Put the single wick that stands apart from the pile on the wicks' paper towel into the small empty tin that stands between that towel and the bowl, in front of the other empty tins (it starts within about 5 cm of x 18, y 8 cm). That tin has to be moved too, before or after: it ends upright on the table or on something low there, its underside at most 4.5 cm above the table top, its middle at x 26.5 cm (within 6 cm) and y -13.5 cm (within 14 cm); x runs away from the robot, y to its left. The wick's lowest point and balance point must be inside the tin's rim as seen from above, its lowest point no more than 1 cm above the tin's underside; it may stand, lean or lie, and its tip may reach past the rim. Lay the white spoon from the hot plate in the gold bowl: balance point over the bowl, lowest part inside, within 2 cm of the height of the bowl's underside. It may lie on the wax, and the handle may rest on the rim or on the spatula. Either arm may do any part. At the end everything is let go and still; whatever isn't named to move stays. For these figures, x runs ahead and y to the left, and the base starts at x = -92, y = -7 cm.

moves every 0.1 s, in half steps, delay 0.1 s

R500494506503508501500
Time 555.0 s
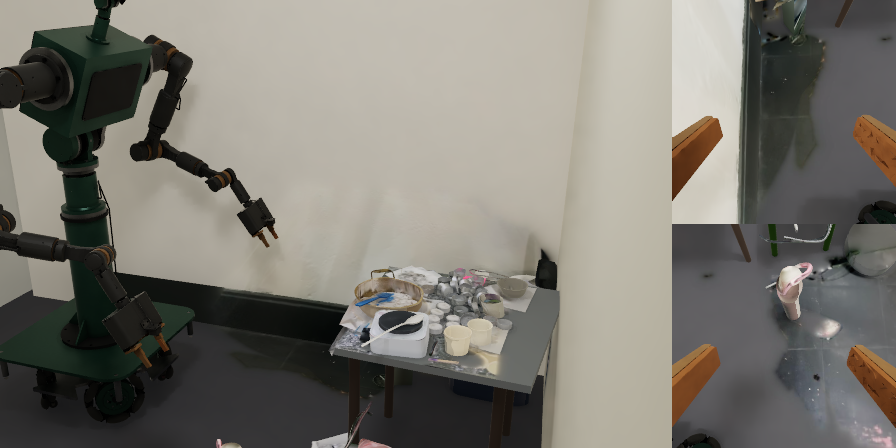C520 R388733625550585485469501405072e278659655 L443735830552584485469502405072e334658869 E500544

R501488510505514503500 L496504501
R502478525509528501500e509502514 L496504501
R500468532513540502500e515502531
R503462541516544503493
R504458545518550503493
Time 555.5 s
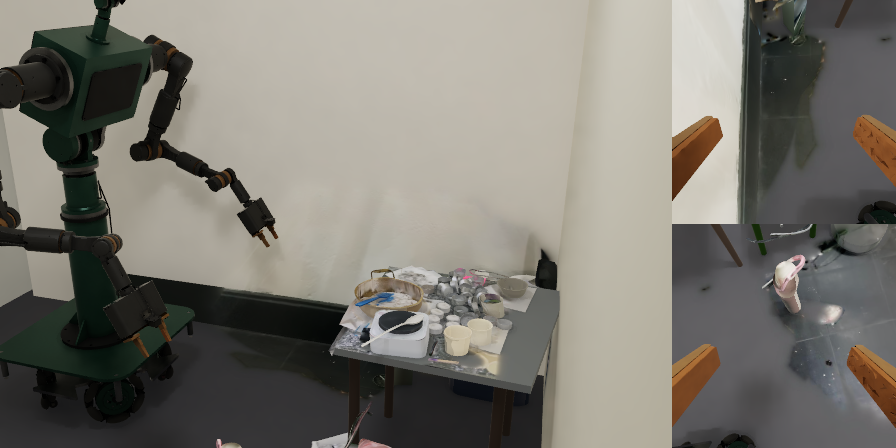C520 R387726633541589479438510422068e282660665 L443735830552584485469502405072e334658869 E500544

R505456547519550500493
R503456547520550502500
R503458547518552503494
R506456549518552503500
R504456549520550502494 L491492492501500502500
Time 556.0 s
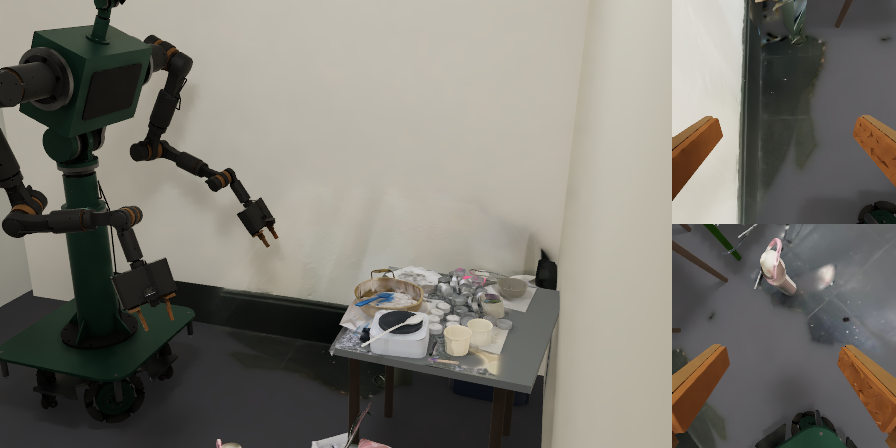C520 R386715644529593477411518458060e292658683 L443735830552584485469502405072e333658868 E500544

R506454549520550502500 L482484485502500506500
R504456549518550503494 L465468470501498510492
R506456549518550503500 L453454459502498512492
R503456547518550503494 L439444449503498516489
R503456547518550503500 L432438442502496518491
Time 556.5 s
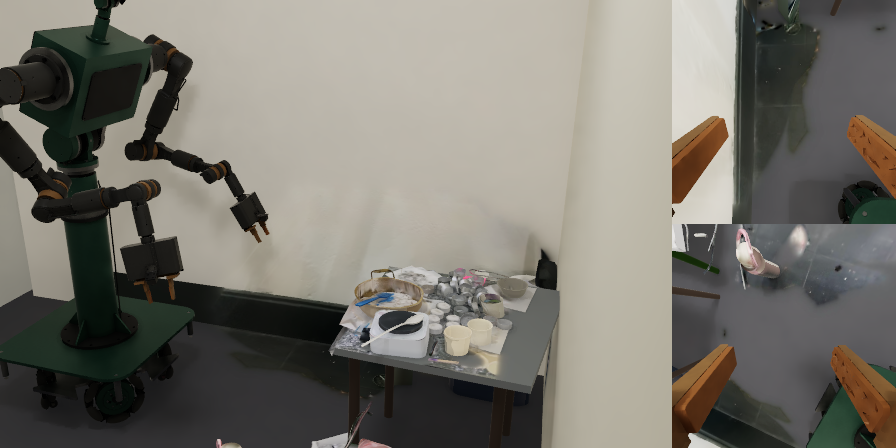C520 R386704656517597482402519509051e304652698 L432726822543590489471502404062e329658861 E500544

R504456549520550502494 L430436437502496518488
R504454549520550502500 L429436437503496520491
R504454549518550503494 L430436437502496518488
R506456549518550503500 L433436438502498518491
R505456547518548503495 L434438442502498518489
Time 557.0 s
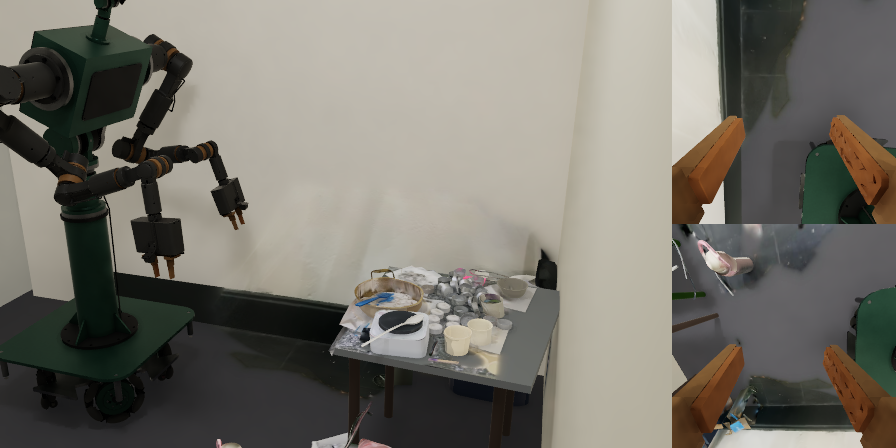C520 R386693669508599493418511557043e315644709 L412709807526596494474500403044e325657844 E500544

R502458546518546503500 L439442444501498516492
R504464537515538501500 L451454453500498513492
R504470530511530501500e515490506 L460462463501498510494
R503478520507522502500e507500496 L473474475503498508500
R502486512504512501500 L484482482
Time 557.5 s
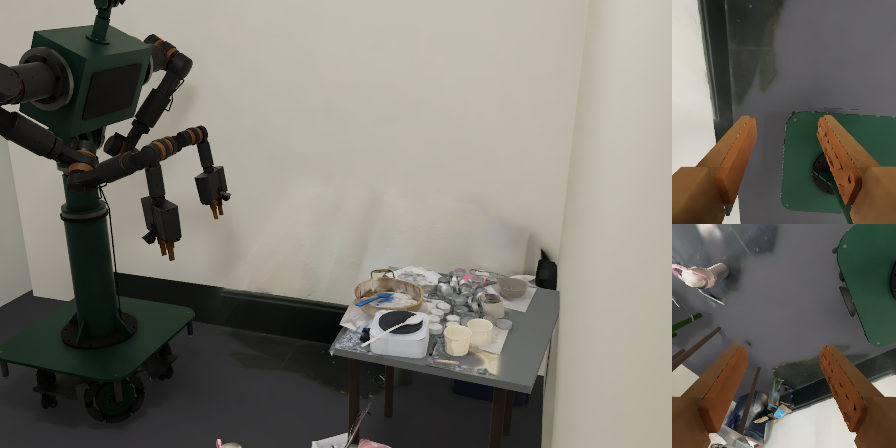C520 R387684678506600503442501582041e320639714 L399698796514599496476500403032e323655830 E500544

R502492506503506501500 L493492492
L497498497
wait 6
B505500500
B510499500
B515499500
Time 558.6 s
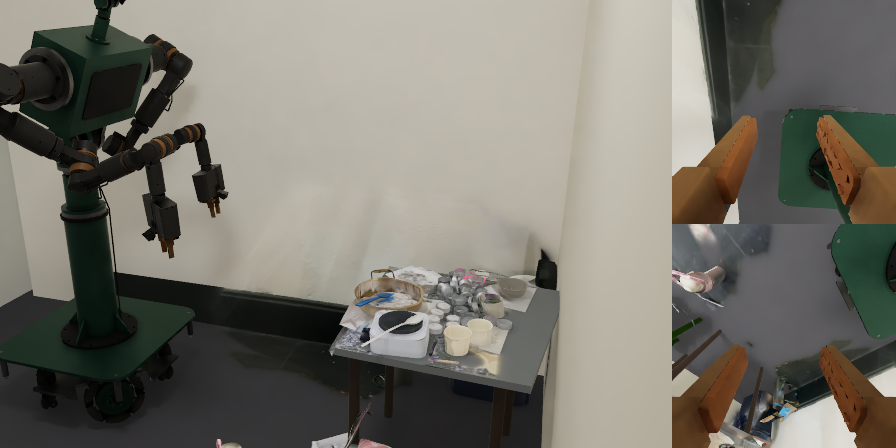C520 R387683678506600504444500583041e322639713 L399697796514599496476499403032e324655828 E500544

B518498500
B519498500
B520498500
B520498500
B520498500
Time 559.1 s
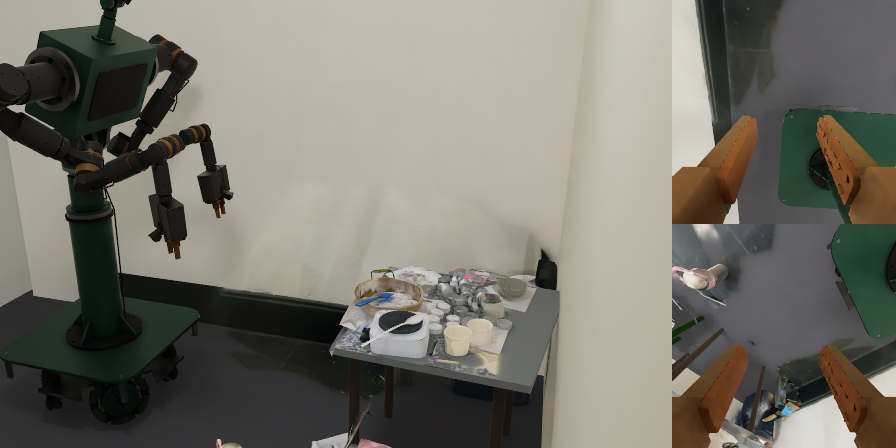C520 R392683676506600504444500583041e327639711 L405697793514599496476499403032e329655826 E500544

B519498500
B519498500
B519498500
B519498500
B519497500
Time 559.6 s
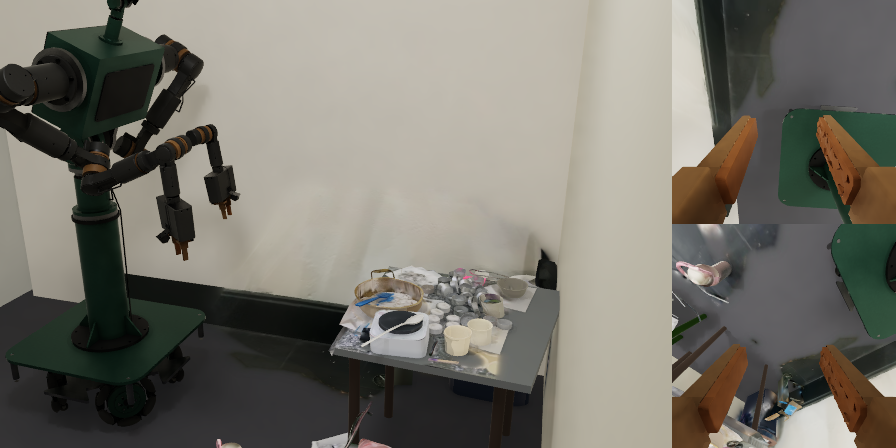C520 R398683673506600504444500583041e332639709 L410697791514599496476499403032e334655824 E500544

B519497500
B519497500
B519498500
B520498500
B520498500
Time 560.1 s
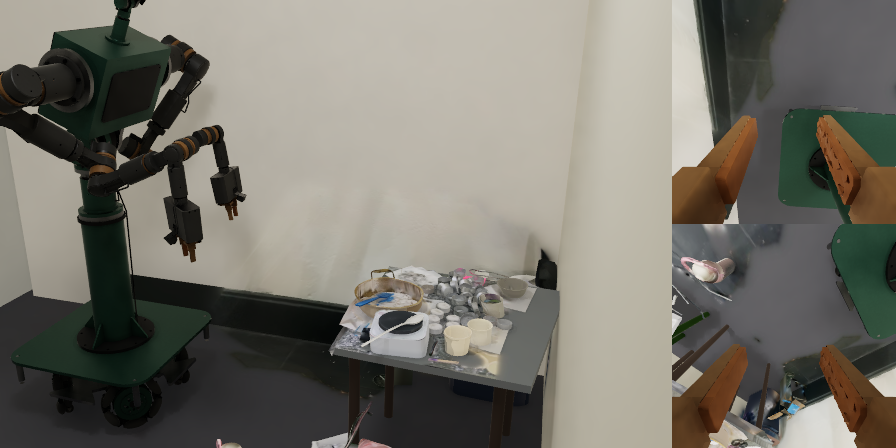C520 R404683670506600504444500583041e338639706 L416697788514599496476499403032e340655821 E500544

B520498500
B519498500
B519498500
B519498500
B519498500
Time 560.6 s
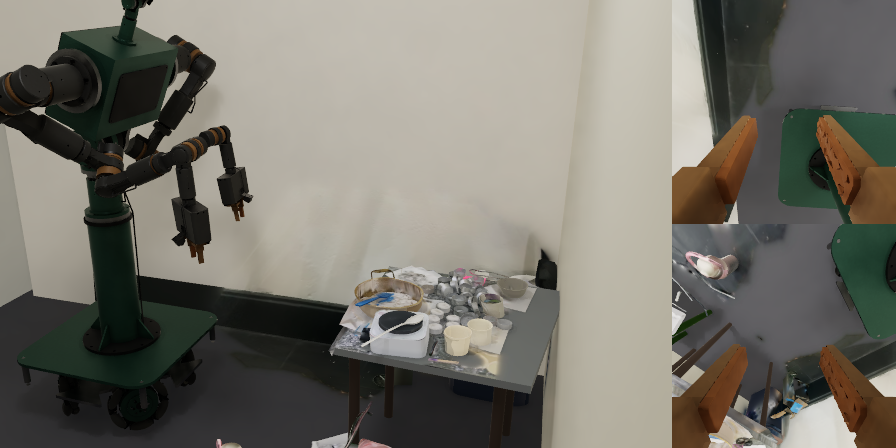C520 R410683668506600504444500583041e344639704 L422697786514599496476499403032e346655819 E500544

B519497500
B519497500
B519497500
B519498500
B520498500
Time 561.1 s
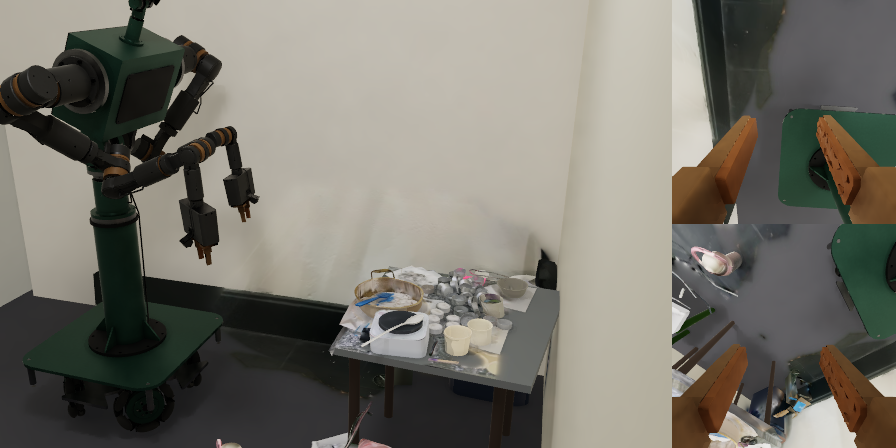C520 R415683666506600504444500583041e349639702 L427697784514599496476499403032e351655817 E500544

B520498500
B520498500
B520498500
B519498500
B519498500
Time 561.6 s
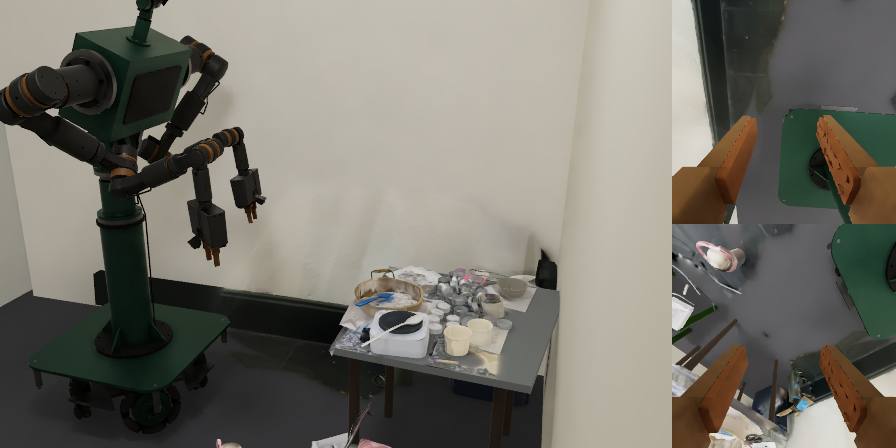C520 R421683663506600504444500583041e355639699 L433697781514599496476499403032e357655814 E500544

B519497500
B519497500
B519497500
B519498500
B519498500
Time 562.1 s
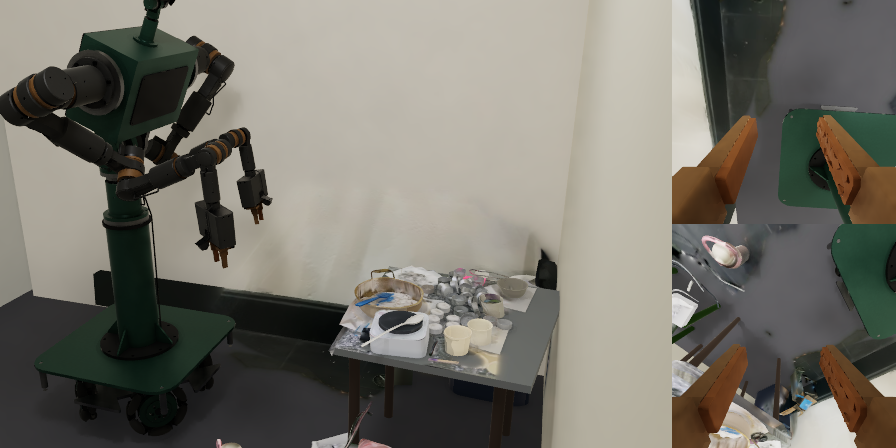C520 R427683661506600504444500583041e361639696 L439697779514599496476499403032e363655811 E500544

B519498500
B520498500
B520498500
B520498500
B519498500
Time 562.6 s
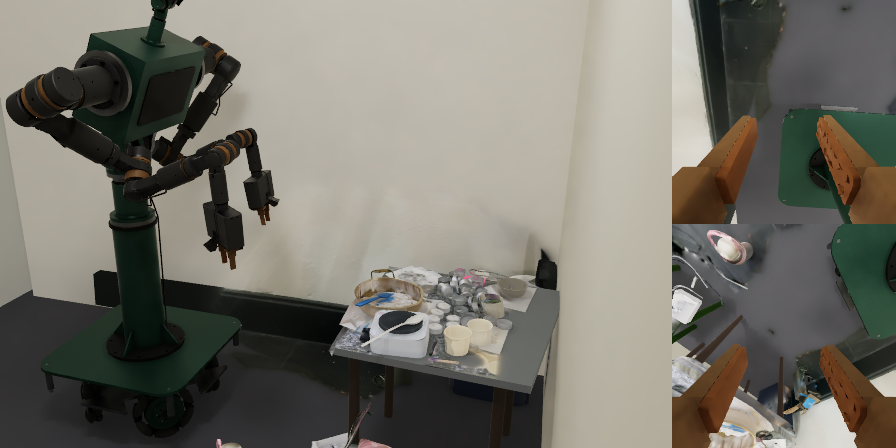C520 R432683659506600504444500583041e366639694 L444697777514599496476499403032e368655809 E500544

B519498500
B519497500
B519497500
B519497500
B519498500
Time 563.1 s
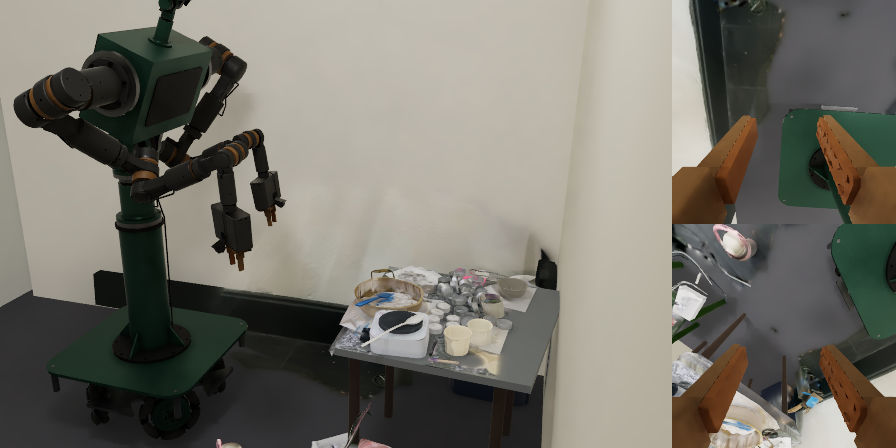C520 R437683656506600504444500583041e372639692 L450697774514599496476499403032e374655807 E500544

B519498500
B519498500
B520498500
B520498500
B520498500
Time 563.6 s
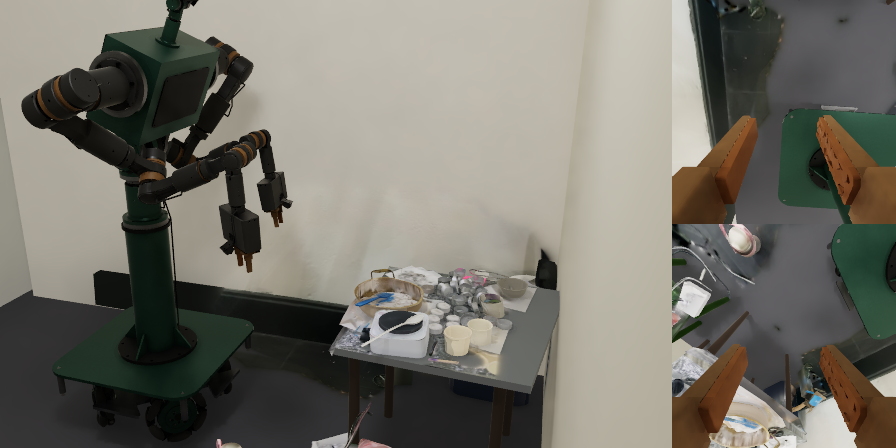C520 R443683654506600504444500583041e377639690 L455697772514599496476499403032e379655805 E500544

B519498500
B519498500
B519497500
B519497500
B519497500
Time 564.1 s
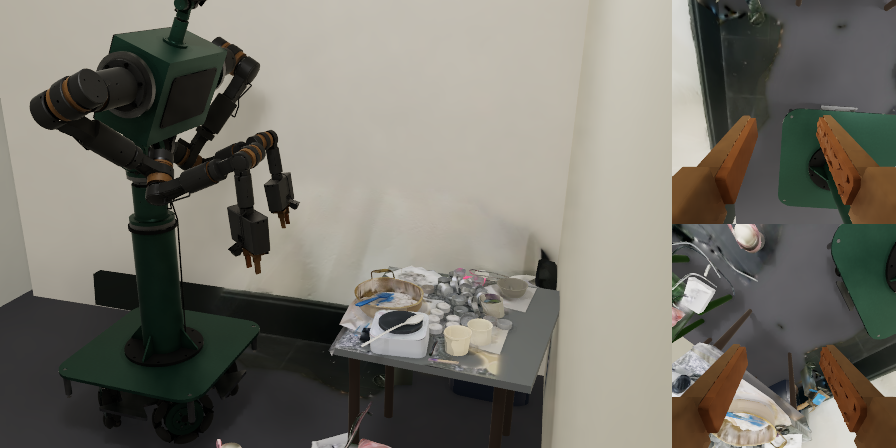C520 R449683651506600504444500583041e383639687 L461697769514599496476499403032e385655802 E500544

B519498500
B519498500
B519498500
B520498500
B520498500
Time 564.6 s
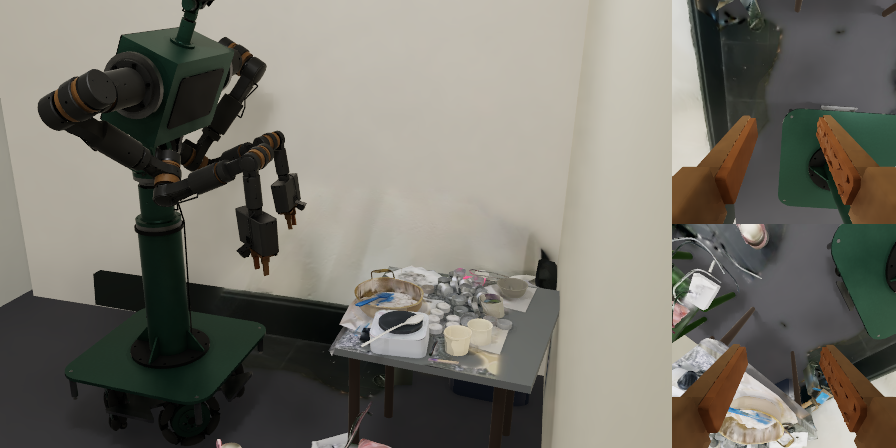C520 R455683649506600504444500583041e389639684 L467697767514599496476499403032e391655799 E500544

B520498500
B519498500
B519498500
B519498500
B519497501
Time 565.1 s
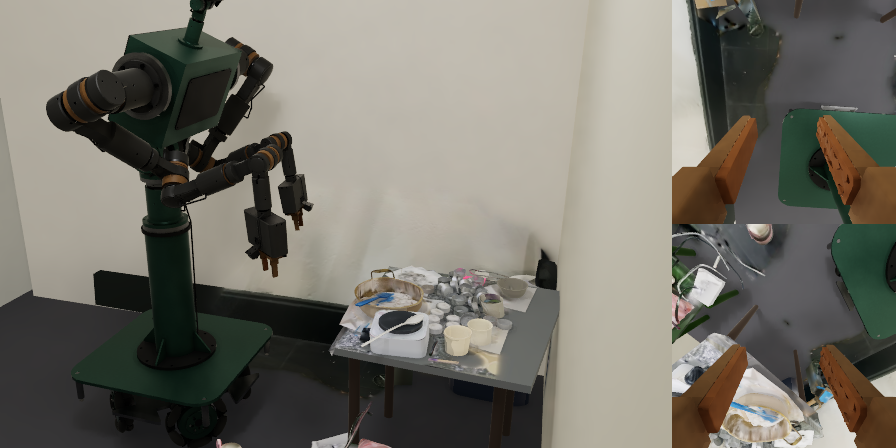C520 R460683646506600504444500583041e395639682 L473697764514599496476499403032e397655797 E500544

B519497500
B519497500
B519498500
B520498500
B520498500
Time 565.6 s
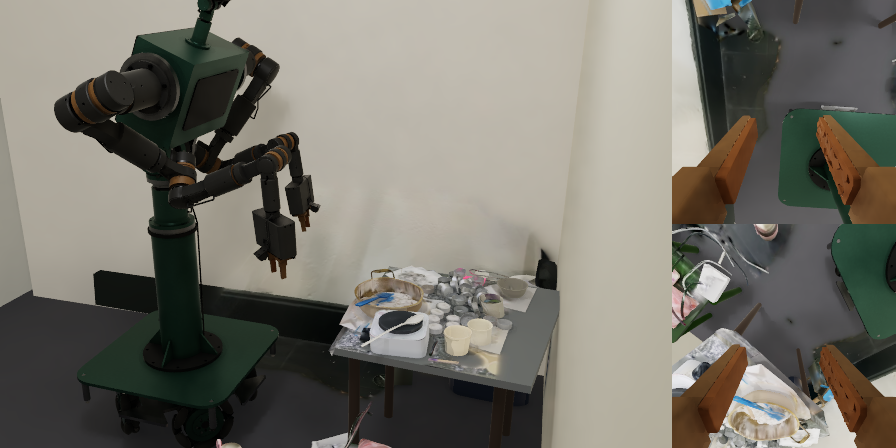C520 R465683644506600504444500583041e400639680 L478697762514599496476499403032e402655795 E500544

B520498500
B519498500
B519498500
B519498500
B519498500
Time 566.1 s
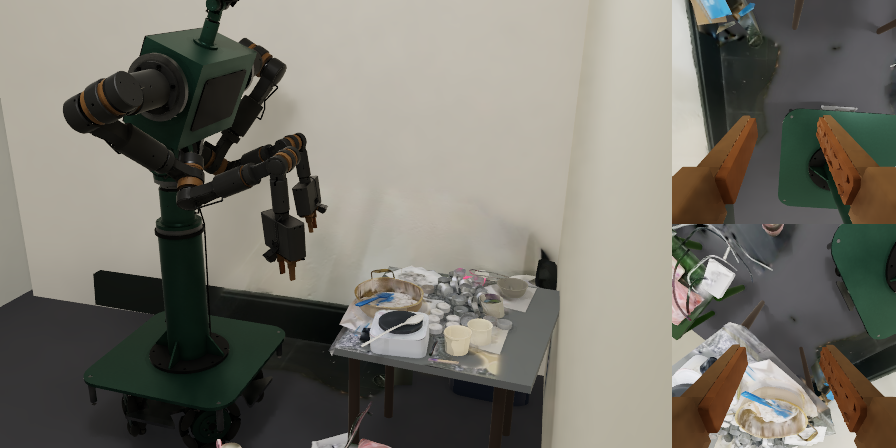C520 R472683642506600504444500583041e406639677 L484697759514599496476499403032e408655792 E500544

B519497500
B519497500
B519497500
B520498500
B520498500
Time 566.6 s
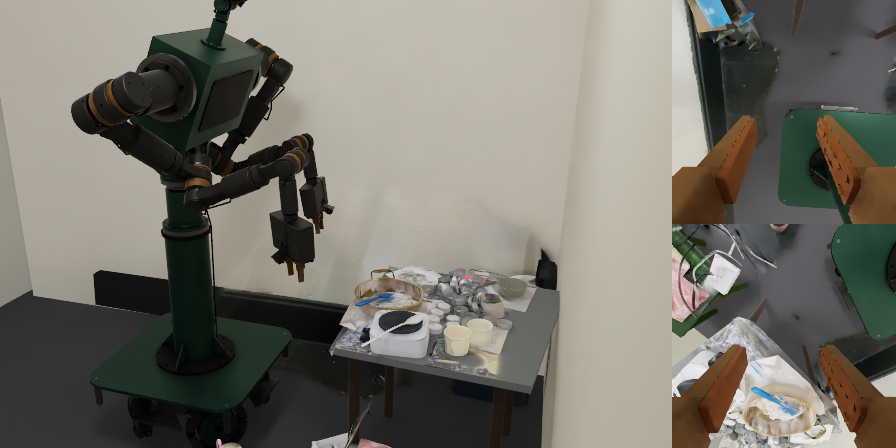C520 R477683639506600504444500583041e411639675 L489697757514599496476499403032e413655790 E500544

B520498500
B519498500
B519498500
B519498500
B519498500
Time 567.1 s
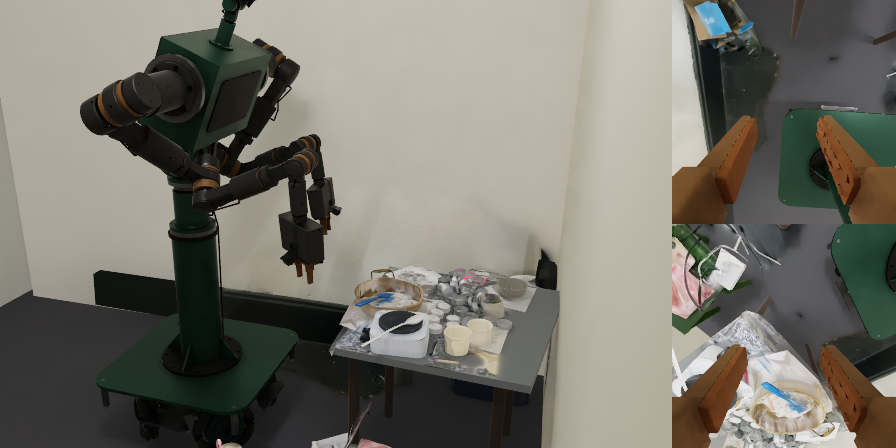C520 R483683637506600504444500583041e417639672 L495697755514599496476499403032e419655787 E500544

B519498500
B519497500
B519497500
B519497500
B520498500
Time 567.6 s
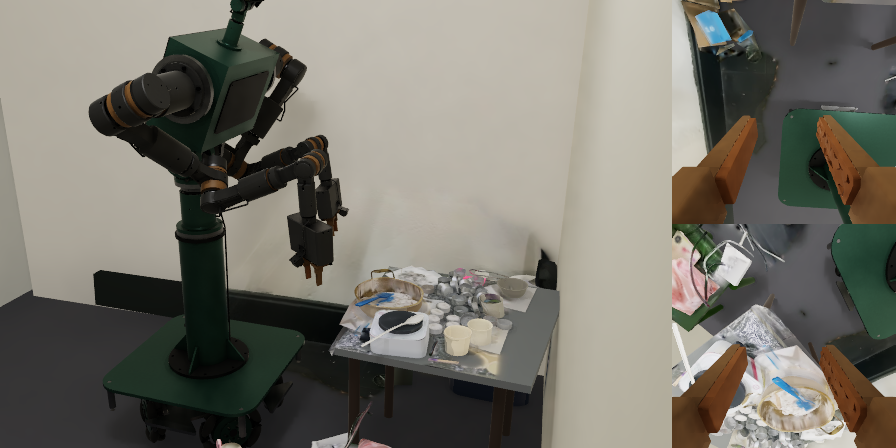C520 R488683634506600504444500583041e422639670 L500697752514599496476499403032e424655785 E500544

B520498500
B520498500
B519498500
B519498500
B519498500
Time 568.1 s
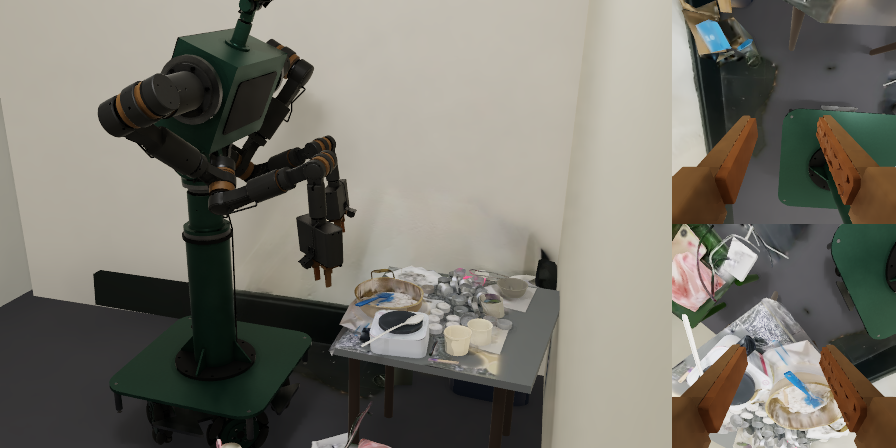C520 R494683632506600504444500583041e428639668 L506697750514599496476499403032e430655783 E500544

B519498500
B519498500
B519497500
B519497500
B520497500
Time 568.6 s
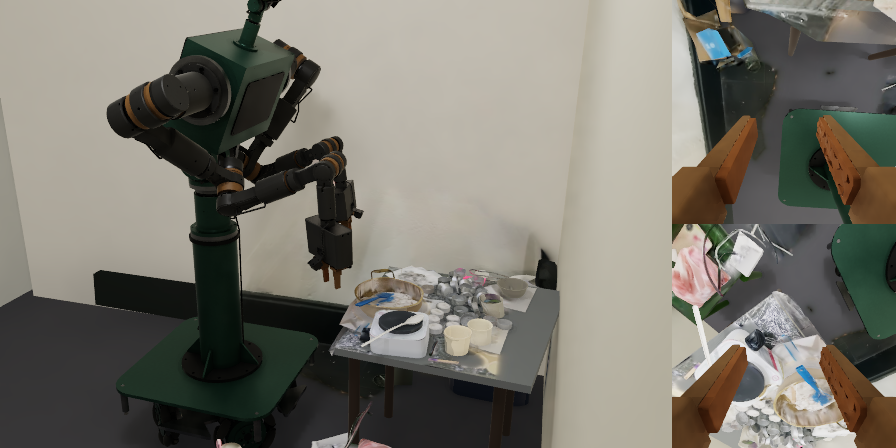C520 R499683630506600504444500583041e433639665 L511697748514599496476499403032e435655780 E500544

B520498500
B520498500
B519498500
B519498500
B519498500
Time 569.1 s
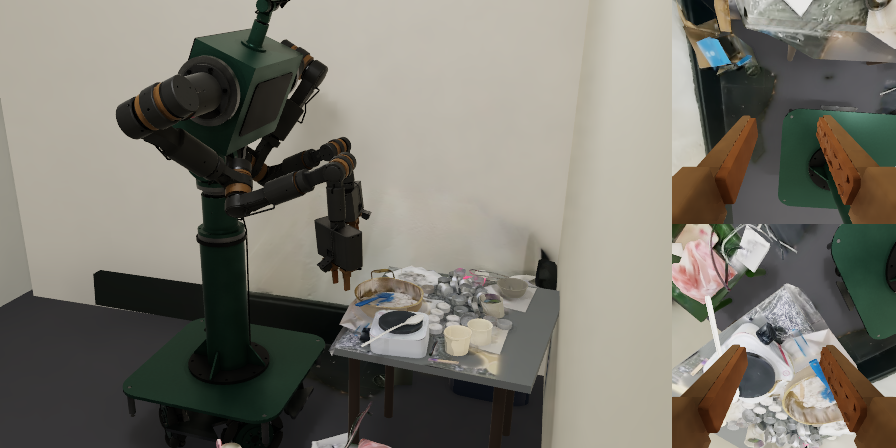C520 R505683627506600504444500583041e440639663 L517697745514599496476499403032e442655778 E500544

B519498500
B519498500
B519498500
B519497500
B519497500
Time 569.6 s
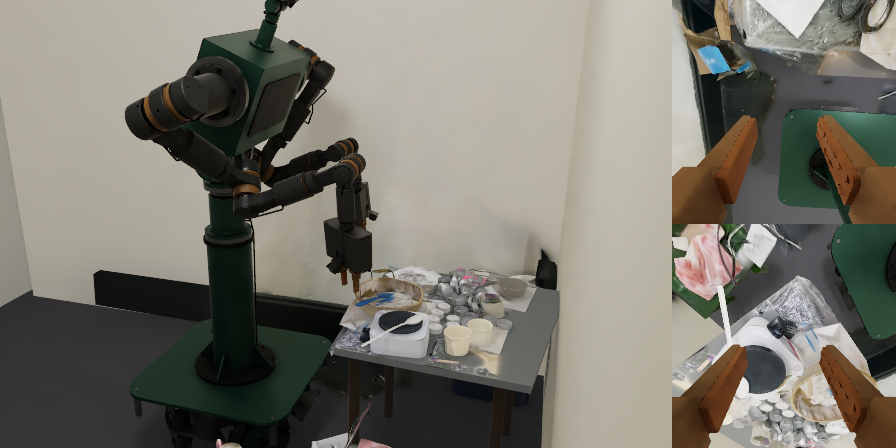C520 R511683625506600504444500583041e445639660 L523697743514599496476499403032e447655775 E500544

B520497500
B520498500
B520498500
B519498500
B519498500
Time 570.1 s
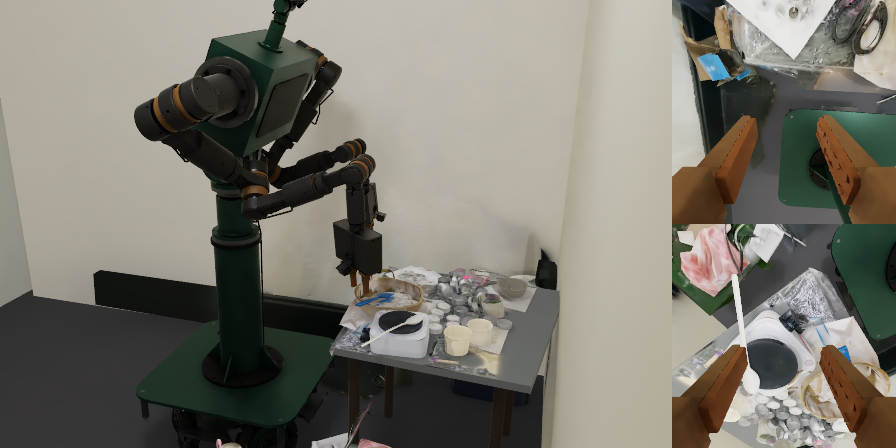C520 R517683622506600504444500583041e451639658 L529697740514599496476499403032e453655773 E500544

B519498500
B519498500
B519498500
B519498500
B519497500
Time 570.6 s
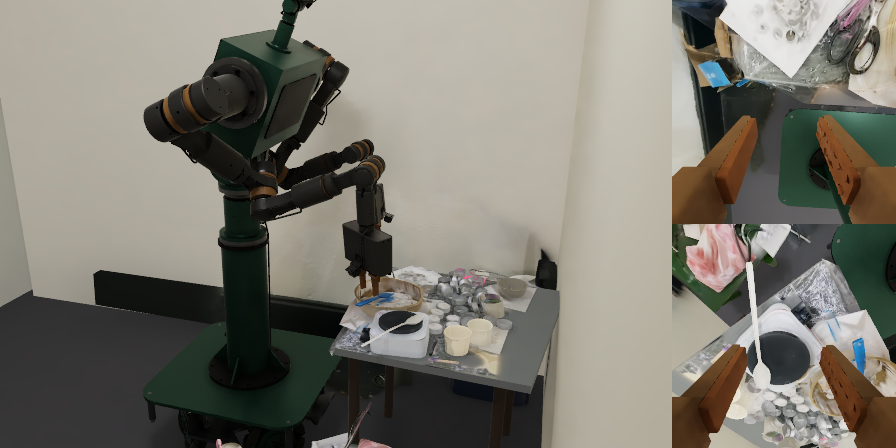C520 R522683620506600504444500583041e456639656 L534697738514599496476499403032e458655771 E500544

B520497500
B520497500
B520498500
B520498500
B514498500
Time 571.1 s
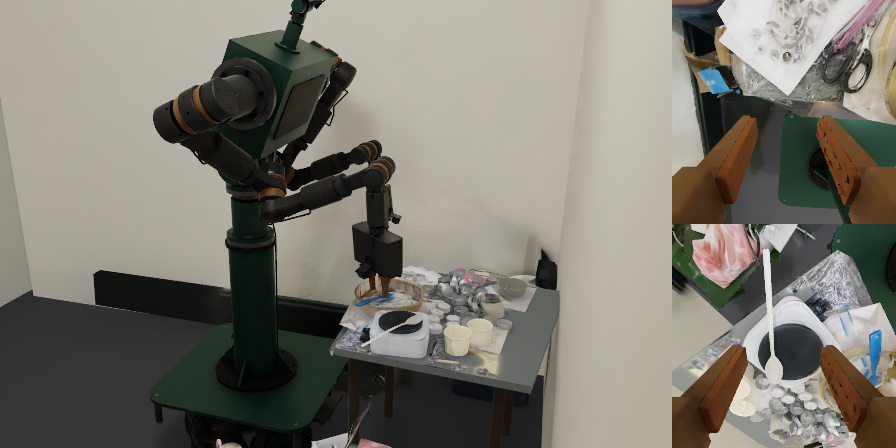C520 R527683617506600504444500583041e461639653 L539697735514599496476499403032e463655768 E500544

B509499500
hold
hold
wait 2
R504514501501498497494
R509526503503498495494
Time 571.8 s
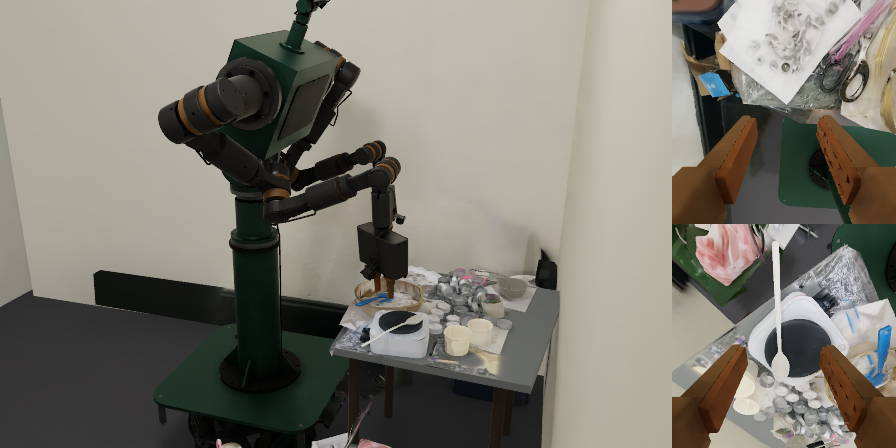C520 R530684617507600504444500583038e462639652 L541697735514599496476499403032e465655767 E500544

R513546506506498492493
R520562508507496489495
R515562508508496491494e473526477
R515554506508498491500e477526474
R508538499503498495500
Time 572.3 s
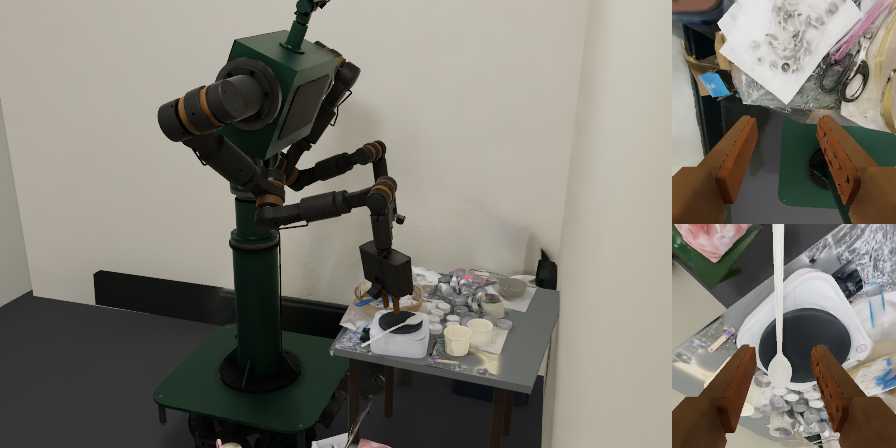C520 R535698619516598511441501581029e458643650 L541697735514599496476499403032e465655767 E500544

R505526503503498497500
R503514501
hold
hold
hold
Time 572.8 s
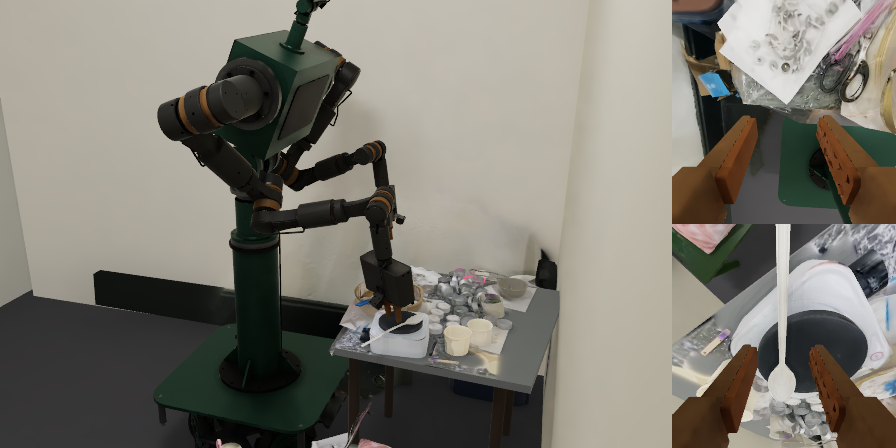C520 R536701620518598513441500581029e457644648 L541697735514599496476499403032e465655767 E500544

R502512499
R502524499
R500528500498500501495
R500528500498500501495
R500526500500502500494
R499520498
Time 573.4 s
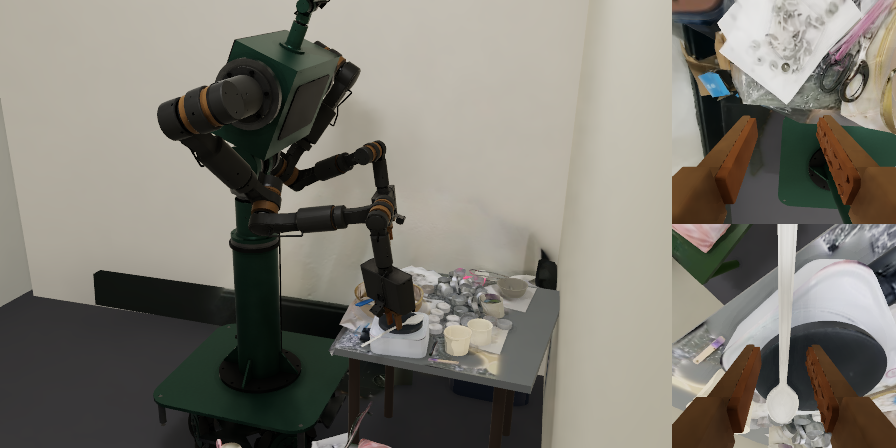C520 R536708619518598512441501581023e456645648 L541697735514599496476499403032e465655767 E500544

R498510501500500500491
R498502501500500500491
R500500500500500500492
R500500500500500500493
R500500500500500500494
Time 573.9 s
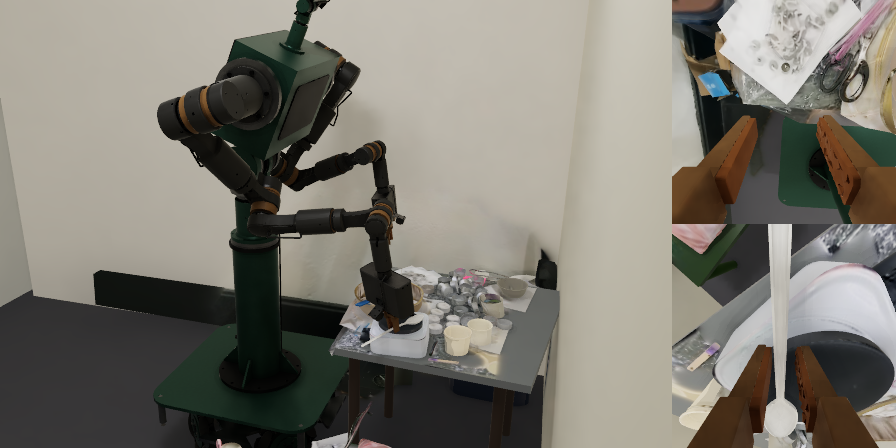C520 R536709620517598513441500581009e455646647 L541697735514599496476499403032e465655767 E500544

R502500499500500500495
R501500497500500500495
R499500498500500500495
R500500500498500501495
R499502498498500501505
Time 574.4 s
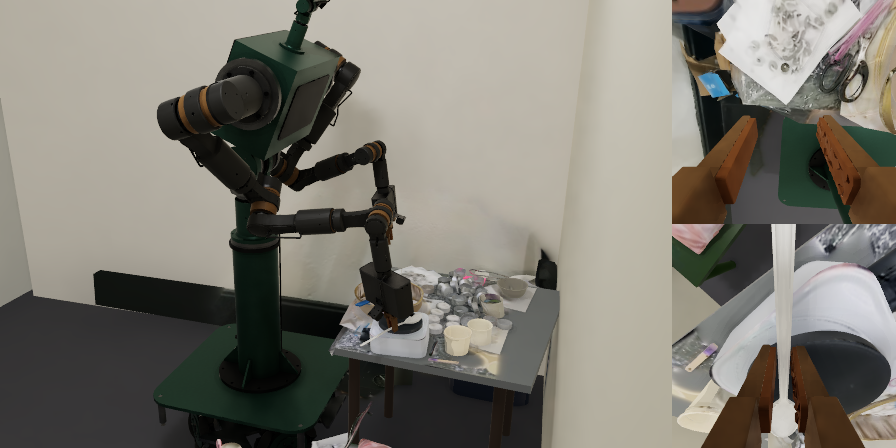C520 R536709620517598512441501581008e455646647 L541697734514599496476499403032e465655767 E500544

hold
hold
hold
R500482500
R500464500
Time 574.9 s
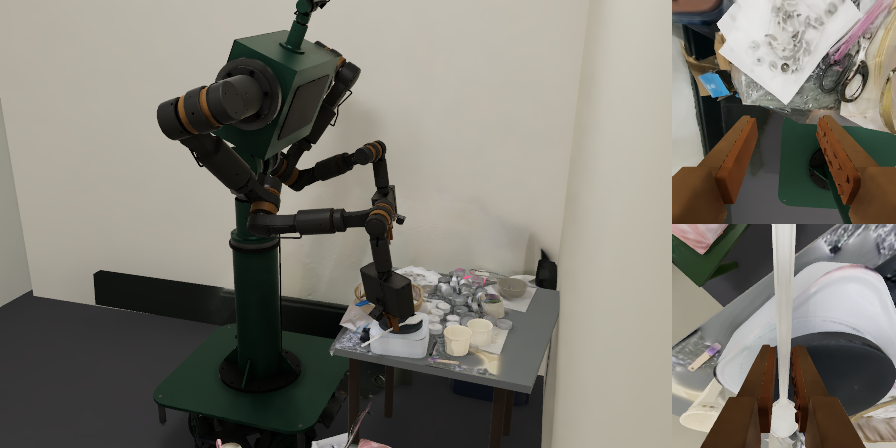C520 R535707619517598512441500581008e456644648 L541697734514599496476499403032e465655767 E500544

R503450522497492503500
R507440546492482507500
R513460582483468512500
R516486611476458516500
R516494623475452519500e523478513
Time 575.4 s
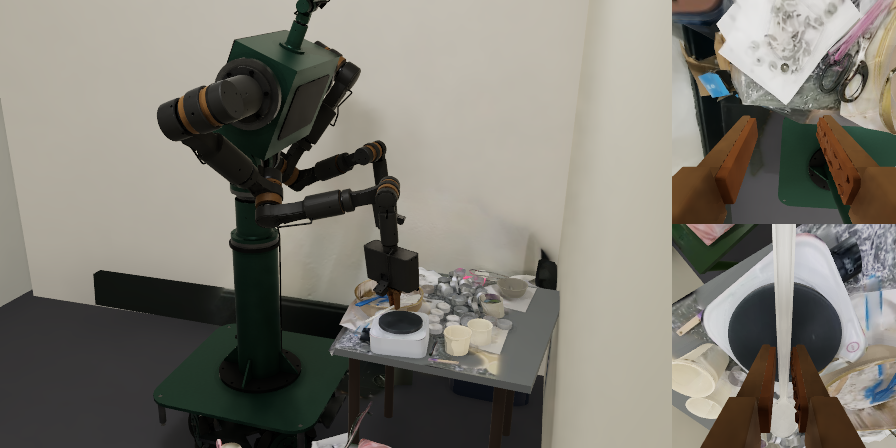C520 R537698635506600502425503566008e459641652 L541697734514599496476499403032e465655767 E500544

R514496624475452519500e534476508
R510498566484472510500e525488500 Le503500497
R504498518496492501500e509502489 Le503500497
Re503510482 Le503500497
Re504510482 Le503500497
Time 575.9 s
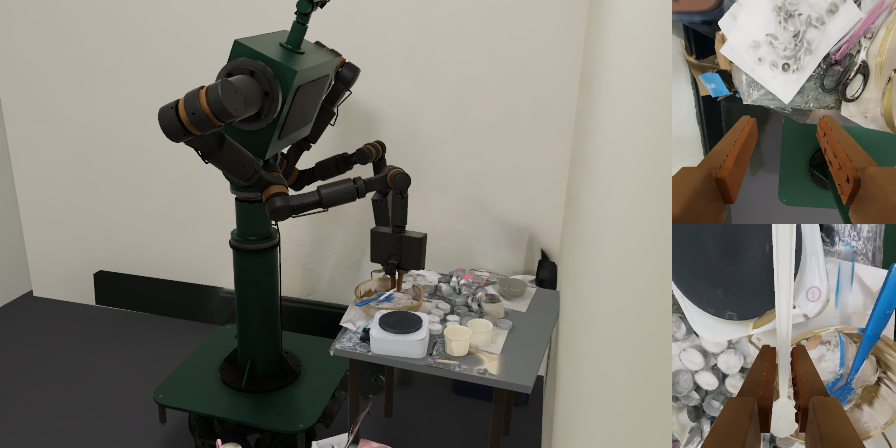C520 R540698651499600492412503548008e465637652 L541697735514599496476499403032e465655767 E500544

R506504542490482508500
R506504542490482508500e529486499 Le503500497
R506498517497494503500e516500486 Le503500497
R508506542488482508500
R506504544488482508500e534480499 Le503500497
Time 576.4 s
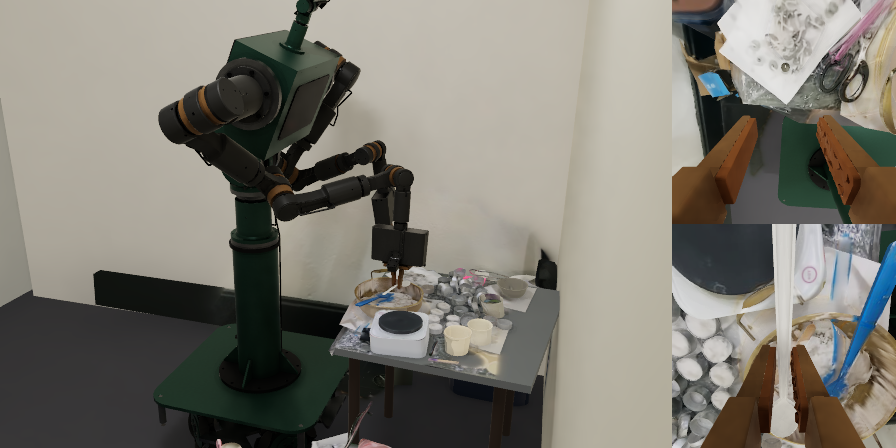C520 R540700660494598484407500537008e469636651 L541697734514599496476499403032e465655767 E500544

R510512541496492501500
R507516521e516494492 Le504500499
R504520532499498503500
R508524531
R508520523
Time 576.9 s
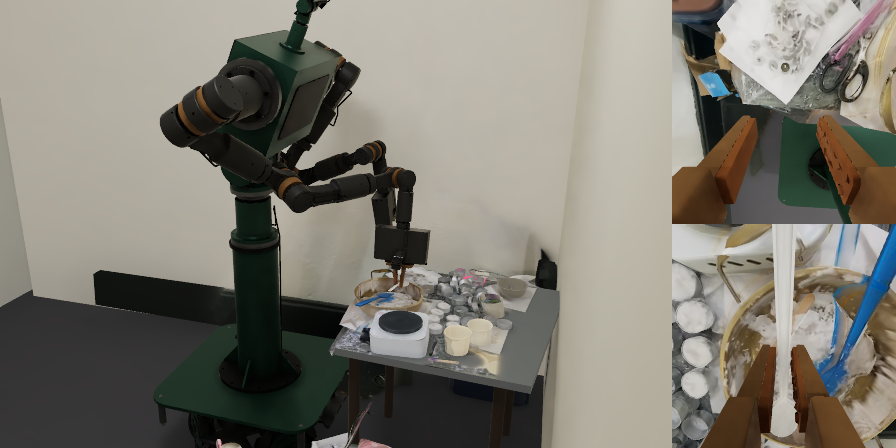C520 R542704670494598482405500532008e475631651 L541697735514599496476499403032e465655767 E500544

R503510509
hold
R499502496
R499502496
R499502496
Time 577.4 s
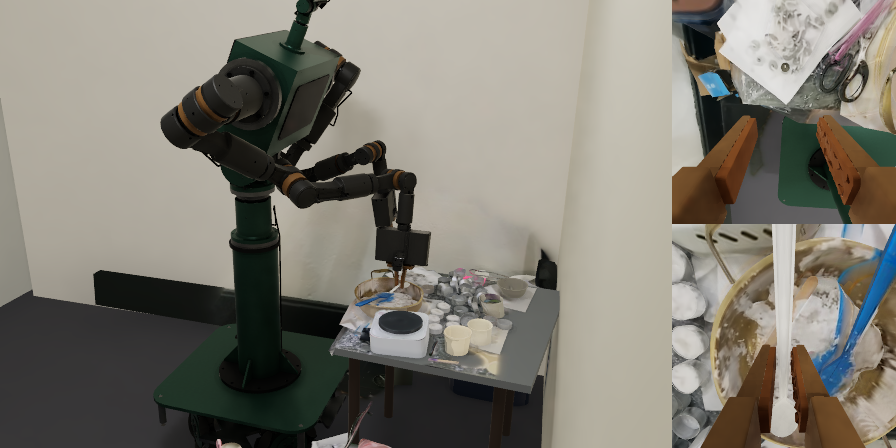C520 R543705671494598482405500532008e477629652 L541697735514599496476499403032e465655767 E500544

hold
hold
hold
hold
R501516496
R503530491
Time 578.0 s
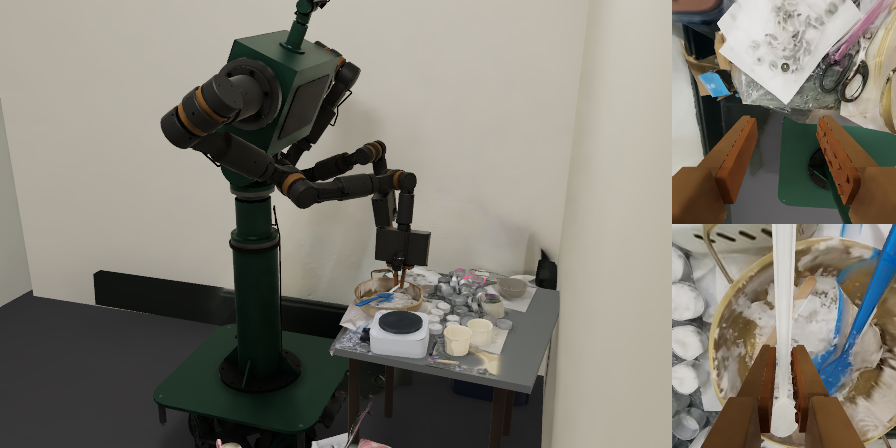C520 R543707671494598482405500532008e478630651 L541697735514599496476499403032e465655767 E500544

R503532491
R504532492
R503528495
R501522497
R500512500
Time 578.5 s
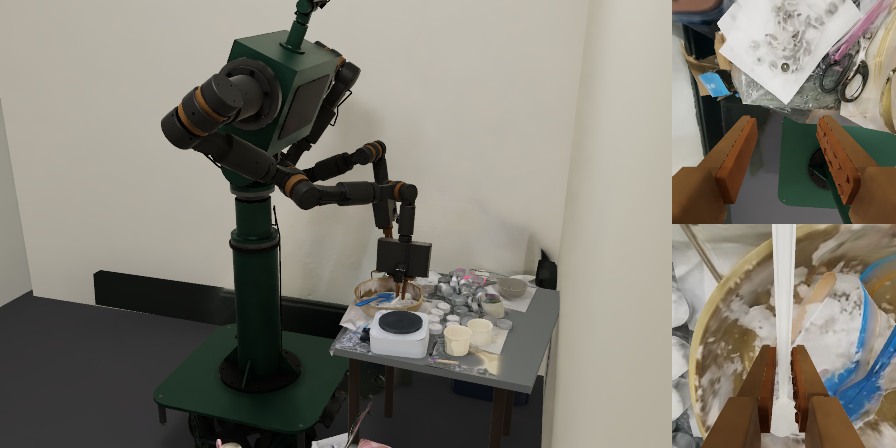C520 R544714670494598482405500532008e479630650 L541697735514599496476499403032e465655767 E500544

hold
hold
hold
R499500498498500501514
R500500500498500501510
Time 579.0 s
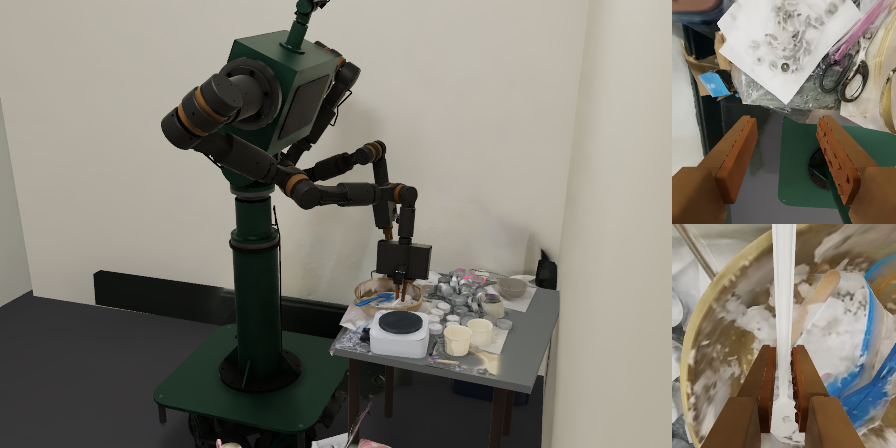C520 R544714669493598481405500532017e480629650 L541697735514599496476499403032e465655767 E500544

hold
hold
hold
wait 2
R500486500
R500470500
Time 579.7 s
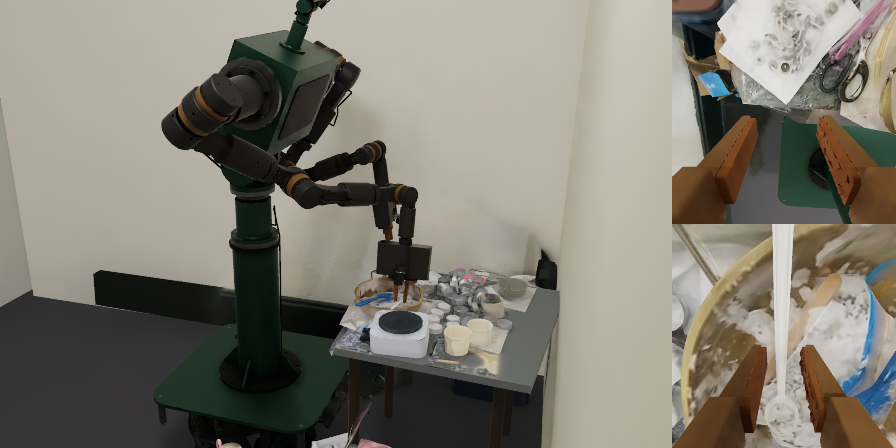C520 R544713669493598481406500533018e479630650 L541697735514599496476499403032e465655767 E500544

R499444498
R496424495
R482428466506494498500
R467438437509486497500
R451464415512484498500
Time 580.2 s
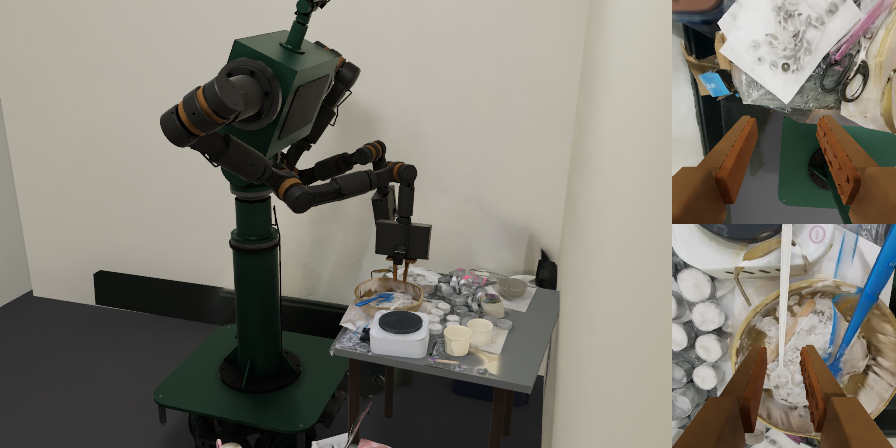C520 R541696662495599484404500527018e472635648 L541697735514599496476499403032e465655767 E500544

R447480410512482498500e437564449
R445488402510480499500e443560441 L506512498499500503500
R446486402511480496500 L514524497
R449486409511484496500 L524542496500500500495
R453486415510484499500 L530556494500500500495
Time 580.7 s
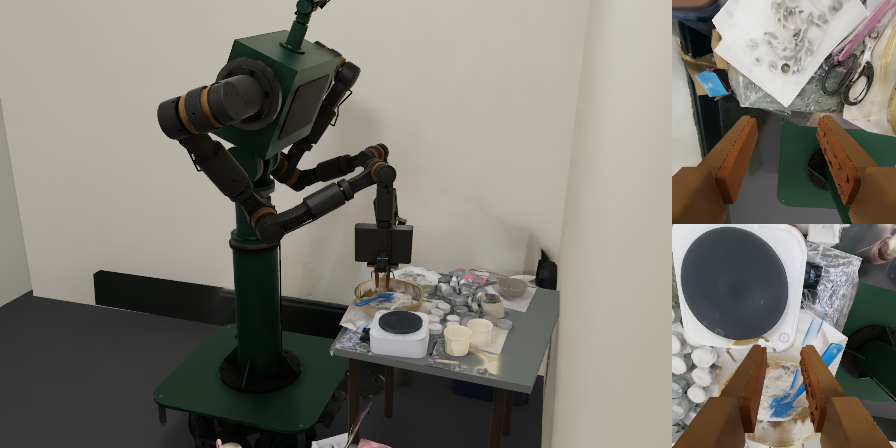C520 R526690635500600495400500507018e457649636 L544704734513599495476498403029e467655768 E500544

R462488428508486499500 L528554497501498502495
R470490442506490498500 L528548497
R479494461504492499500 L520534498
R487496473 L513522500
R494498487 L506510500
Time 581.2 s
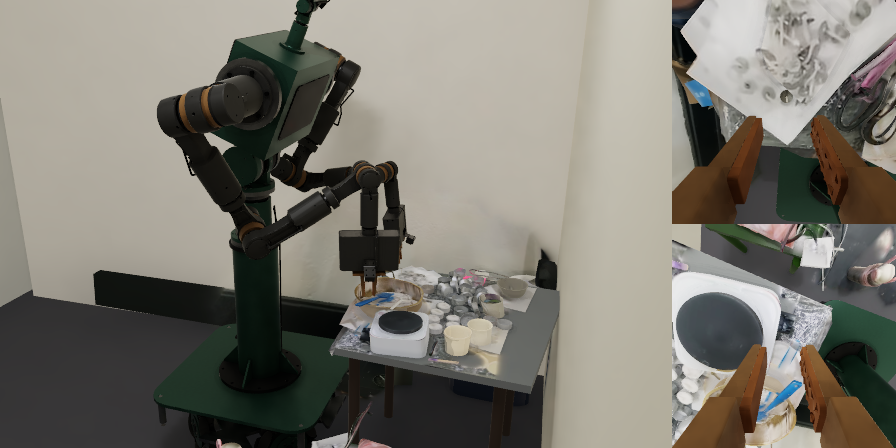C520 R520688624501600499400501499018e452654629 L549713733513599495477498403026e471657769 E500544

hold
hold
hold
L504510499
L508522497501502497500
L508526497501502497495
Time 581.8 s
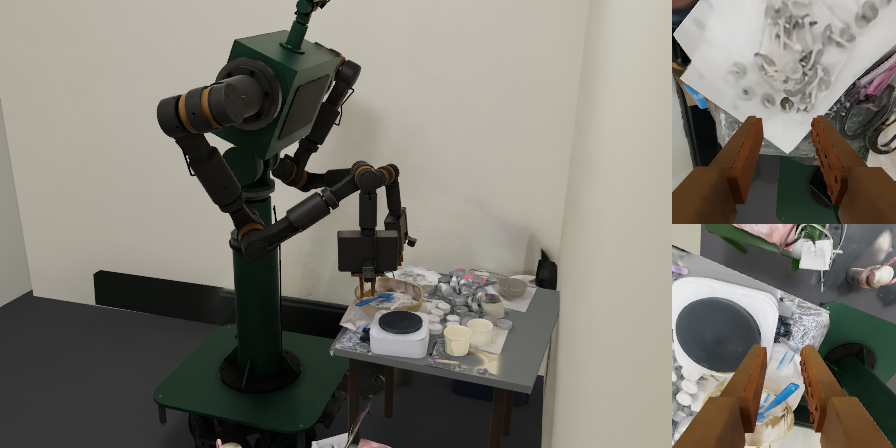C520 R519688624501600499400501499018e451654628 L550716733513599496476499403026e472657769 E500544

L504526499502500499495
L502522499500500500495
L500518500
L501510502500500500495
L500502500500500500495
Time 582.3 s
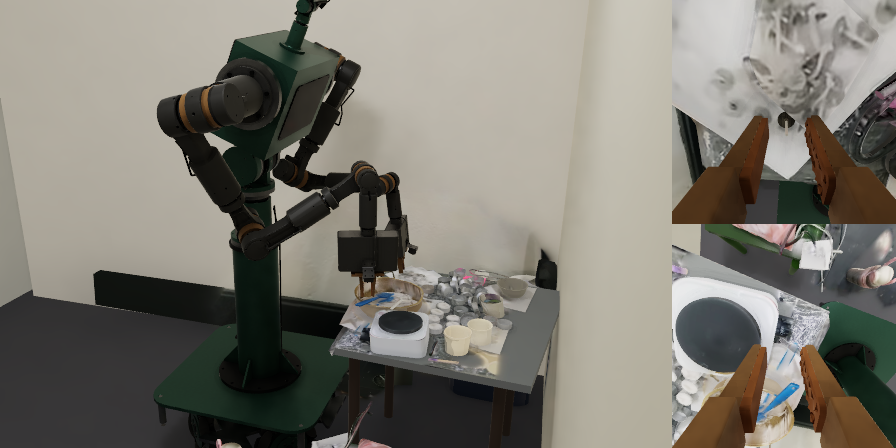C520 R519688624501600499400501499018e451654628 L551721732514599496476499403018e472657771 E500544

L500500500500500500495
L500500500500500500495
L500500500500500500495
L500500500500500500495
L500500500500500500495
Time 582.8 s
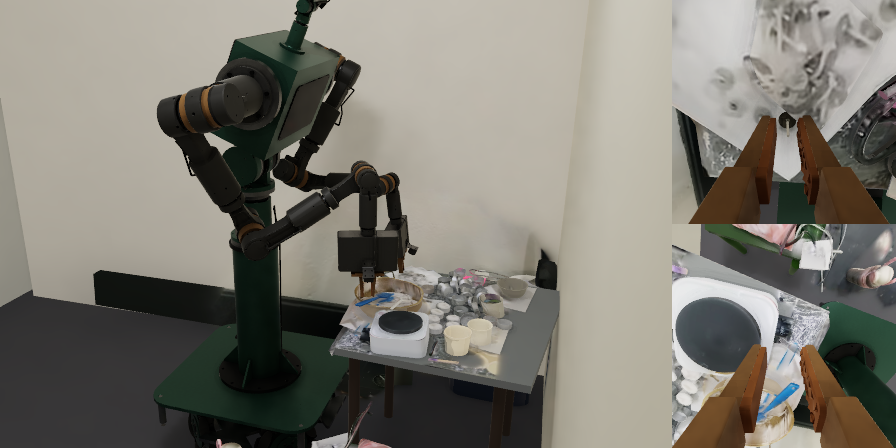C520 R519688624501600499400501499018e451654628 L551721732514599496476499403008e472657771 E500544

L500500500500500500495
hold
hold
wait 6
L500482500
L500464500
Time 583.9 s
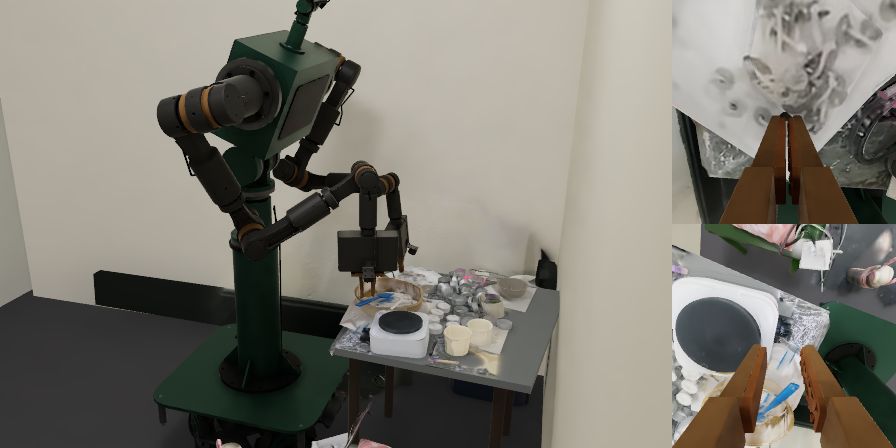C520 R519688624501600499400501499018e451654628 L551720733514599496476499403001e474657769 E500544

L513446475
L524434452500498500500
L543460420500494500500
L553494400500494500500
L549502412500496500500
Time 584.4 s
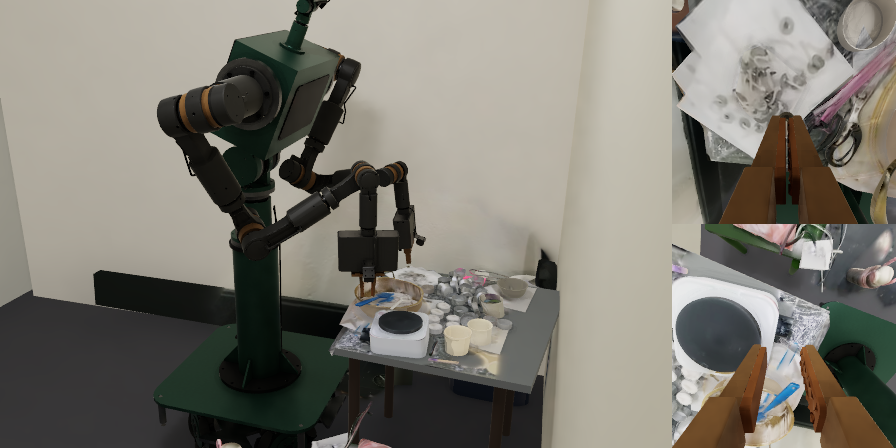C520 R519688624501600499400501499018e451654628 L558710718513599497479500402001e481655758 E500544

L542500429
L528500451500498500500
L518498467
L508500485
L503500497
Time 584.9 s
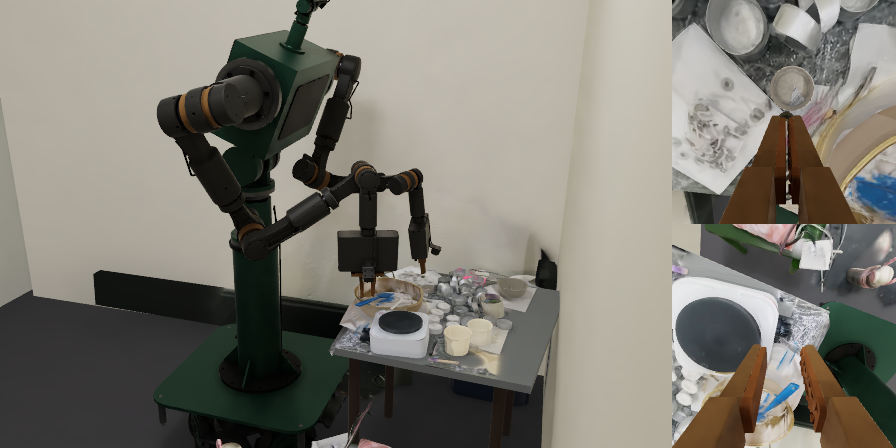C520 R519688624501600499400501499018e451654628 L565710706513599498481500402001e490653749 E500544

hold
hold
L505510496
L509520495
L513530496
L515536495
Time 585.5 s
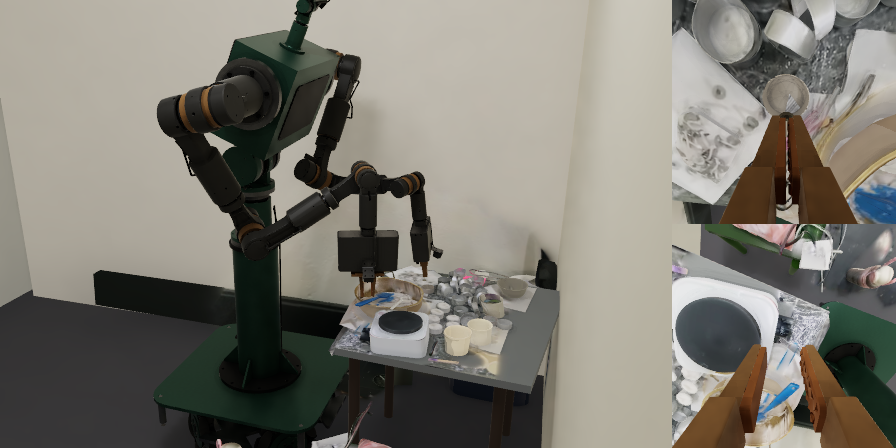C520 R519688624501600499400501499018e451654628 L567715705513599497481500402001e492653749 E500544

L510530499
L506522500
L502520499
L500518500
L501510502
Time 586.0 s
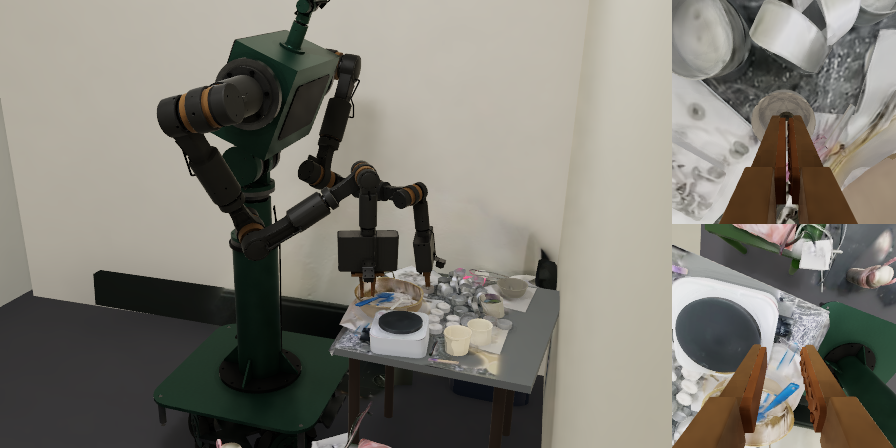C520 R519688624501600499400501499018e451654628 L568720705513599497481500402001e494653750 E500544

hold
hold
hold
L500500500500498500508
L500500500500498500508
L500500500500500500505
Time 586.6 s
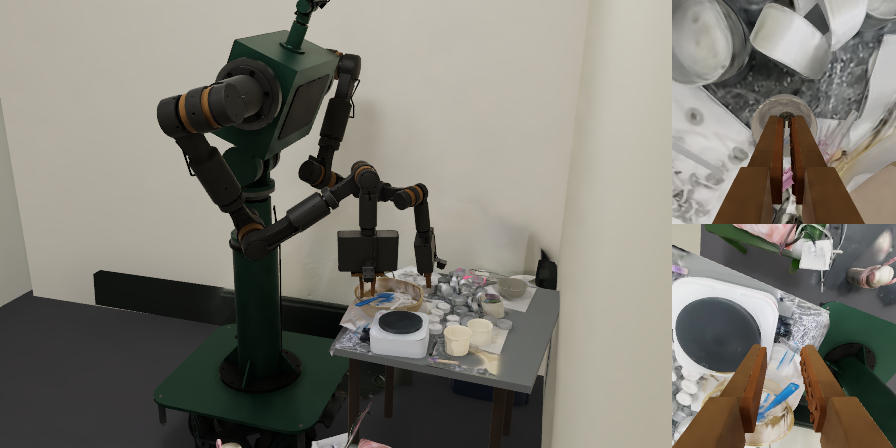C520 R519688624501600499400501499018e451654628 L569720705513599497482500402006e494653750 E500544

hold
hold
hold
L500492500499500496510
L500484500497500492510
L497486499497500484531
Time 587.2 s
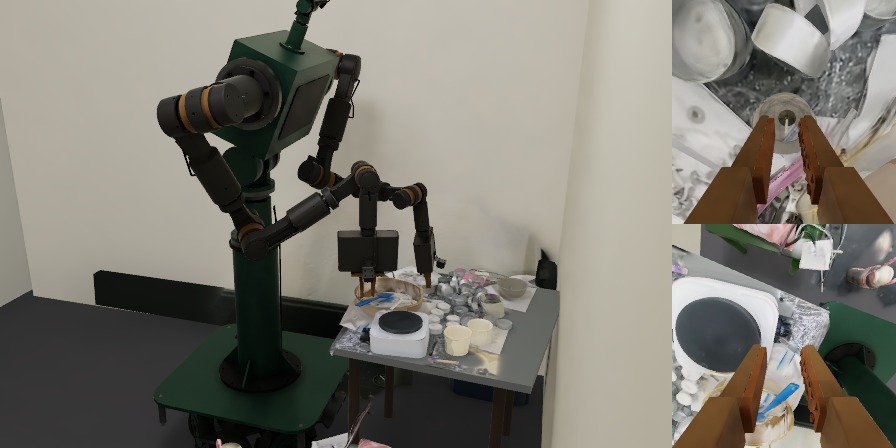C520 R519688624501600499400501499018e451654628 L569718705518598496482499402021e491654752 E500544

L496490501495500478527
L492496503497500484529
L494498502499500490517
L496498501498500494506
hold
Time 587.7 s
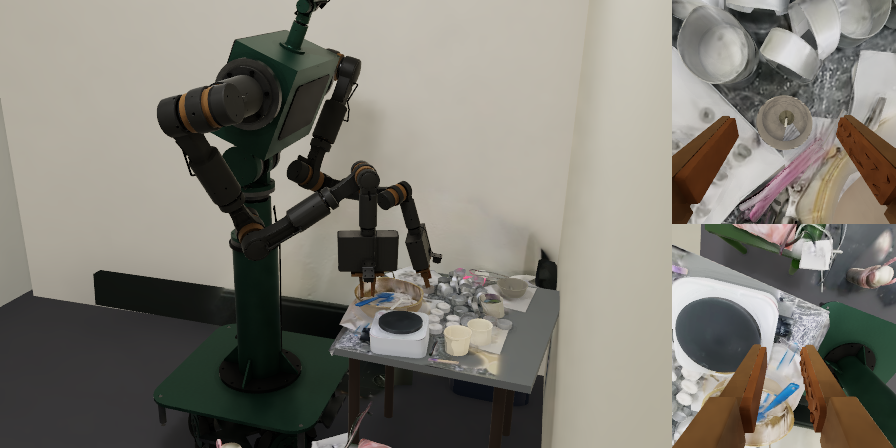C520 R519688624501600499400501499018e451654628 L568717705529596494482499402054e485655755 E500544

hold
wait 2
L502508499
L502518499
L500522500
L501524502
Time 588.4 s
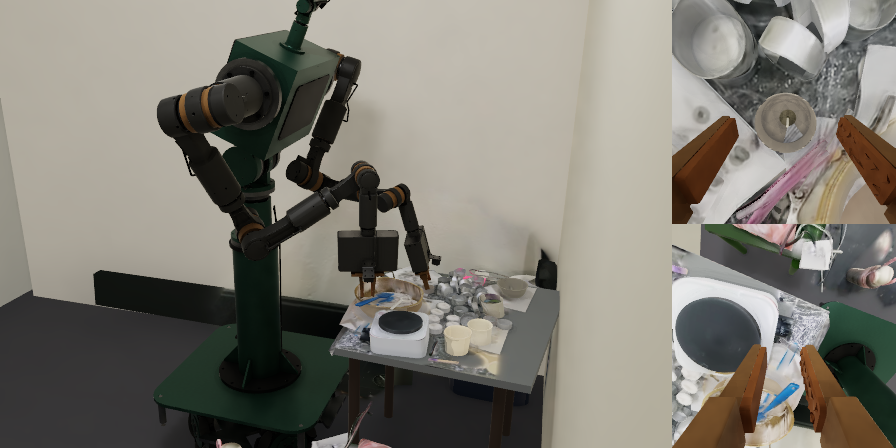C520 R519688624501600499400501499018e451654628 L568720705529595494482499402054e485655756 E500544

L501522502
L501518502
L500508500501500502495
L500502500501500502495
L500502500500500500495
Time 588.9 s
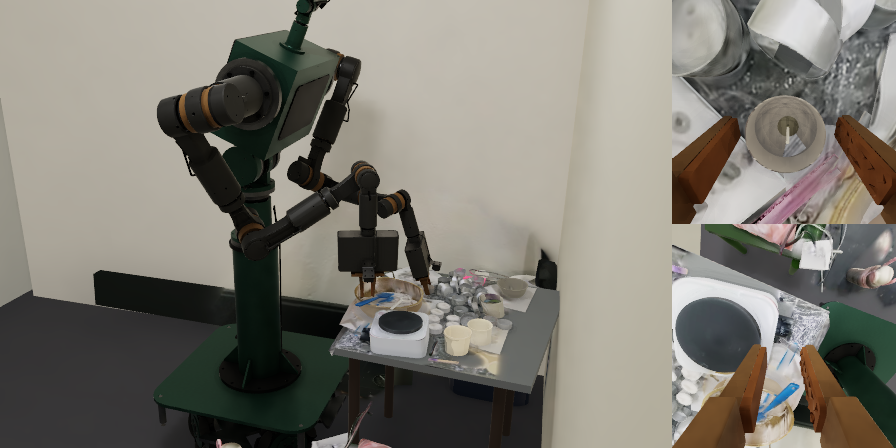C520 R519688624501600499400501499018e451654628 L569723705529596493482499402050e486656757 E500544

L500500500500500500495
L498500501500500500495
L500500500500500500495
L500500500500500500495
L500500500500500500495
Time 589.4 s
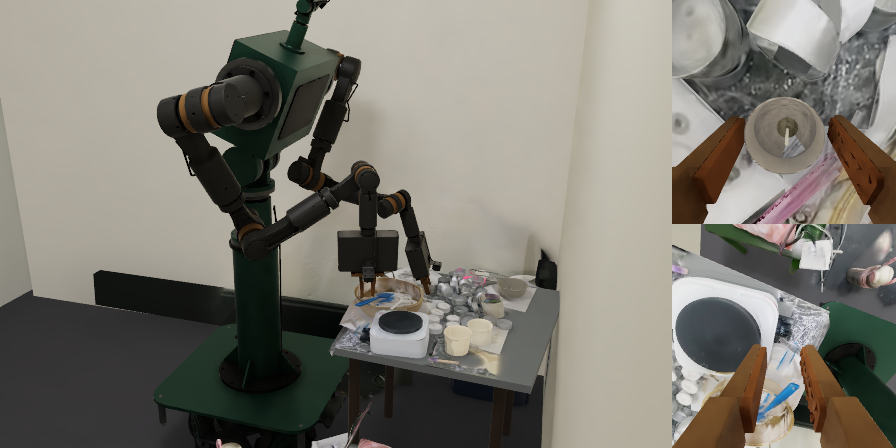C520 R519688624501600499400501499018e451654628 L569723705529596493482499402043e486656757 E500544

L500500500500500500495
L500500500500500500495
L500500500500500500495
L500500500500500500495
L500500500500500500495
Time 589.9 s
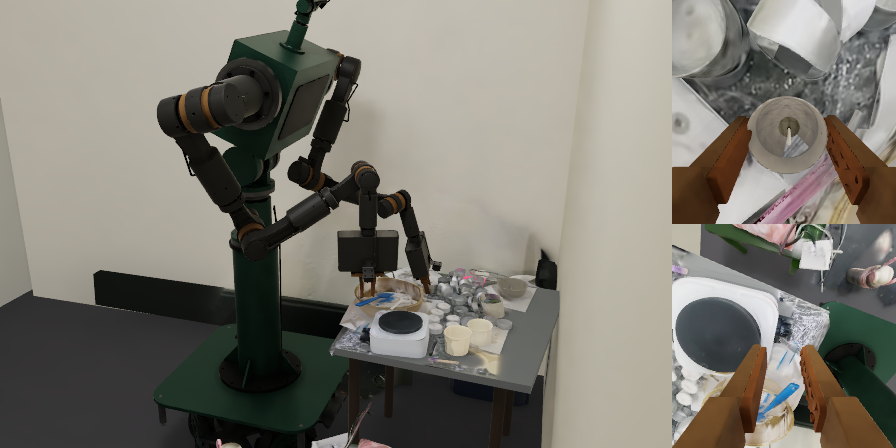C520 R519688624501600499400501499018e451654628 L569723705529596493482499402036e486656757 E500544

L500500500500500500495
L500500500500500500495
L500500500500500500507
hold
hold
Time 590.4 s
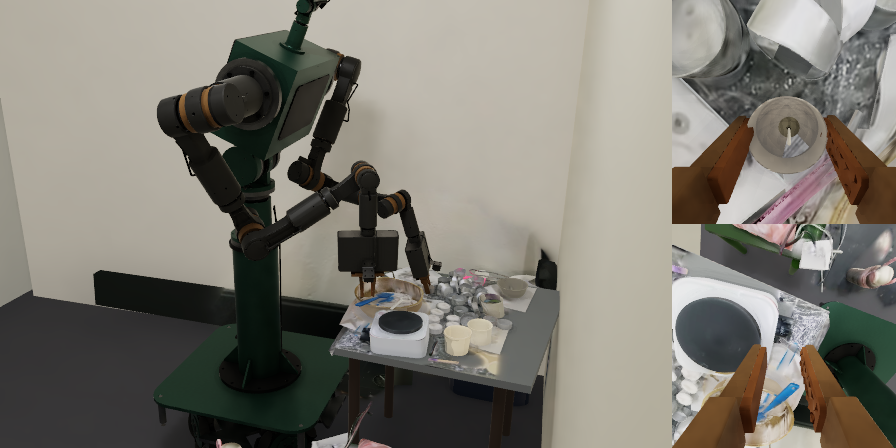C520 R519688624501600499400501499018e451654628 L569723705529596493482499402036e486656756 E500544

hold
L500486500
L500470500
L501444497
L500424494
L502428455499508498500
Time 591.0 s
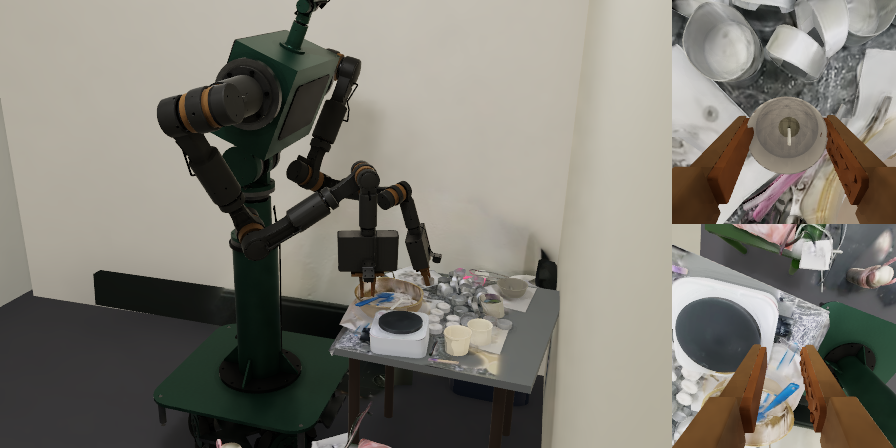C520 R519688624501600499400501499018e451654628 L568713705528596494482499402036e487654753 E500544

L502442423500516500500
L505470399500520500500
L507494388499520498500
L507500388499522498500
L507500388500522500500
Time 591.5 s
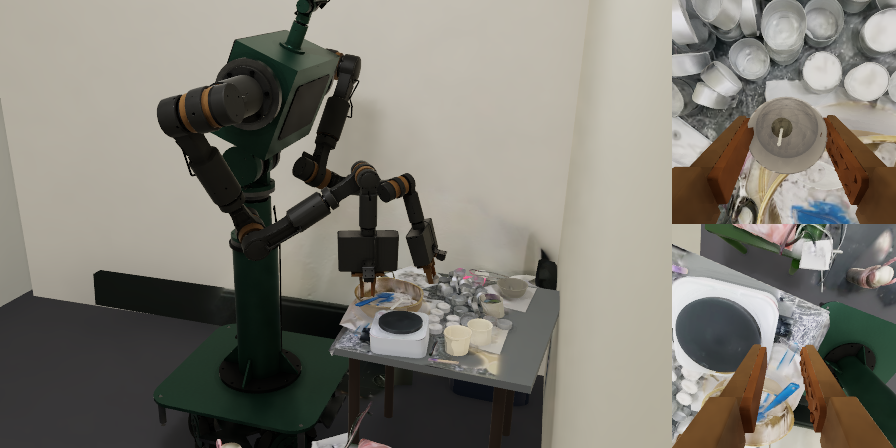C520 R519688624501600499400501499018e451654628 L569707680527596490465500406036e494649742 E500544

L505500395500520500500
L507498401499518498500
L507498420499514498500
L506498435500512500500
L502500455500508500500
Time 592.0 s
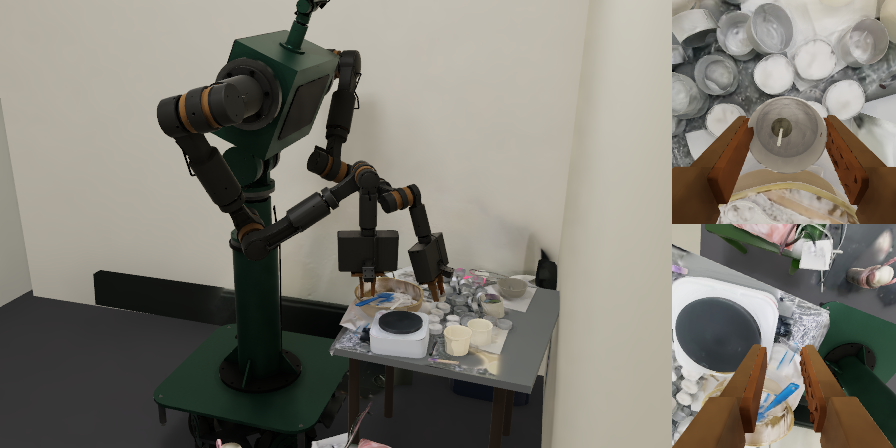C520 R519688624501600499400501499018e451654628 L569708657525596486451500413036e505641731 E500544

L503496472500506500500
L502498487
L503498495
hold
hold
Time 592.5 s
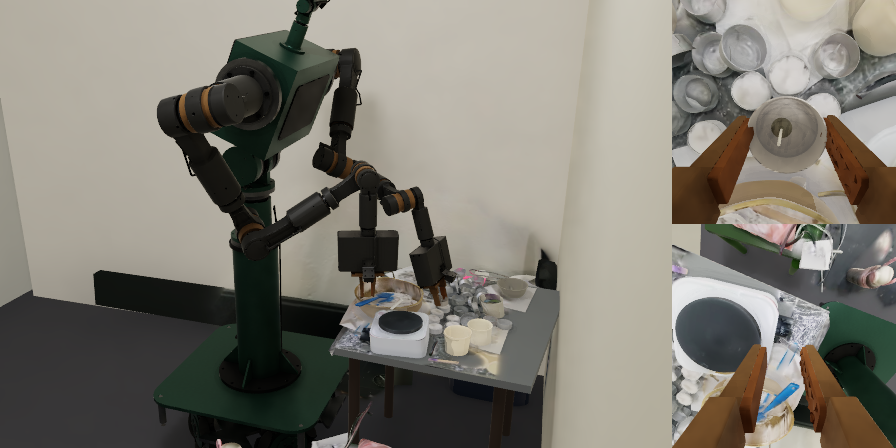C520 R519688624501600499400501499018e451654628 L570707653525596485448500414036e510637728 E500544

hold
L512508492
L522518482
L532524477
L538530475497498499500
L528526484
L516522492
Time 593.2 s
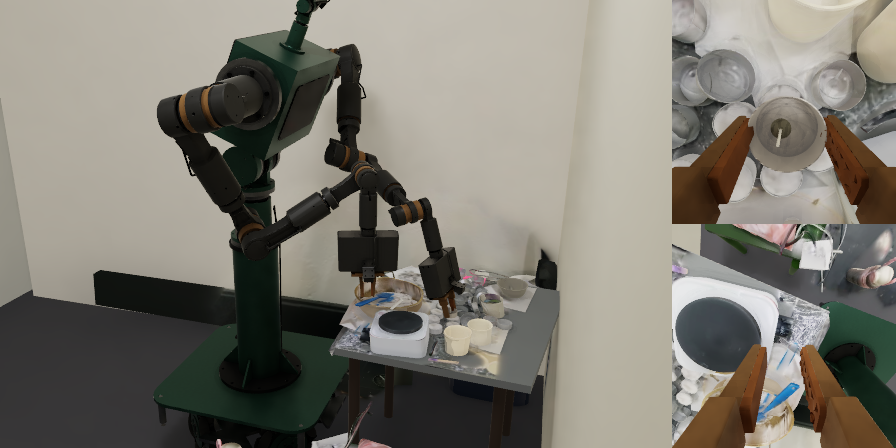C520 R519688624501600499400501499018e451654628 L576715647525595484449499414036e519631725 E500544

L508522497
L504520499
L500512500
hold
hold
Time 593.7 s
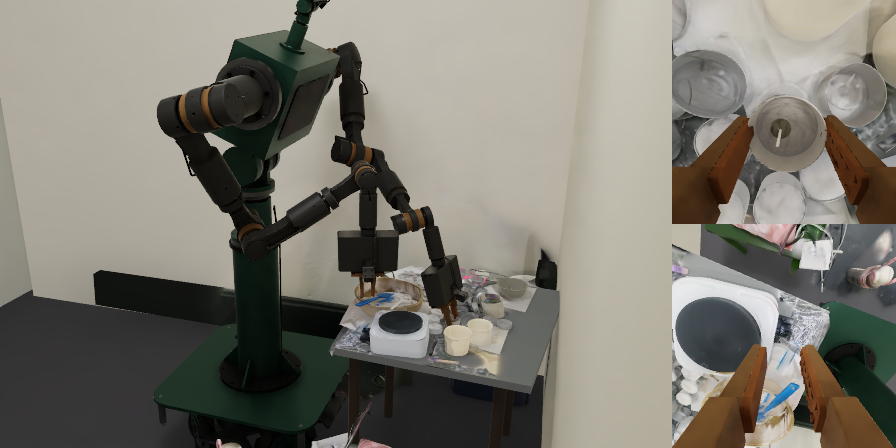C520 R519688624501600499400501499018e451654628 L577718647525595484449499414036e522628724 E500544

hold
hold
L500500500500500500514
L500500500500500500510
hold
hold
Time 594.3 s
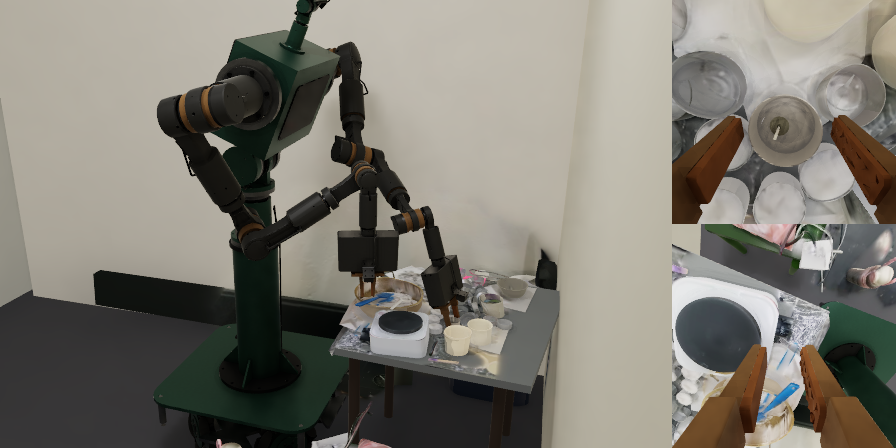C520 R519688624501600499400501499018e451654628 L577718647525595484449499414047e522629724 E500544

hold
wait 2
L500482500
L500464500
L494438508
L487416519
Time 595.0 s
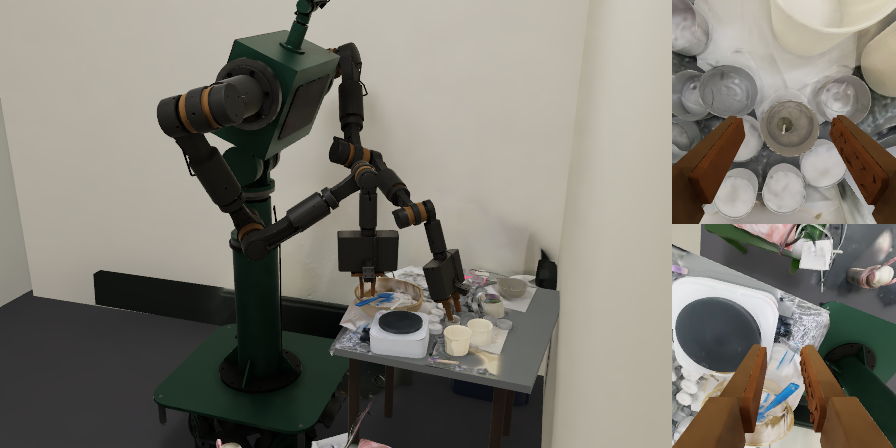C520 R519688624501600499400501499018e451654628 L578710648526595484449500414047e518631725 E500544

L478428530
L473444540
L478466535
L486480521e487518517
L493492511e501510510
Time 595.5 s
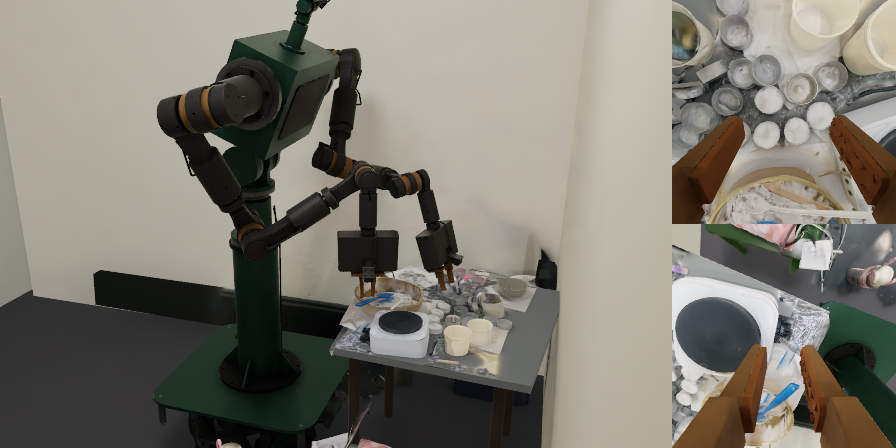C520 R519688624501600499400501499018e451654628 L573695656526595484449499414047e508638728 E500544

hold
hold
hold
hold
hold
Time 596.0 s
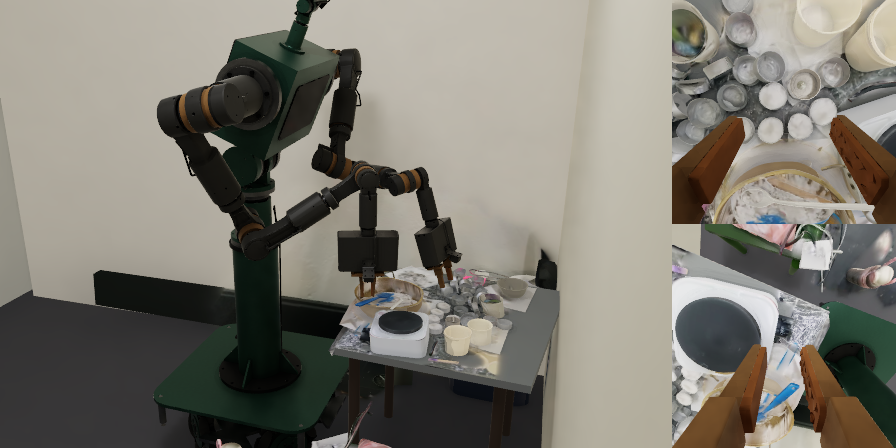C520 R519688624501600499400501499018e451654628 L573695656526595484449499414047e508639729 E500544

hold
hold
hold
hold
hold
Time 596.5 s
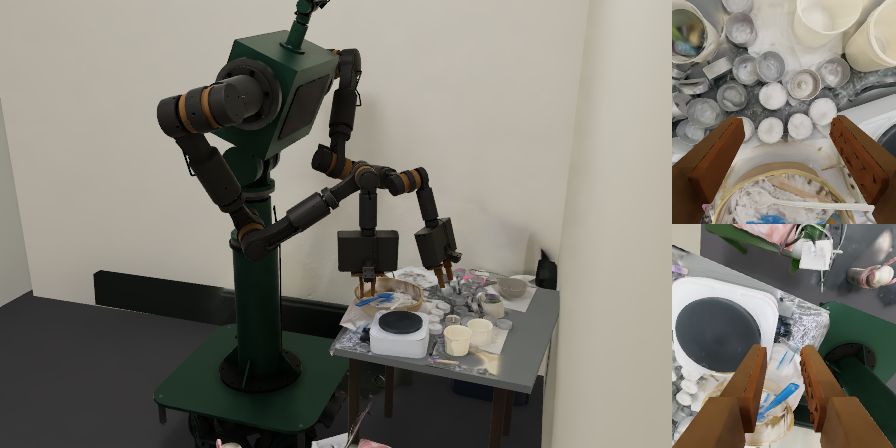C520 R519688624501600499400501499018e451654628 L573695656526595484449499414047e508639729 E500544

hold
hold
hold
hold
hold
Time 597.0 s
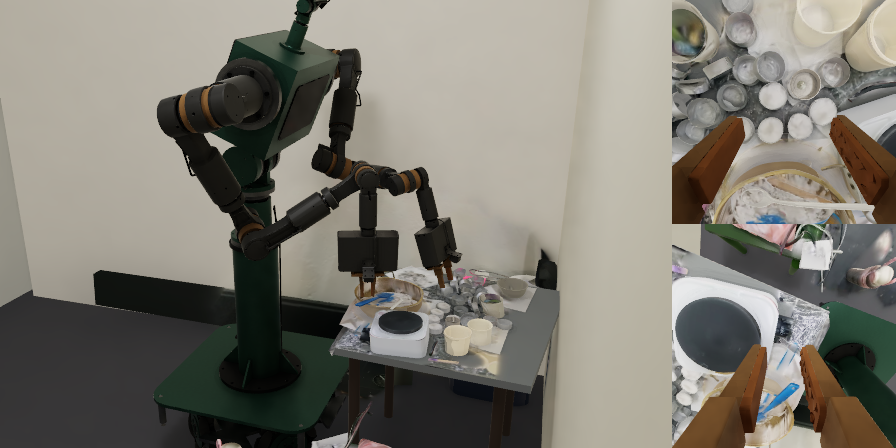C520 R519688624501600499400501499018e451654628 L573695656526595484449499414047e508639729 E500544

done
